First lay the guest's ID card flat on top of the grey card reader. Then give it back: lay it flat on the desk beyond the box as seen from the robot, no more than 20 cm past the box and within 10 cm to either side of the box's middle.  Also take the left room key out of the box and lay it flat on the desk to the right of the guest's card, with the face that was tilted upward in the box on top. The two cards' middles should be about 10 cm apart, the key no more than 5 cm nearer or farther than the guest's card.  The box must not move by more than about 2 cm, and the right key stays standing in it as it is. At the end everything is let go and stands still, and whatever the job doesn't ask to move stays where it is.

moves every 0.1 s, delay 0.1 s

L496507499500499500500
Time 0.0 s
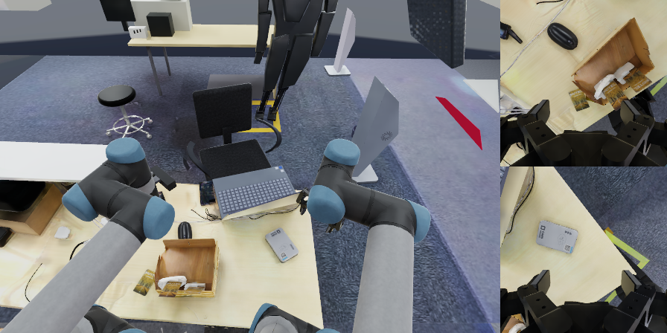C546 R551673356498600499573501431085 L427674356499600497575499434085

L487525494500496500500
L473550485501491500500
L461573474501487500500
L453587463501484500500
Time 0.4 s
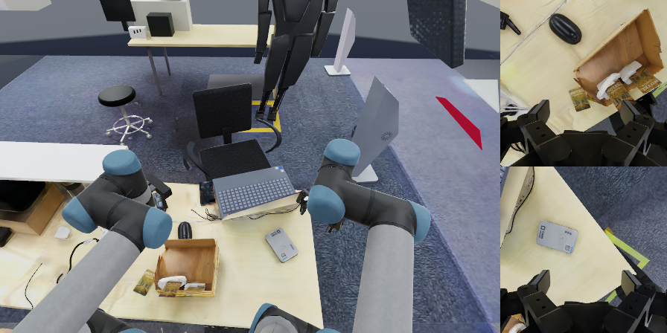C546 R551673356498600499573501431085 L419689352500600498580499441085

L451594453501483500500
L454592445501483500500
L461583443501485500500
L471565449500488500500
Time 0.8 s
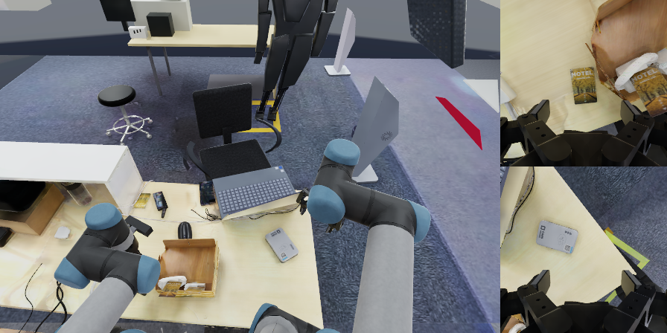C546 R551673356498600499573501431085 L403722334500600500591500458085

L483542465500492500500
L493519483500496500500
L498506495
L499501498
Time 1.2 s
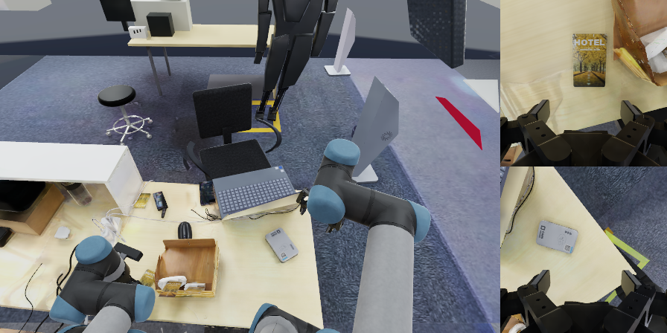C546 R551673356498600499573501431085 L398732326500600500594500465085

L499502498
L500501498
L500502498
hold
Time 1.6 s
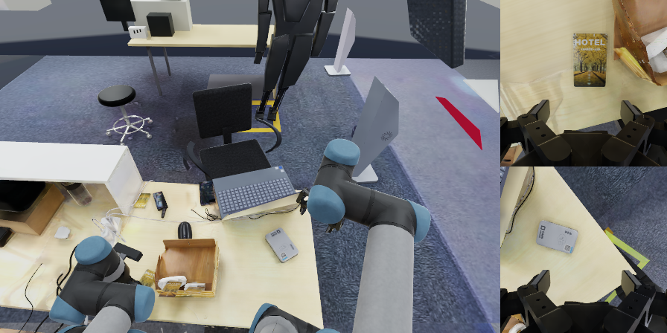C546 R551673356498600499573501431085 L398732326500600500594500465085

hold
hold
hold
L501506501500500500477
L502511502500500500477
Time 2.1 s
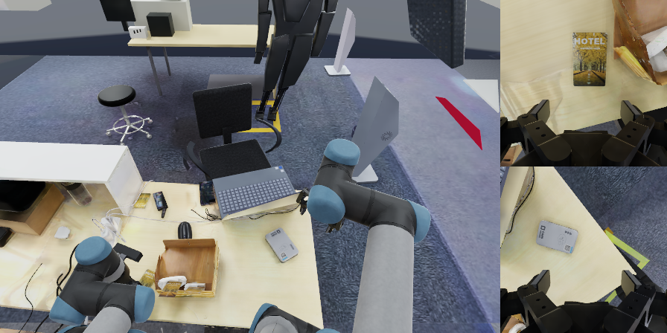C546 R551673356498600499573501431085 L398732326500600500594500465083

L503514502500500500480
L503512502500500500495
L503511502
L502510502
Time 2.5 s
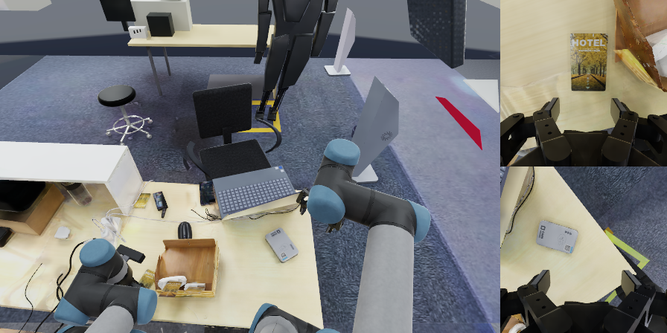C546 R551673356498600499573501431085 L399737327500600500594500465062

L502508502
L502507502
L502507502
L502508501
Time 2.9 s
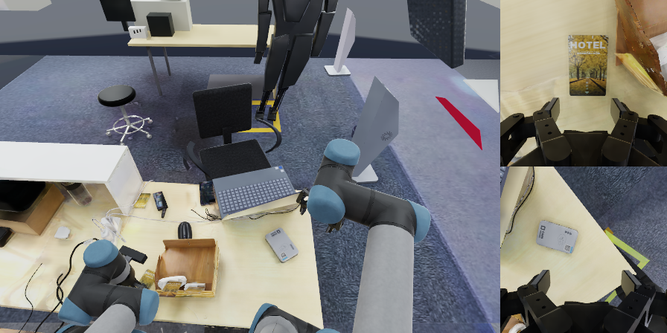C546 R551673356498600499573501431085 L400739327500600500594500465062

L501507501
L501506501
L501505501
L502505501
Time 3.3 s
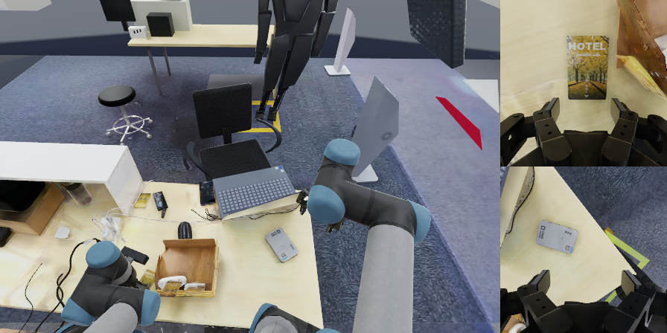C546 R551673356498600499573501431085 L400742328500600500594500465062

L501504501
L501504501
L501503501
L501503500
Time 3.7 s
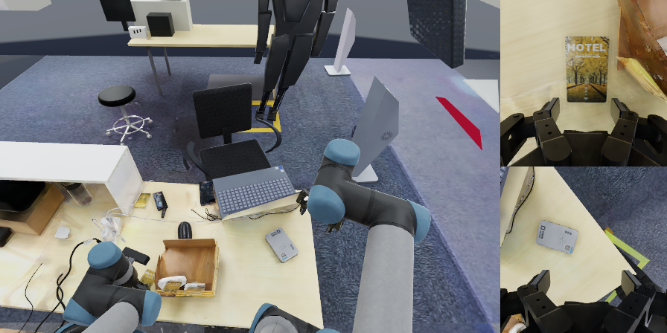C546 R551673356498600499573501431085 L400743328500600500594500465062

L501503501
L501503501
L501503501
L501503500
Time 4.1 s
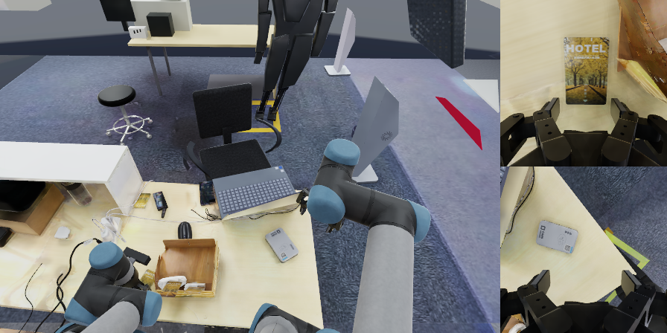C546 R551673356498600499573501431085 L401744328500600500594500465062

L501503500
L501503501
L501503501
L501503501
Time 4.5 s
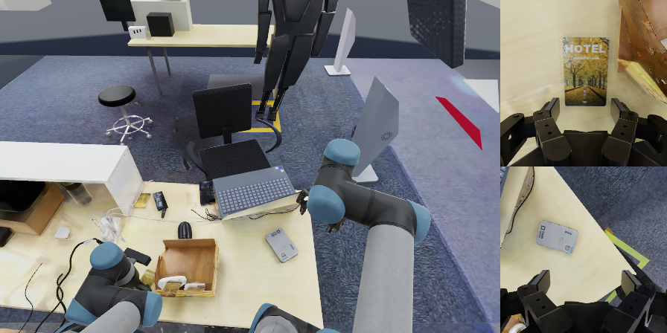C546 R551673356498600499573501431085 L401745328500600500594500465062

L501503500
hold
hold
hold
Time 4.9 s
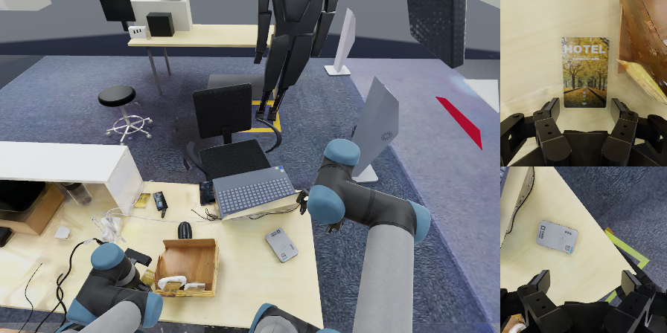C546 R551673356498600499573501431085 L401746328500600500594500465062

hold
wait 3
L500500500500500500489
L500500500500500500489
L500500500500500500492
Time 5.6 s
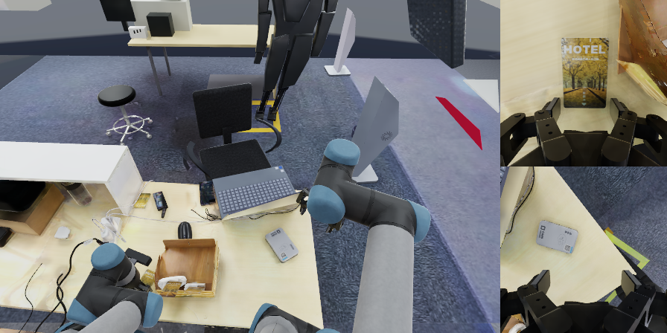C546 R551673356498600499573501431085 L401746328500600500594500465051

hold
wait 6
L498494500
L497488500
L495484500
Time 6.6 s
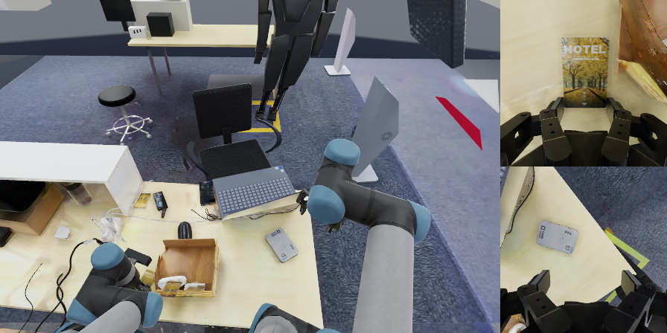C546 R551673356498600499573501431085 L401744328500600500594500465052

L496484500
L495483500
L496482500
L495482500
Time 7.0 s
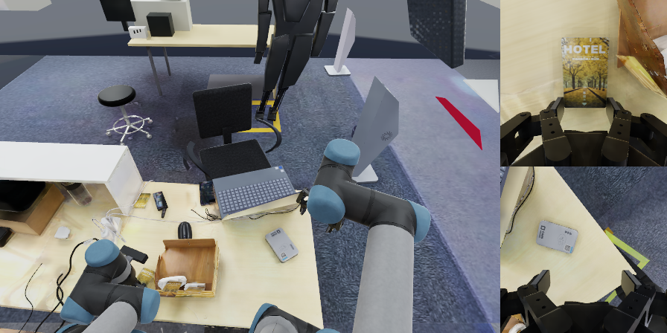C546 R551673356498600499573501431085 L399739328500600500594500465052

L497487501
L496487501
L496486500
L495482500
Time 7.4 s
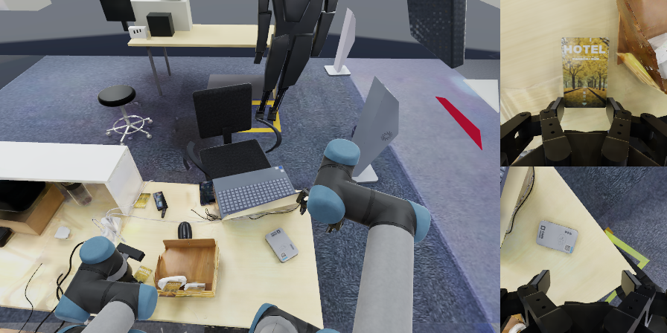C546 R551673356498600499573501431085 L398734328500600500594500465052

L496482500
L495482500
L495482500
L495482500
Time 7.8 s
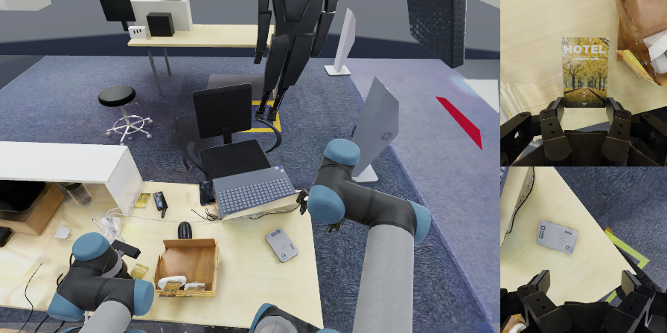C546 R551673356498600499573501431085 L396728327500600500594500465052

L497486501
L498492501
L499497501
hold
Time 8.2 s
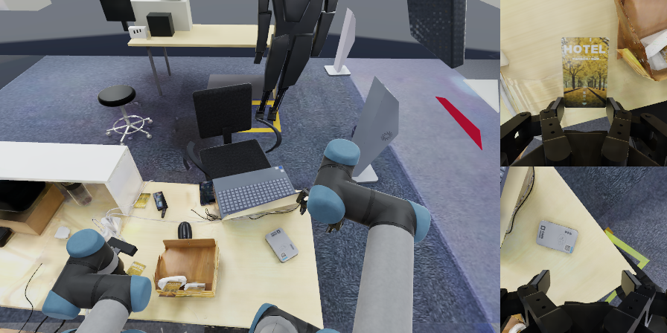C546 R551673356498600499573501431085 L395725327500600500594500465052

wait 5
R500493499
R498473496
R496446491
R492422483
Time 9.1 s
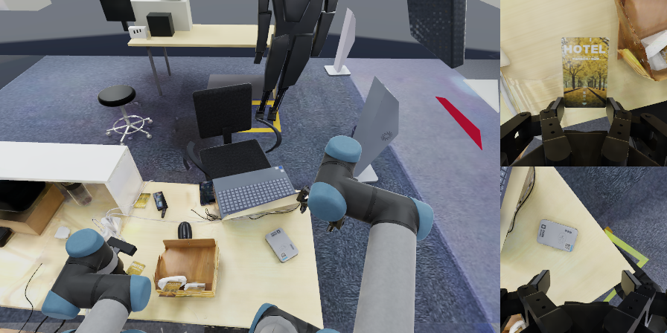C546 R550665355497600499573501431085 L395725327500600500594500465052

R488410473
R484408464
R482417460
R483433462
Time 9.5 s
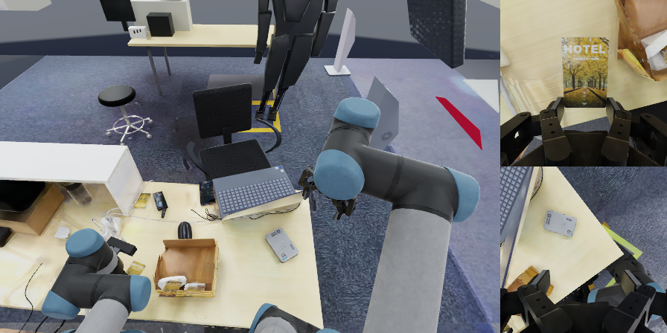C546 R545634343497600499573501431085 L395725327500600500594500465052

R488457473
R494480487
R498495497
hold
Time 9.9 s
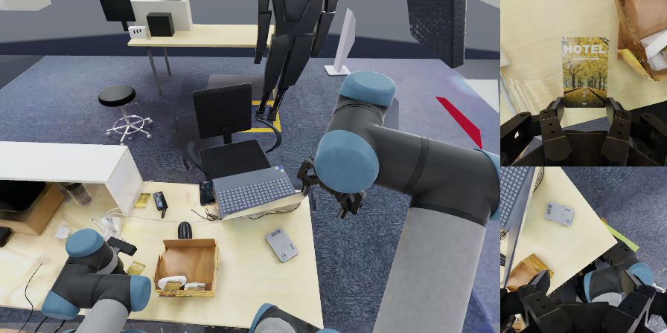C546 R542623337497600499573501431085 L395725327500600500594500465052

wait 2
L502500501
L508498504499500500500
L518495508498500499500
L529491512497500499500
L538489514496500499500
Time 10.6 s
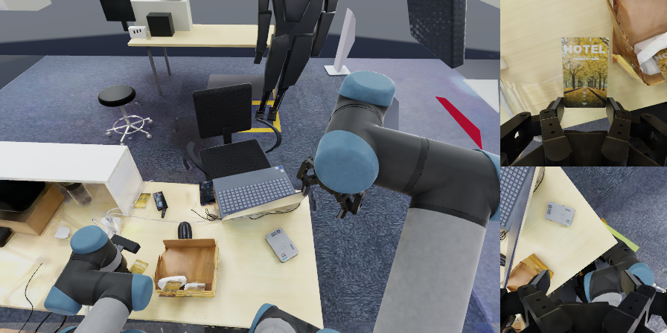C546 R542623337497600499573501431085 L401723330501600498594498465052

L546486514495500500500
L554484511494500501500
L560482506494500502500
L564481501494500503500
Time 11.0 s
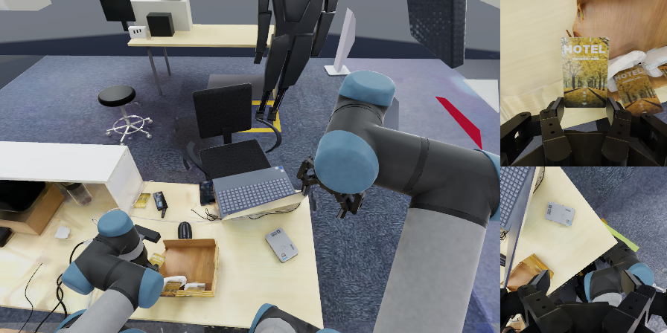C546 R542623337497600499573501431085 L416718333501600493594497465052

L565480494494500504500
L565479487494500505500
L563478480495500506500
L559477474496500507500
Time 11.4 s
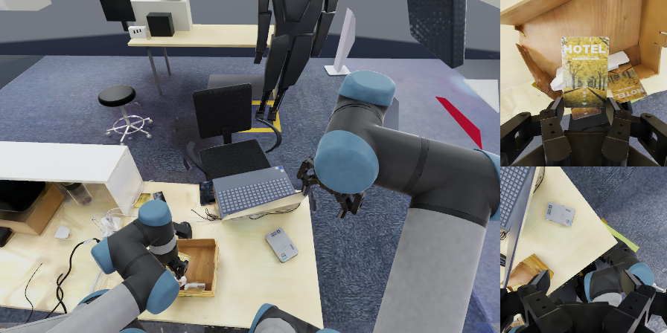C546 R542623337498600499573501431085 L442710330494599485594500466052

L554478469497501508500
L547479466498501509500
L540480465499501509500
L533481466500500508500
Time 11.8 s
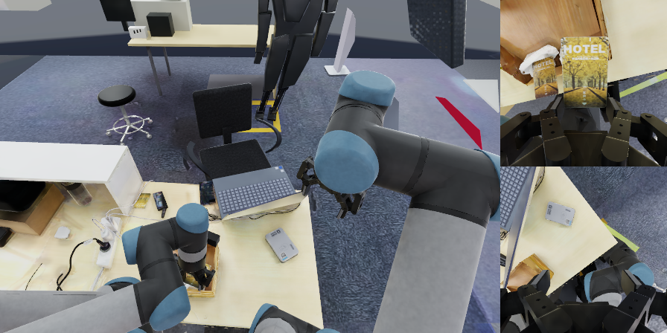C546 R542623337498600499573501431085 L460702318484597482593509465052

L526484469500500507500
L519487473501500506500
L513491479501501504500
L508494487
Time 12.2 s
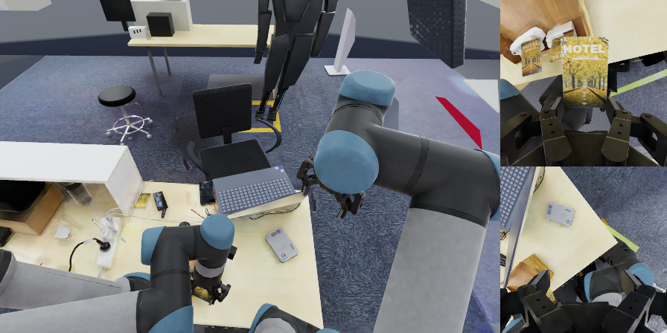C546 R542623337498600499573501431085 L467696308477596483592516465052

L504498494
hold
hold
hold
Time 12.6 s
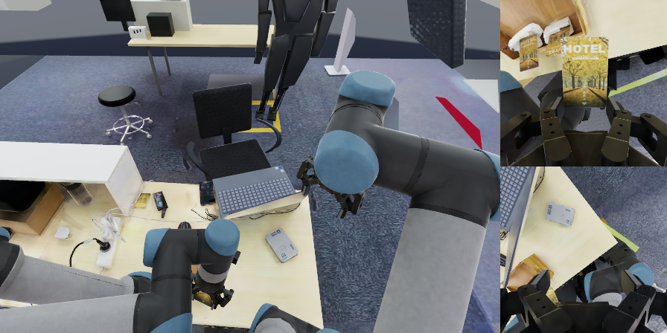C546 R542623337498600499573501431085 L468696306476596483592516464052

hold
L504500502501499501500
L516501507502496500500
L534502515503492499500
L552506523505487497500
L566510532506484496500
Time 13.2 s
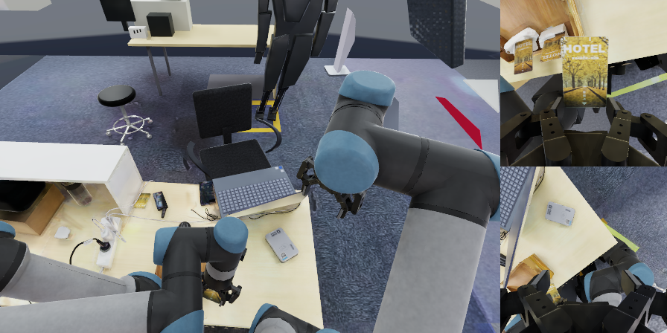C546 R542623337498600499573501431085 L478696310479597485595516472052

L577517540508481496500
L583524548508479495500
L584533553508478495500
L581540557508477495500
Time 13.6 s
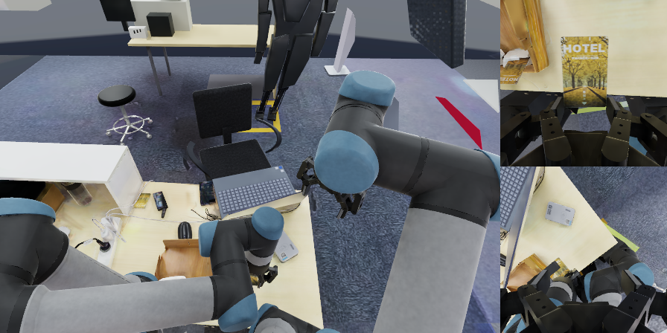C546 R542623337498600499573501431085 L508704325489599490599511499052

L575547559508478495500
L566551558507478495500
L555551554506481495500
L543547546505483496500
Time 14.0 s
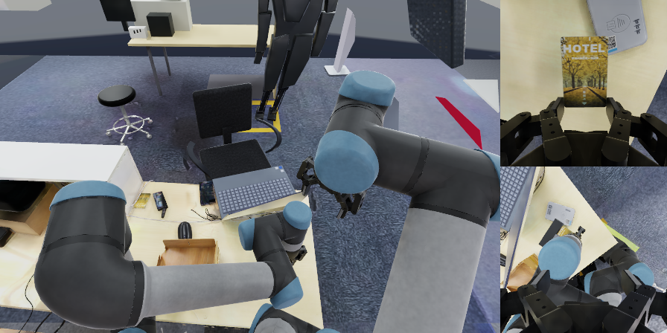C546 R542623337498600499573501431085 L531719343496600496597505523052

L530538536504488497500
L517525523503492498500
L507511512501497499500
L501503504
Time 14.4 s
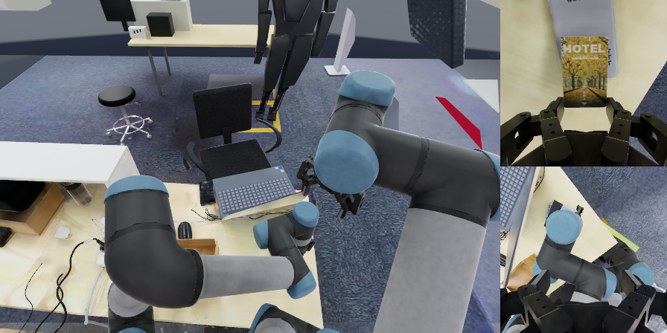C546 R542623337498600499573501431085 L541732355500600500593500537052

L499501502
hold
hold
L498504504
L497506507
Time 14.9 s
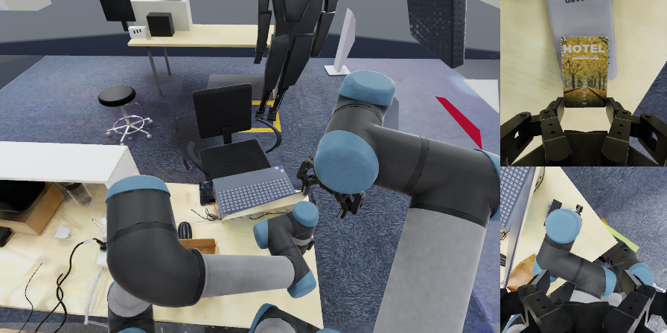C546 R542623337498600499573501431085 L541732355500600500593500537052

L496508508
L497507507
L497507507
L497506506
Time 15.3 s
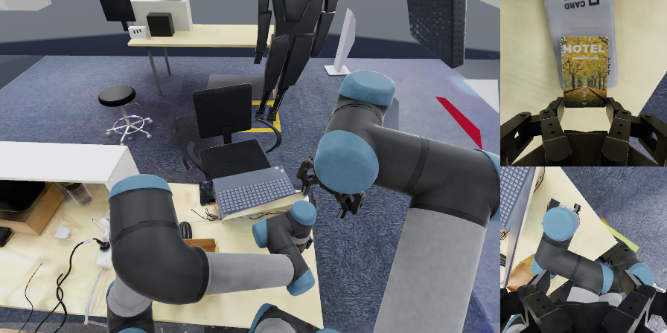C546 R542623337498600499573501431085 L540735358500600500593500537052

L497506506
L498505505
L498505505
L498504504
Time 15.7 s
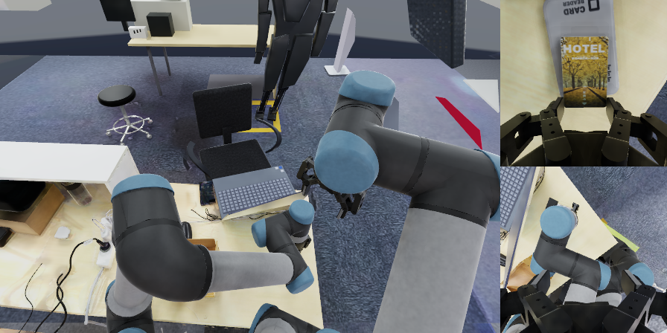C546 R542623337498600499573501431085 L540736359500600500593500537052

L498504504
L498504504
L498504503
L498503503
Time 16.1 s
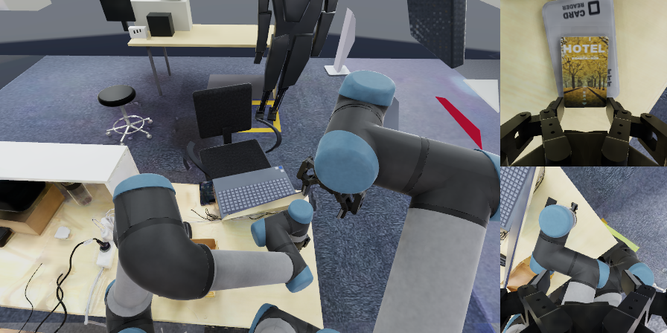C546 R542623337498600499573501431085 L539737361500600500593500537052

L498503502
L498503503
L499503502
L499503503
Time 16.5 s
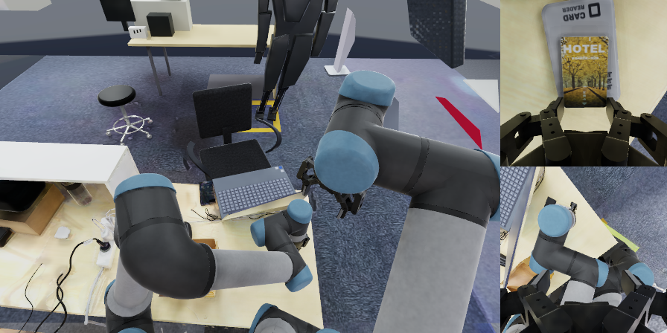C546 R542623337498600499573501431085 L539738361500600500593500537052

L499503502
L499503503
L499502502
L499502503
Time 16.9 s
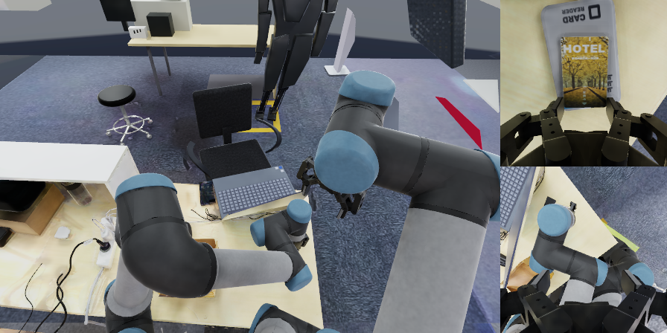C546 R542623337498600499573501431085 L539739362500600500593500537052

L499502503
L498503503
L499502502
L499501501
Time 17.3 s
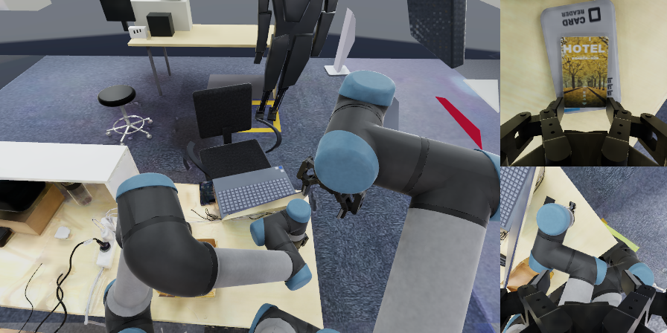C546 R542623337498600499573501431085 L538739363500600500593500537052

hold
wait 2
L500501501500500501520
L500501500500500501520
L500501500500500500517
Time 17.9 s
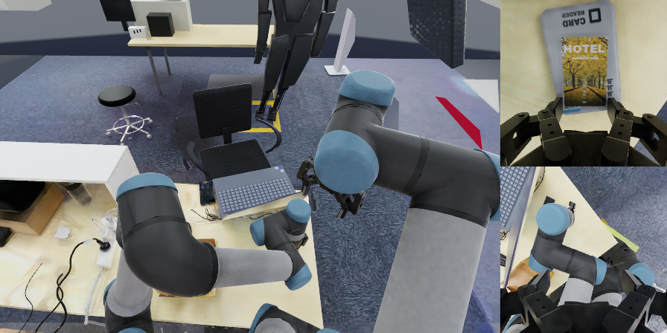C546 R542623337498600499573501431085 L538740363500600500593500537066

L500500500500500500506
hold
hold
hold
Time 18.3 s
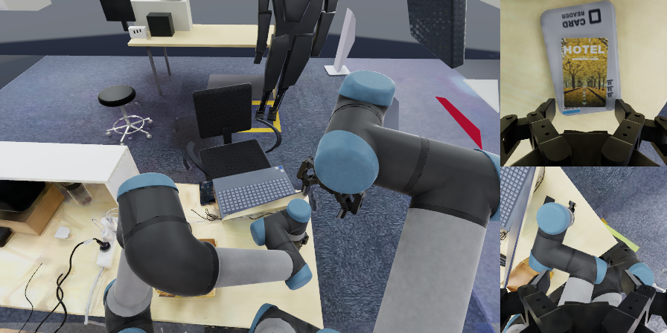C546 R542623337498600499573501431085 L538740363500600500593500537072

hold
hold
hold
hold
L500501499
L500502499
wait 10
L500500501500499500500
L500500502500498500500
L500500502
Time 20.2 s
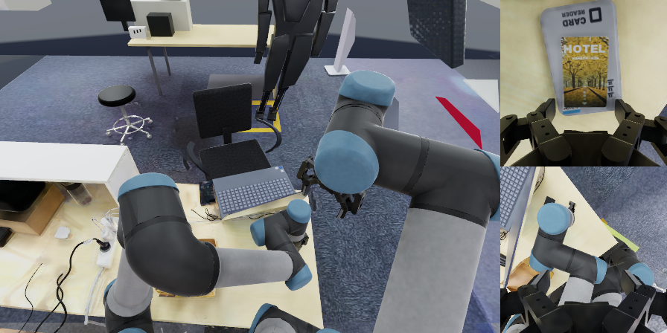C546 R542623337498600499573501431085 L538740363500600500593501537072

hold
hold
hold
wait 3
L500500500500500500480
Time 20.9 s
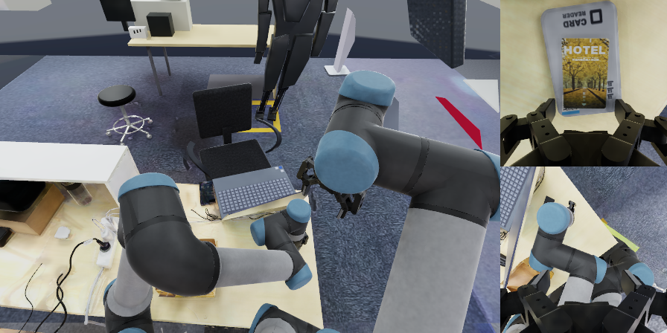C546 R542623337498600499573501431085 L538740363500600500592500538072

L500500500500500500480
L500500500500500500483
hold
hold
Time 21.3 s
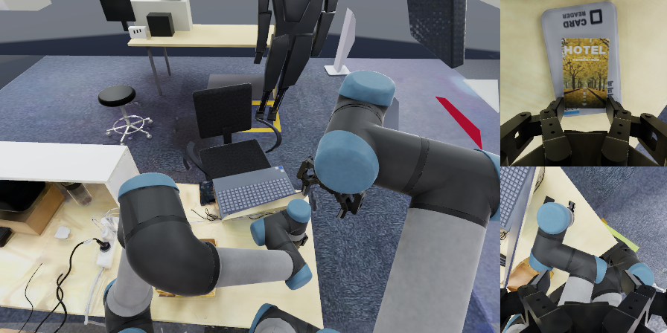C546 R542623337498600499573501431085 L538740363500600500592500538052

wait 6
L502496496
L504491493
L505487490
L505486490
L505486489
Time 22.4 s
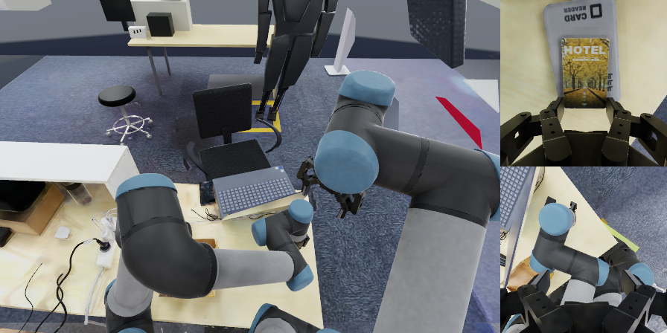C546 R542623337498600499573501431085 L539737360499600500592501539052

L505486489
L504489493
L503494497
L502497499
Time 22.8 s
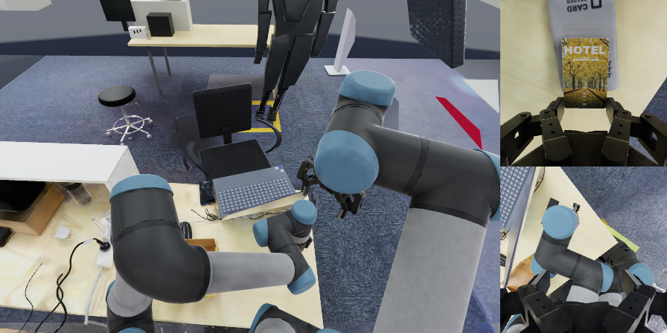C546 R542623337498600499573501431085 L540734358499600500592501539052

L501498499
L501498499
L501498499
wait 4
L499497498
L495488491500501500500
L488475481500502500500
L479462471500504500500
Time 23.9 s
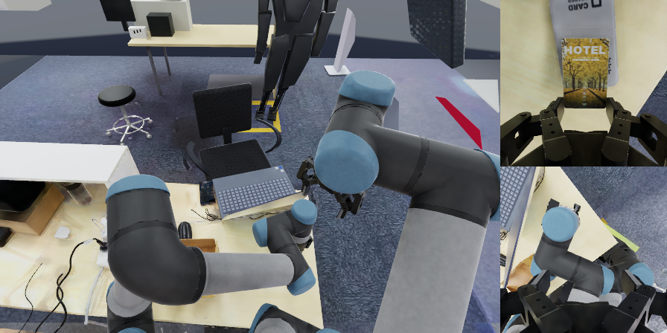C546 R542623337498600499573501431085 L539730355500600500593500537052

L470454463499505500500
L461449456499506500500
L453449452499506499500
L444451449499507499500
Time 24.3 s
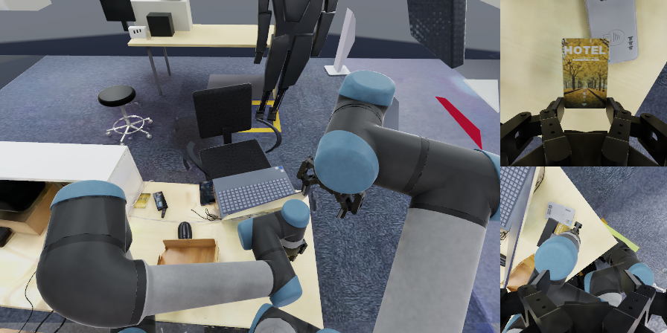C546 R542623337498600499573501431085 L526712340500600499595500531052

L437457449498507500500
L431464450498507500500
L428474453499507500500
L427483457499508500500
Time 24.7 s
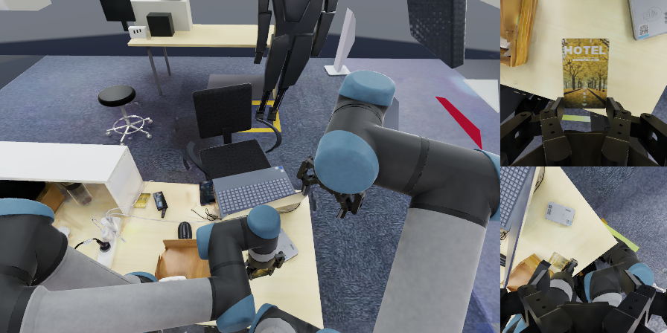C546 R542623337498600499573501431085 L502698323501600497597500523052

L430492463499508501500
L435499470498507500500
L441506475499506500500
L449510481499505500500
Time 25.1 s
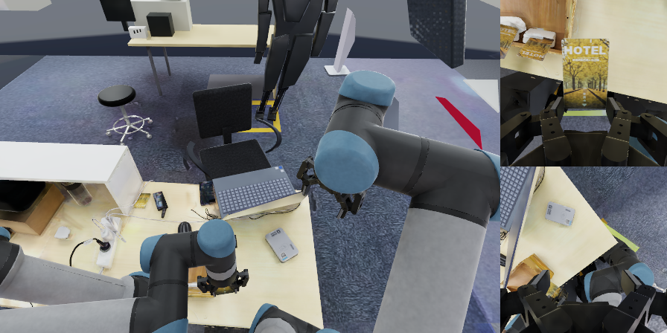C546 R542623337498600499573501431085 L478696311501600495599500514052

L459511485499504501500
L471510490499503500500
L482507494
L492504498
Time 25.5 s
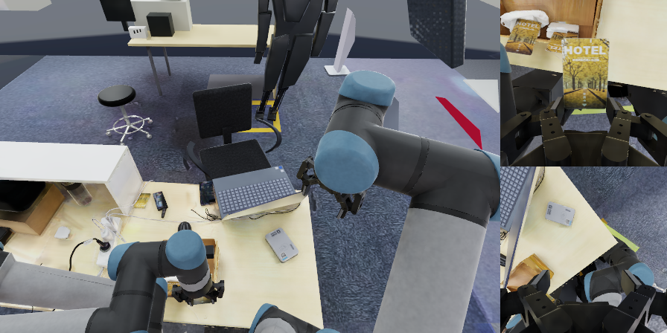C546 R542623337498600499573501431085 L466699307501600495600500509052

L497502500
hold
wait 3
L501500503
L505498512501500500500
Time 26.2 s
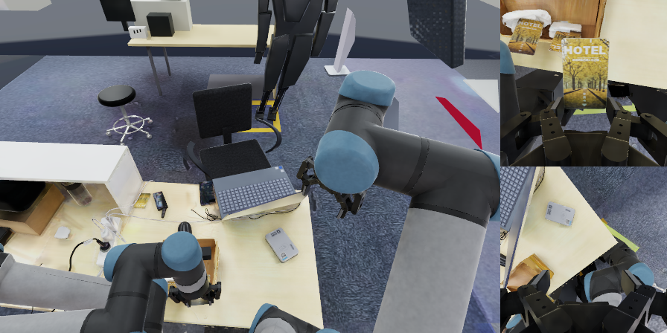C546 R542623337498600499573501431085 L465700307500600495600500509052

L509497527503499499500
L511495544505498499500
L508496560506497499500
L502498573507496500500
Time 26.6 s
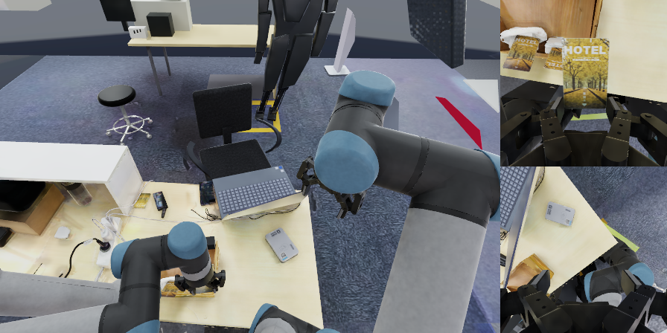C546 R542623337498600499573501431085 L468699320501600499599499511052

L493502584507496500500
L481506589508496502500
L469510589507496503500
L460513582506496504500
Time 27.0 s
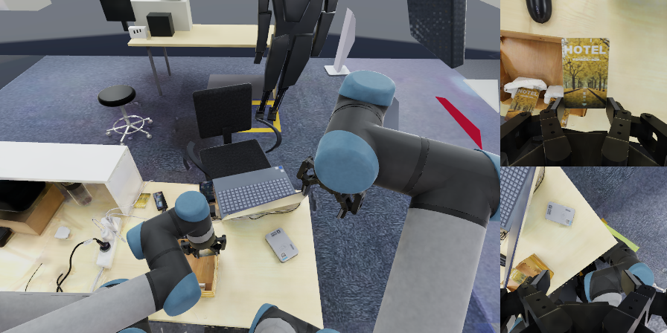C546 R542623337498600499573501431085 L463701351499600508599499516052

L458513570504497504500
L462511553504497503500
L473507534503498502500
L487503516
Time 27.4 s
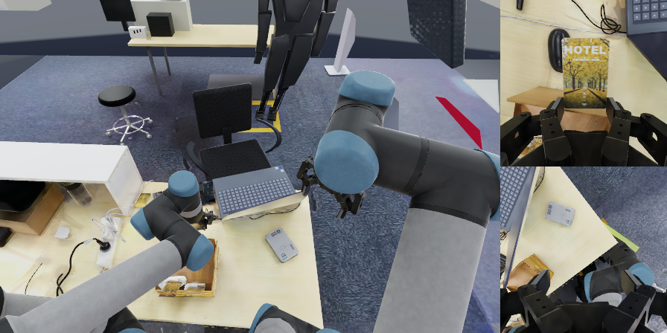C546 R542623337498600499573501431085 L449706372495599513598503520052

L497499505
L501498502
L501498501
L501498502
L501498501
hold
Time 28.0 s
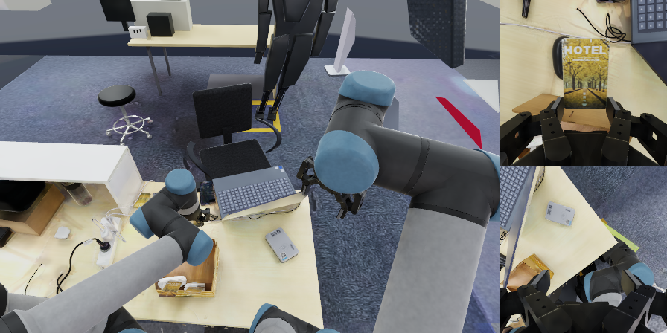C546 R542623337498600499573501431085 L449706373495599513598503520052

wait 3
L502508503498501500500
L506528508496502499500
L510553512492504498500
L511570512491505496500
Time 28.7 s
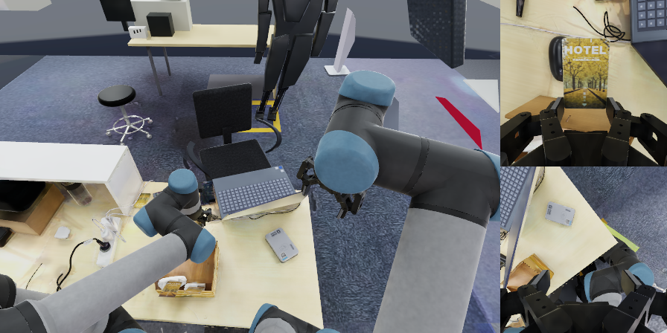C546 R542623337498600499573501431085 L451714375496599509598502518052

L508570509490506496500
L503552504493504497500
L500526501496502499500
L499507499
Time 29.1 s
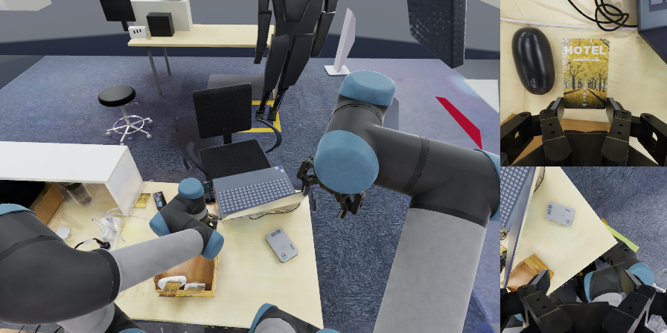C546 R542623337498600499573501431085 L453733378500600500599500512052

hold
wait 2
L501505499
L502510499
L503513499
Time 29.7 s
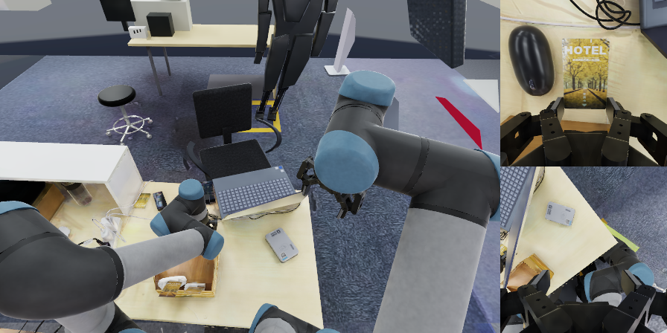C546 R542623337498600499573501431085 L453734378500600500599500512052

L503512499
L503510499
L502509499
L502508499
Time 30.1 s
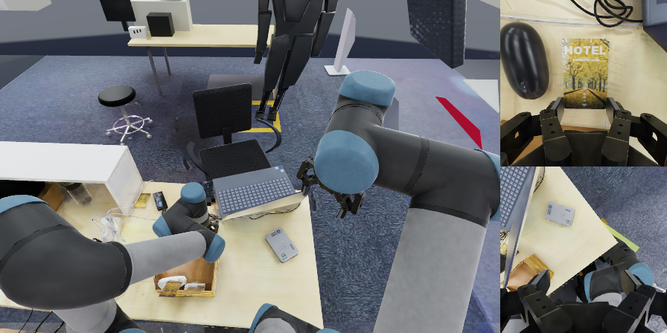C546 R542623337498600499573501431085 L454738378500600500599500512052

L502508498
L502507498
L502507498
L502506499
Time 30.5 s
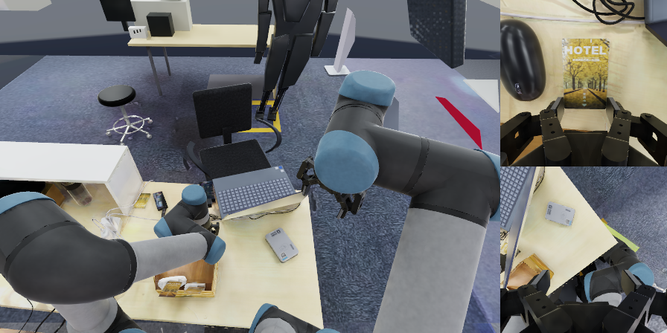C546 R542623337498600499573501431085 L454740377500600500599500512052

L502506499
L502506499
L501505499
L501505499
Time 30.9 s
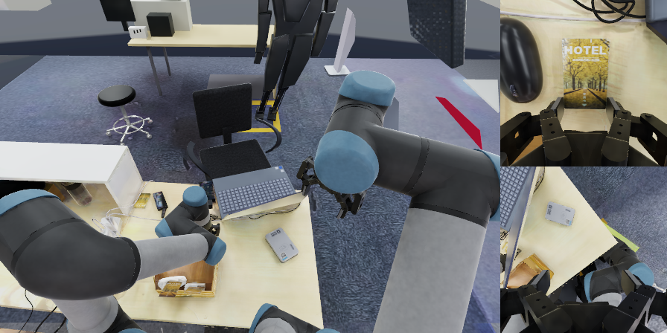C546 R542623337498600499573501431085 L455742377500600500599500512052

L501504499
L501504499
L501504499
L501504498
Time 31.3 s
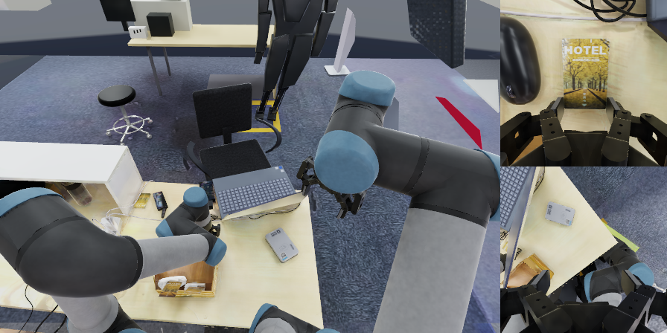C546 R542623337498600499573501431085 L455743377500600500599500512052

L501504498
L501504498
L502504499
L502504499
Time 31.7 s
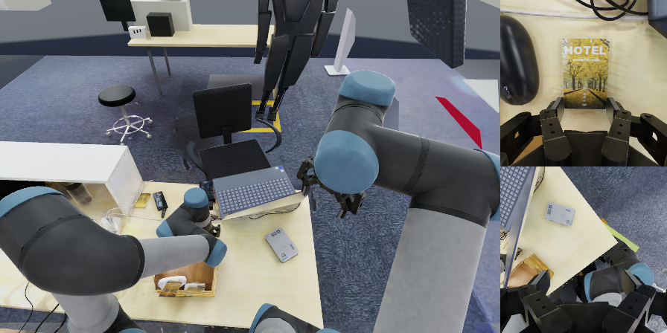C546 R542623337498600499573501431085 L455744377500600500599500512052

L501504499
L501504499
L501503499
L501502499
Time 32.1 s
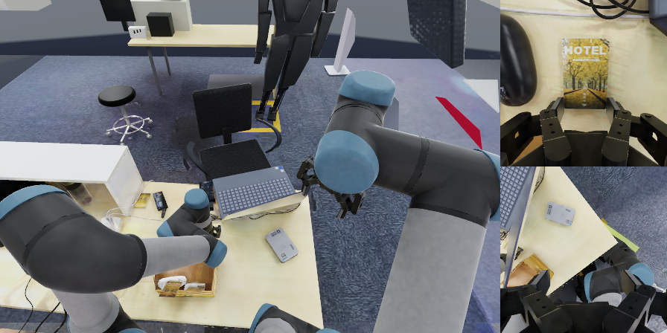C546 R542623337498600499573501431085 L455745377500600500599500512052

hold
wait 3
L500501500500500500512
L500501500500500500512
L500500500500500500510
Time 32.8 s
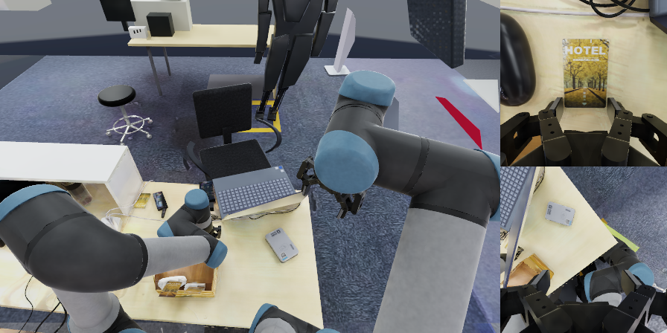C546 R542623337498600499573501431085 L456746377500600500599500512064

hold
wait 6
L500494501
L499488501
L499483502
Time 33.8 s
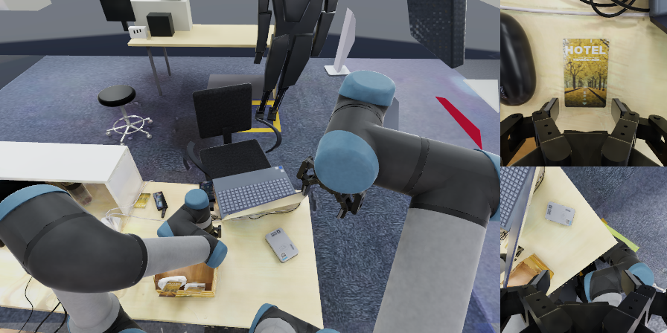C546 R542623337498600499573501431085 L456744377500600500599501512064

L498483502
L499489502
L499495501
hold
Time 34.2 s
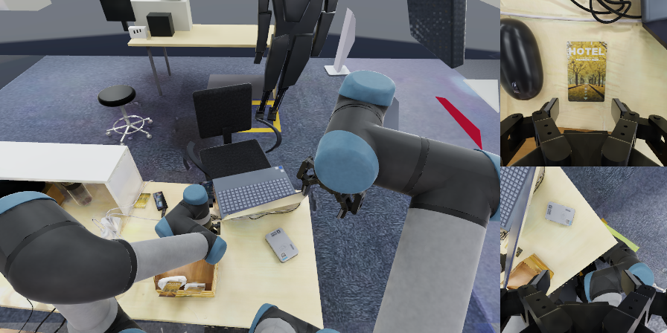C546 R542623337498600499573501431085 L455740377499600500599501512064

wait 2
L500497501500501499500
L498490502500506500500
L495481503500512500500
L492471504500518500500
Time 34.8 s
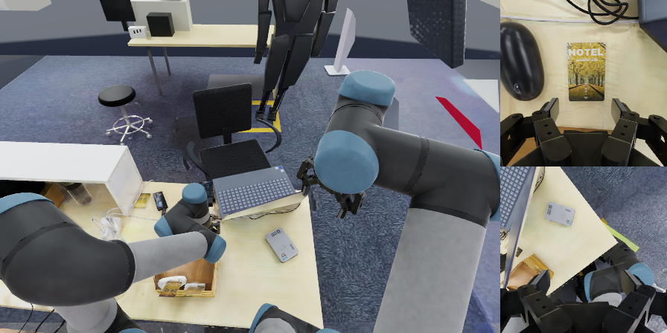C546 R542623337498600499573501431085 L455737378500600500600500506064

L490463504500522500500
L488457503501525500500
L485453500501527500500
L483452498500528500500
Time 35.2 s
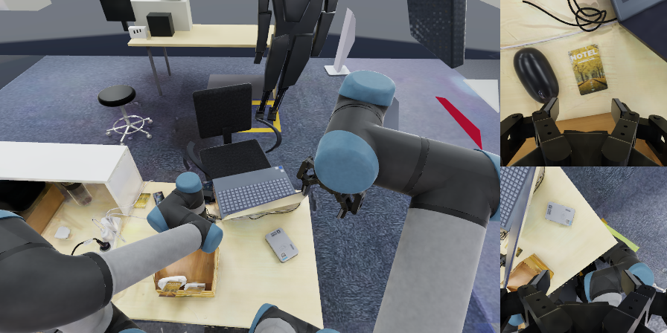C546 R542623337498600499573501431085 L450722379500600500597500476064

L482453496500528500500
L483457494500525500500
L485463493500521500500
L488471493500516500500
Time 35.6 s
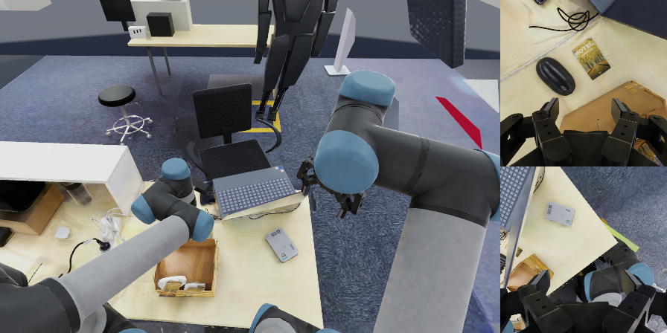C546 R542623337498600499573501431085 L444706377500600500584500446064

L492481496500511500500
L496491498500505500500
L499498500
hold
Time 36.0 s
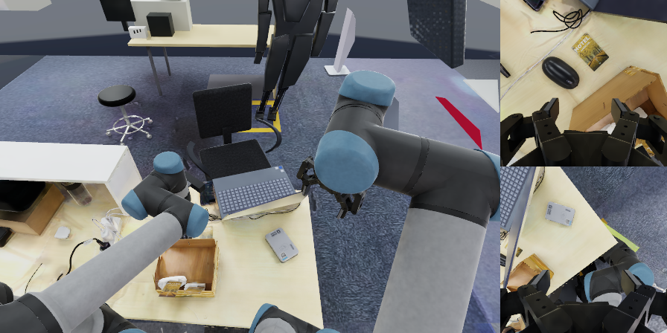C546 R542623337498600499573501431085 L442702376500600500579500439064

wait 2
L500500499
L500500497500503500500
L500499494500506500500
L501499491500511500500
L501499488500513500500
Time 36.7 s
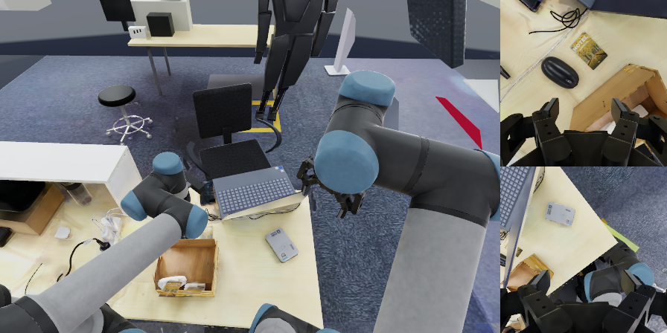C546 R542623337498600499573501431085 L442701374500600500575500434064

L501499485499517500500
L501499482499519500500
L501499479499523500500
L500500477500525500500
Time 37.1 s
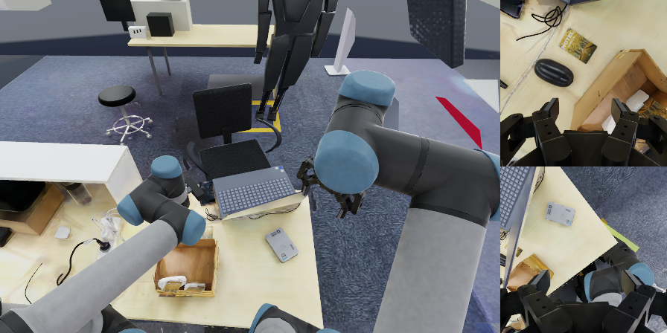C546 R542623337498600499573501431085 L442701368500600499558499418064

L500500476499527500500
L499501475499528499500
L499501474499530499500
L498503472499532499500
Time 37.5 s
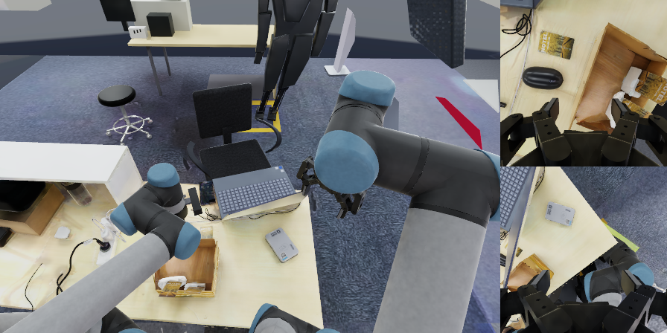C546 R542623337498600499573501431085 L442701360501600499526498404064

L498503472499533500500
L497504472499534500500
L496505472500535499500
L495506472499535499500
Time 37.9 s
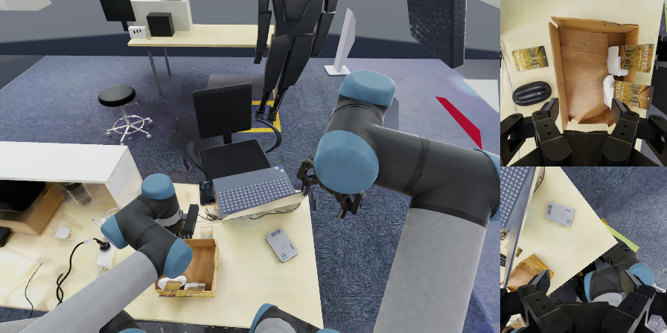C546 R542623337498600499573501431085 L441701350500600498484498401064

L495507472499535499500
L495508473499535500500
L495509474500535499500
L494510476499534499500
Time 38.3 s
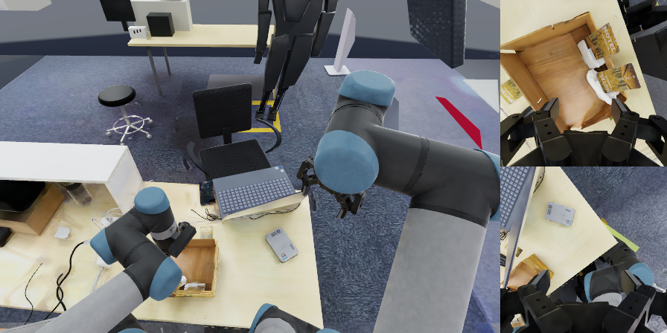C546 R542623337498600499573501431085 L439704340500600497443498418064

L493510477499534499500
L493511478499533499500
L494511479499532499500
L494511480499530499500
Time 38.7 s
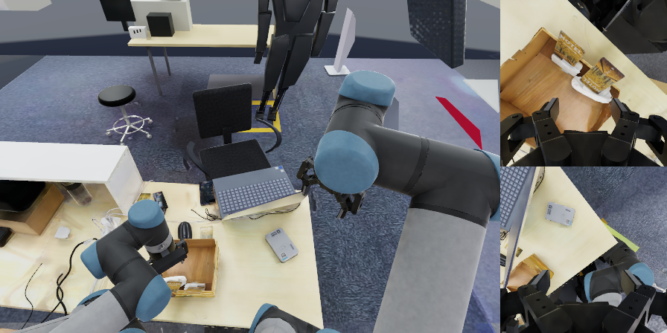C546 R542623337498600499573501431085 L436707332500600496415498448064

L494511482499528499500
L494511484500526499500
L495511486500524499500
L495510487500522500500
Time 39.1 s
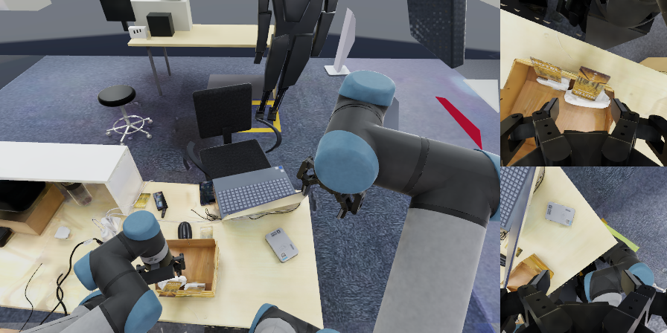C546 R542623337498600499573501431085 L434711327500600495402499479064

L496509489499519500500
L496508491499516500500
L497507493499513500500
L497505495500509500500
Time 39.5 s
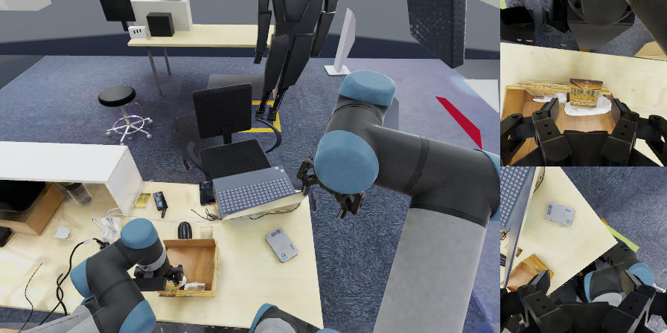C546 R542623337498600499573501431085 L433713324500600495400500498064

L499503496500506500500
L499502498
hold
hold
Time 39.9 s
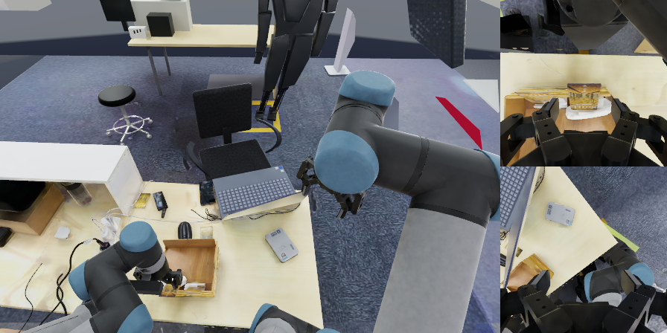C546 R542623337498600499573501431085 L432714323500600495400500505064

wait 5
L500505500
L500510500
L500512501
L501511501
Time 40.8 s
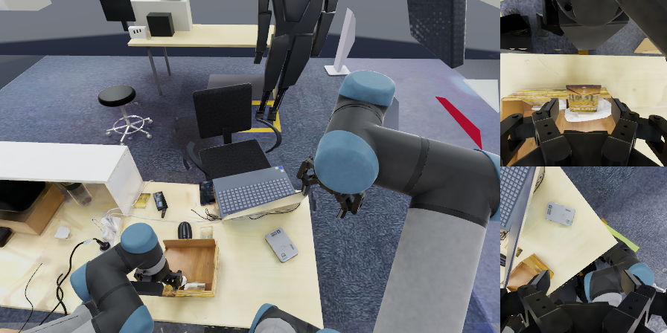C546 R542623337498600499573501431085 L432717323499600495400500505064

L501510501
L501509501
L500507501
L500506501
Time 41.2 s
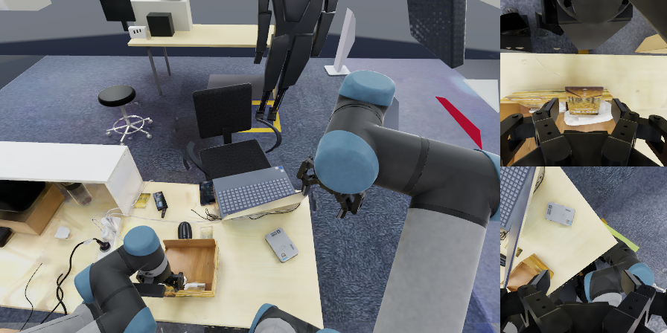C546 R542623337498600499573501431085 L433720323499600495400500505064

L500506500
L500506500
L500506500
L500505501
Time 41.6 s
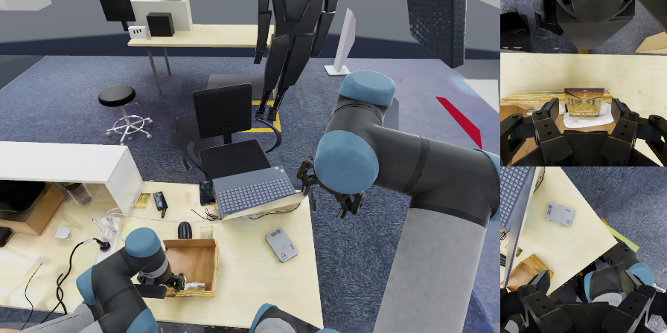C546 R542623337498600499573501431085 L433722323499600495400500505064

L500504501
L500504501
L500504501
L500504501
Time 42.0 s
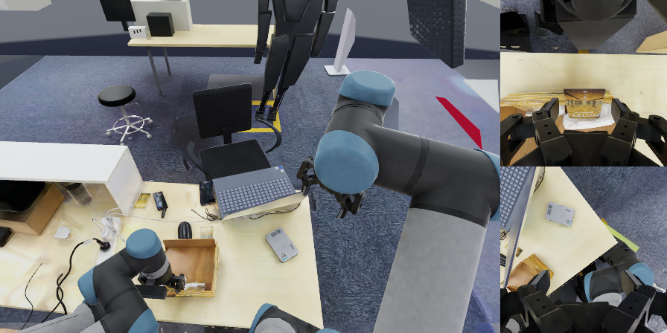C546 R542623337498600499573501431085 L433724323499600495400500505064

L500503500
L500503500
L500502500
L500502501
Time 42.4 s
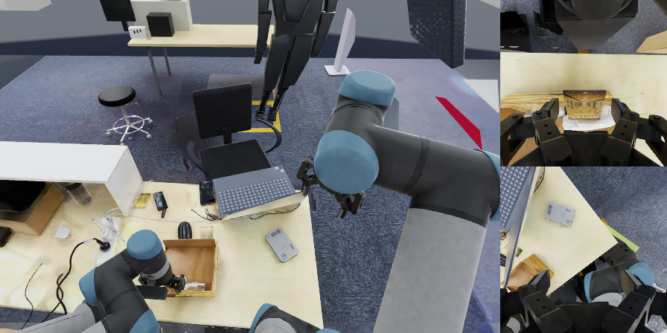C546 R542623337498600499573501431085 L433725323499600495400500505064

L500502501
L500503501
L500503500
L500503500
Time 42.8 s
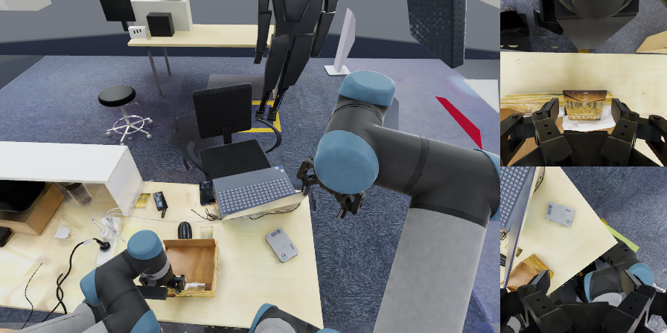C546 R542623337498600499573501431085 L433726323499600495400500505064

L500503500
L500502501
hold
hold
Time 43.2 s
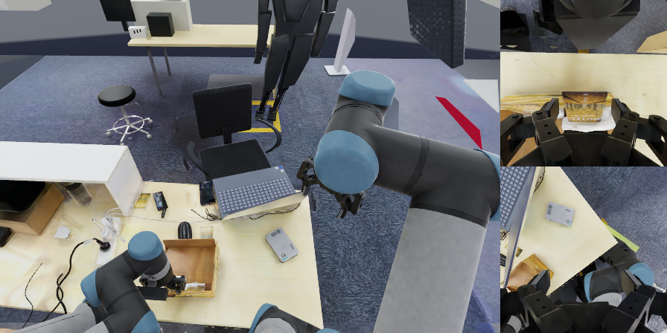C546 R542623337498600499573501431085 L433727323499600495400500505064

hold
hold
L500500500500499500460
L500500500500500500460
L500500500500500500460
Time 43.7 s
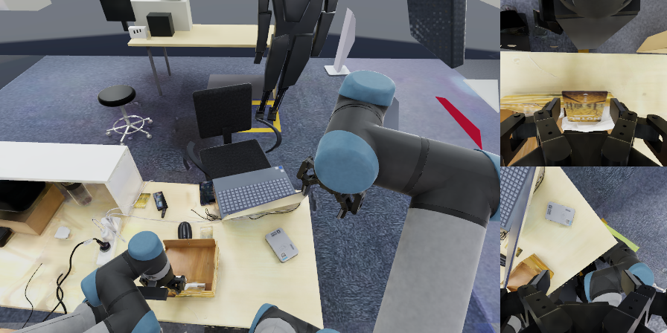C546 R542623337498600499573501431085 L433727323499600495400500505049

L500500500500500500460
L500500500500499500460
L500500500500500500460
hold
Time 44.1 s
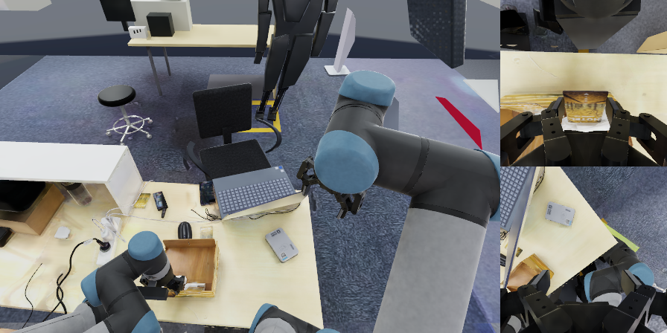C546 R542623337498600499573501431085 L433727323499600495400500505050

hold
hold
hold
L500495497
L500490493
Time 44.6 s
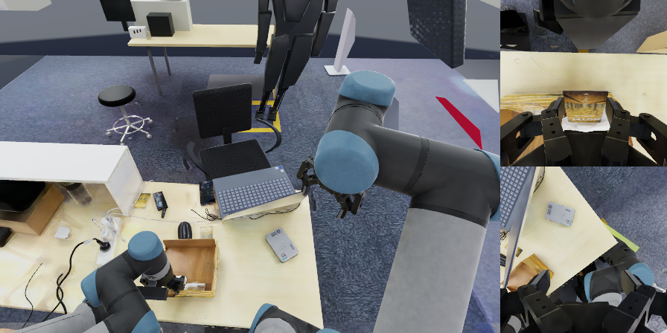C546 R542623337498600499573501431085 L433727323499600495400500505050

L500486490
L501489493
L501488496
L501486499
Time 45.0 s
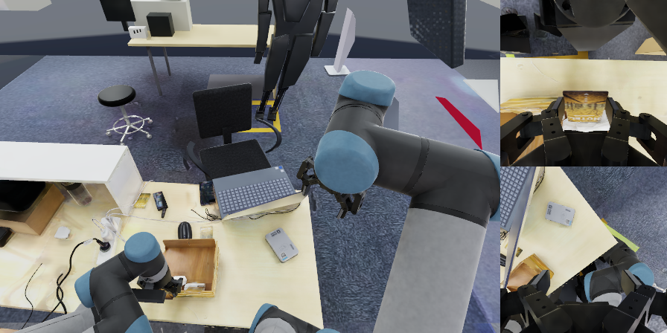C546 R542623337498600499573501431085 L432723320499600495400499505050

L501482499
L501482500
L501481500
L501481500
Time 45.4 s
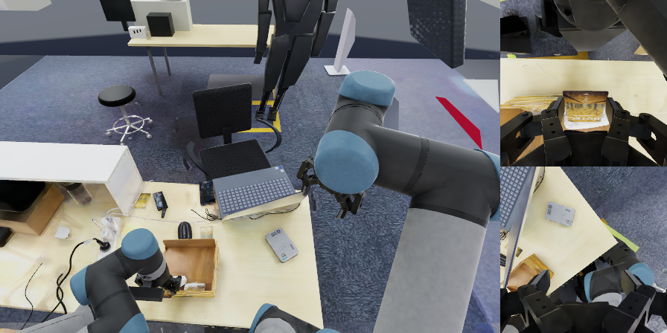C546 R542623337498600499573501431085 L432717320499600495400499505050

L501482499
L501488499
L501494500
L501498500
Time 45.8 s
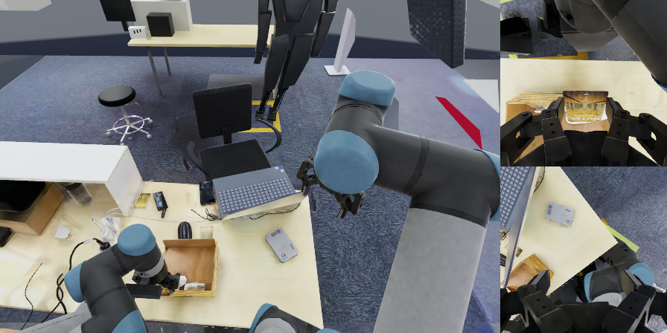C546 R542623337498600499573501431085 L432713320499600495400499505050

L501498500
L501498500
L501498500
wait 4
L506498506502500500490
L522491521507500500490
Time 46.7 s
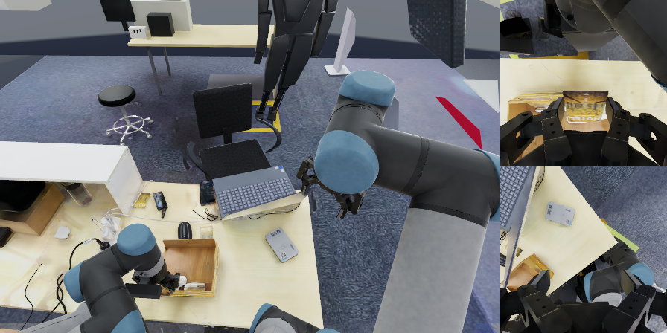C546 R542623337498600499573501431085 L433712320499600495400500505050

L547482540514501500490
L574473551520501498490
L598468550524500494490
L612465539524499490490
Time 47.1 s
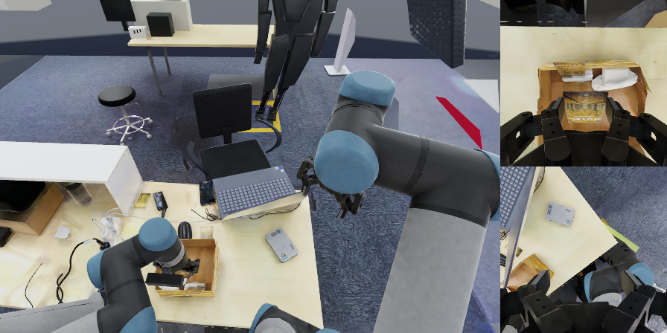C546 R542623337498600499573501431085 L456704336503599517400502506050

L613466523521499487490
L597471509515499487490
L566481501509499490490
L530492499504499495490
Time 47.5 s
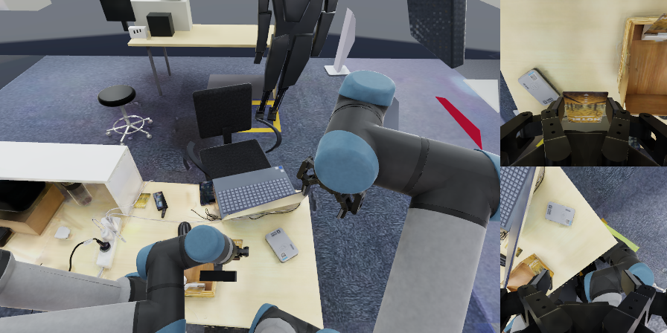C546 R542623337498600499573501431085 L489694341516592536401515506050

L508499500
L500500500
hold
hold
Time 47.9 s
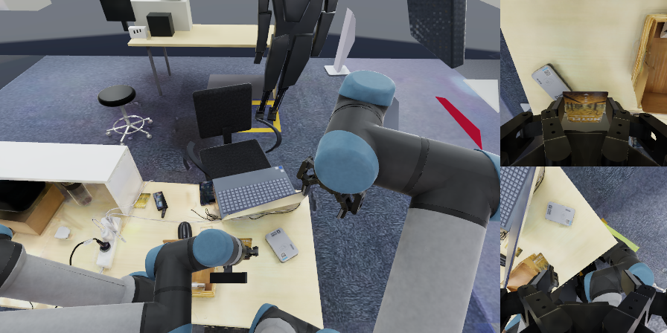C546 R542623337498600499573501431085 L494692340518591538402517506049

hold
hold
L500502503500498501490
L501507509500492503490
L503515518499484505490
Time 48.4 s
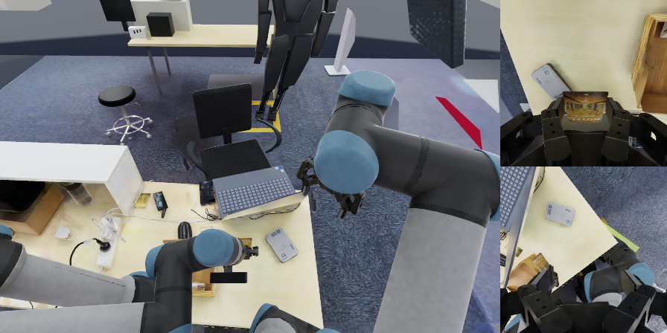C546 R542623337498600499573501431085 L494693342516591539401516503049

L504523527499476506490
L503532534500469508490
L502540540501465509490
L498547543503463510490
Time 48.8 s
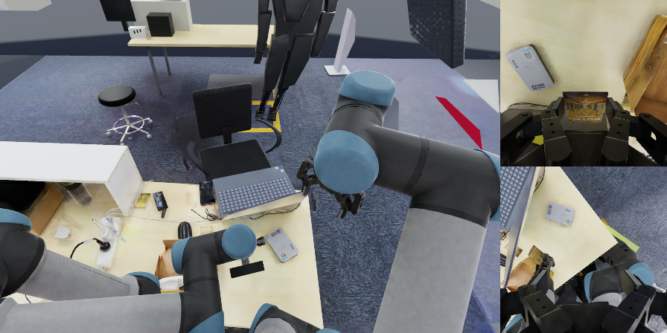C546 R542623337498600499573501431085 L495704353493591540405507468049

L494553545504463510490
L490556543505464510490
L487555539506468509490
L485550532506473508490
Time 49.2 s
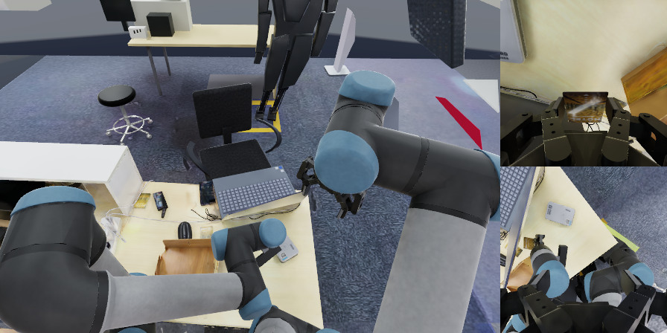C546 R542623337498600499573501431085 L493723368465586536428500430049

L485540524505480507490
L489526515503487505490
L494512507502494502490
L498503502
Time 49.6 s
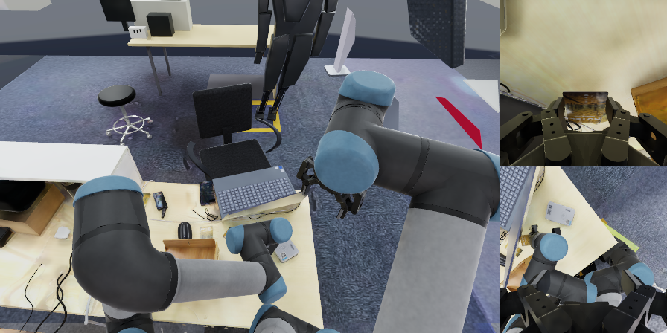C546 R542623337498600499573501431085 L489734375453582533443500418049

hold
hold
hold
L498504502
L497507503
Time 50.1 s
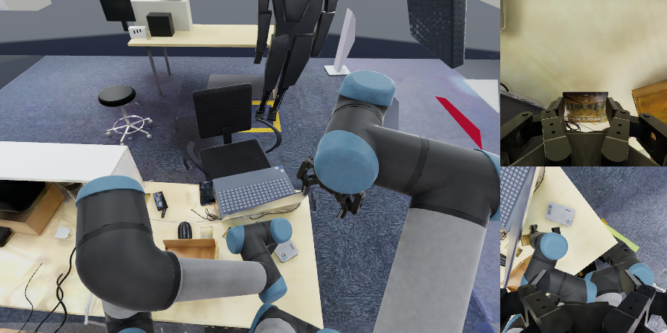C546 R542623337498600499573501431085 L489734375453582533443500418049

L495510504
L495509504
L495509504
L496508503
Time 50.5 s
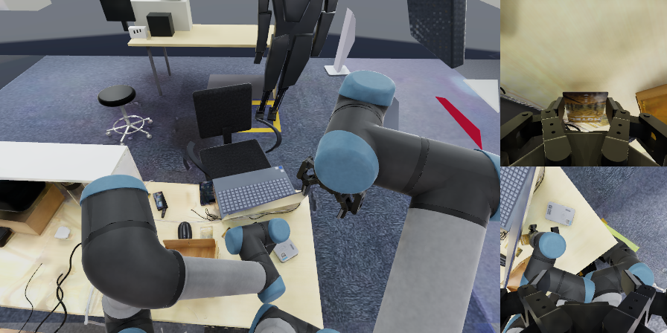C546 R542623337498600499573501431085 L488737376453582533443500418049

L496506502
L496506502
L497506502
L497506502
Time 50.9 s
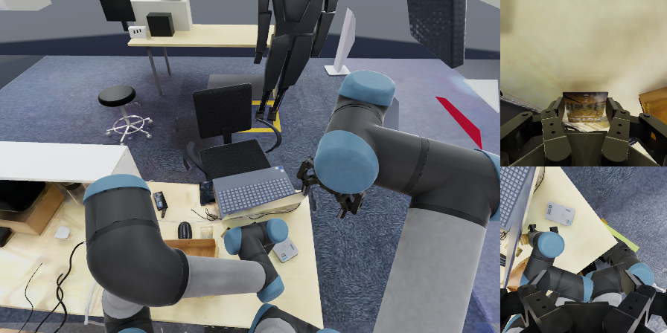C546 R542623337498600499573501431085 L487739377453582533443500418049

L497505502
L496505502
L497505501
L497505501
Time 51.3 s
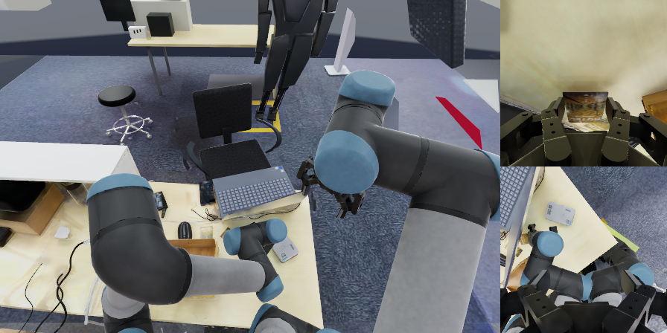C546 R542623337498600499573501431085 L486741378453582533443500418049

L498504501
L497504501
L498504500
L498504501
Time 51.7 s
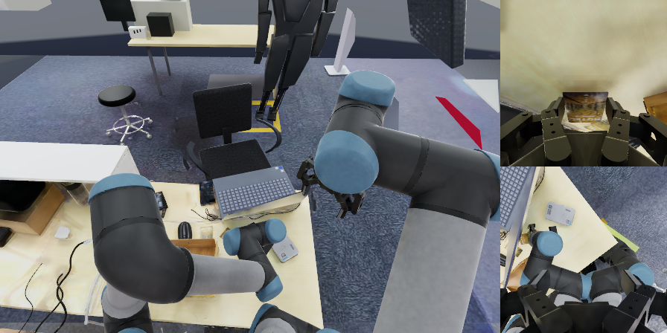C546 R542623337498600499573501431085 L486742378453582533443500418049

L498504501
L498504501
L498504501
L498503501
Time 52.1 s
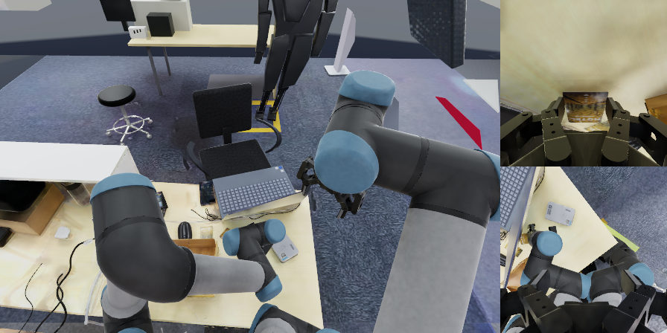C546 R542623337498600499573501431085 L485743379453582533443500418049

L497503501
L498503500
L498504501
L498503500
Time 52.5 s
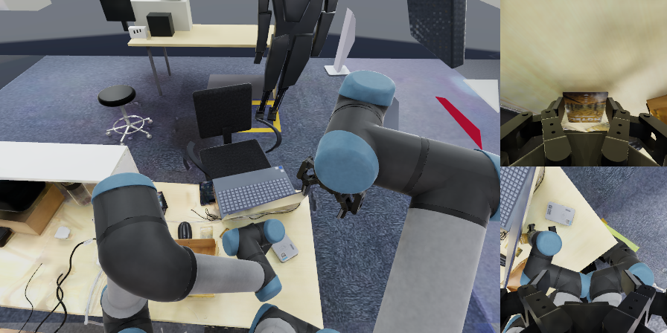C546 R542623337498600499573501431085 L485743379453582533443500418049

L498502500
hold
hold
L500501500500500500516
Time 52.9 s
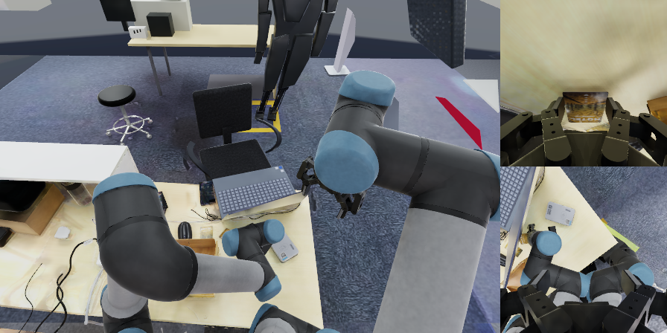C546 R542623337498600499573501431085 L484744379453582533443500418049

L500501500500500500516
L500501500500500500516
L500500500500500500509
hold
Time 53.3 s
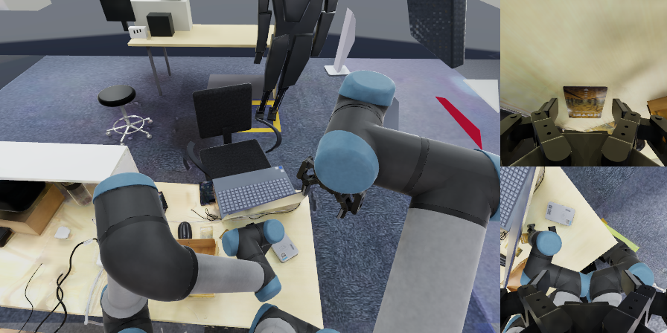C546 R542623337498600499573501431085 L485744379453582533443500418065

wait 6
L503495498
L506491496
L509487494
L508488494
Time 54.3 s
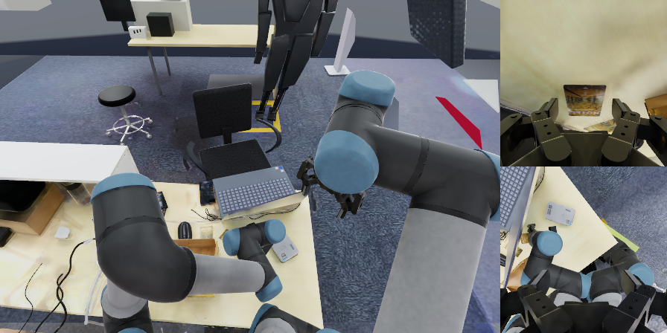C546 R542623337498600499573501431085 L486742378453582533443500418065

L506492496
L503496499
L502499500
L502499500
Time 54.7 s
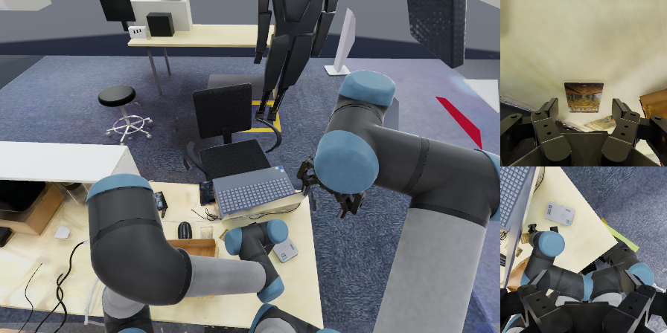C546 R542623337498600499573501431085 L487740377453582533443500418065

L502499500
L502499500
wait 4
L526484498500504499500
L580449488501512496500
L625414473501519494500
L592434476501514495500
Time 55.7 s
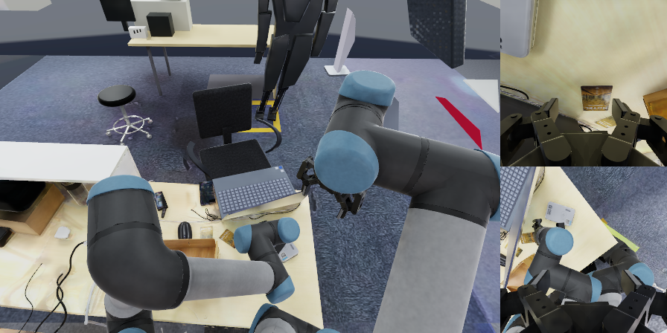C546 R542623337498600499573501431085 L503729375458583537436502423065

L558452478500509497500
L520482491500503499500
L516485493
hold
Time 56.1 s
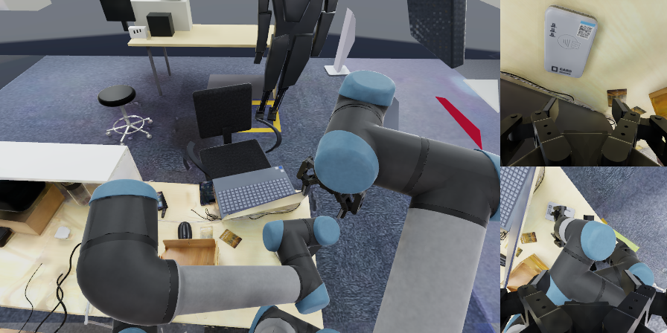C546 R542623337498600499573501431085 L525712367466584542428505431065

hold
hold
hold
hold
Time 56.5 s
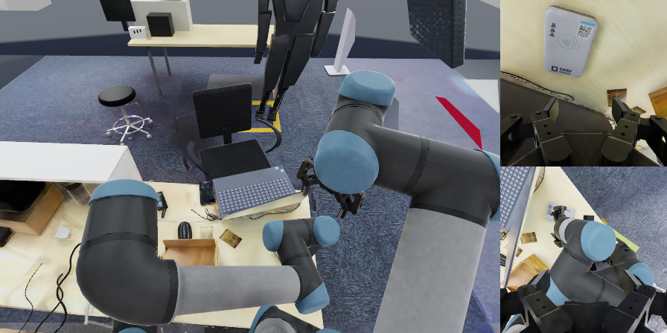C546 R542623337498600499573501431085 L525712367466584542428505431065

hold
hold
hold
hold
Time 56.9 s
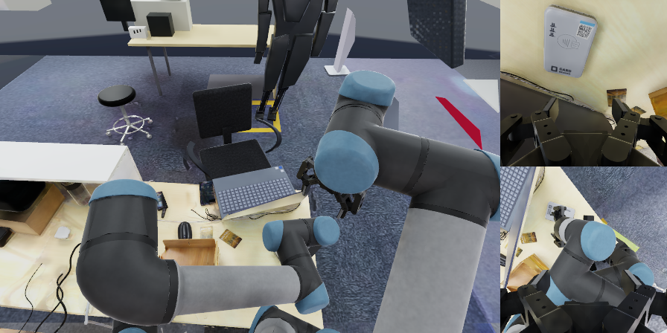C546 R542623337498600499573501431085 L525712367466584542428505431065

hold
hold
hold
hold
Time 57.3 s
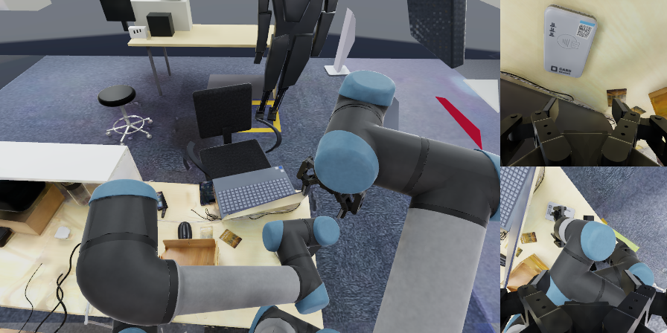C546 R542623337498600499573501431085 L525712367466584542428505431065

done
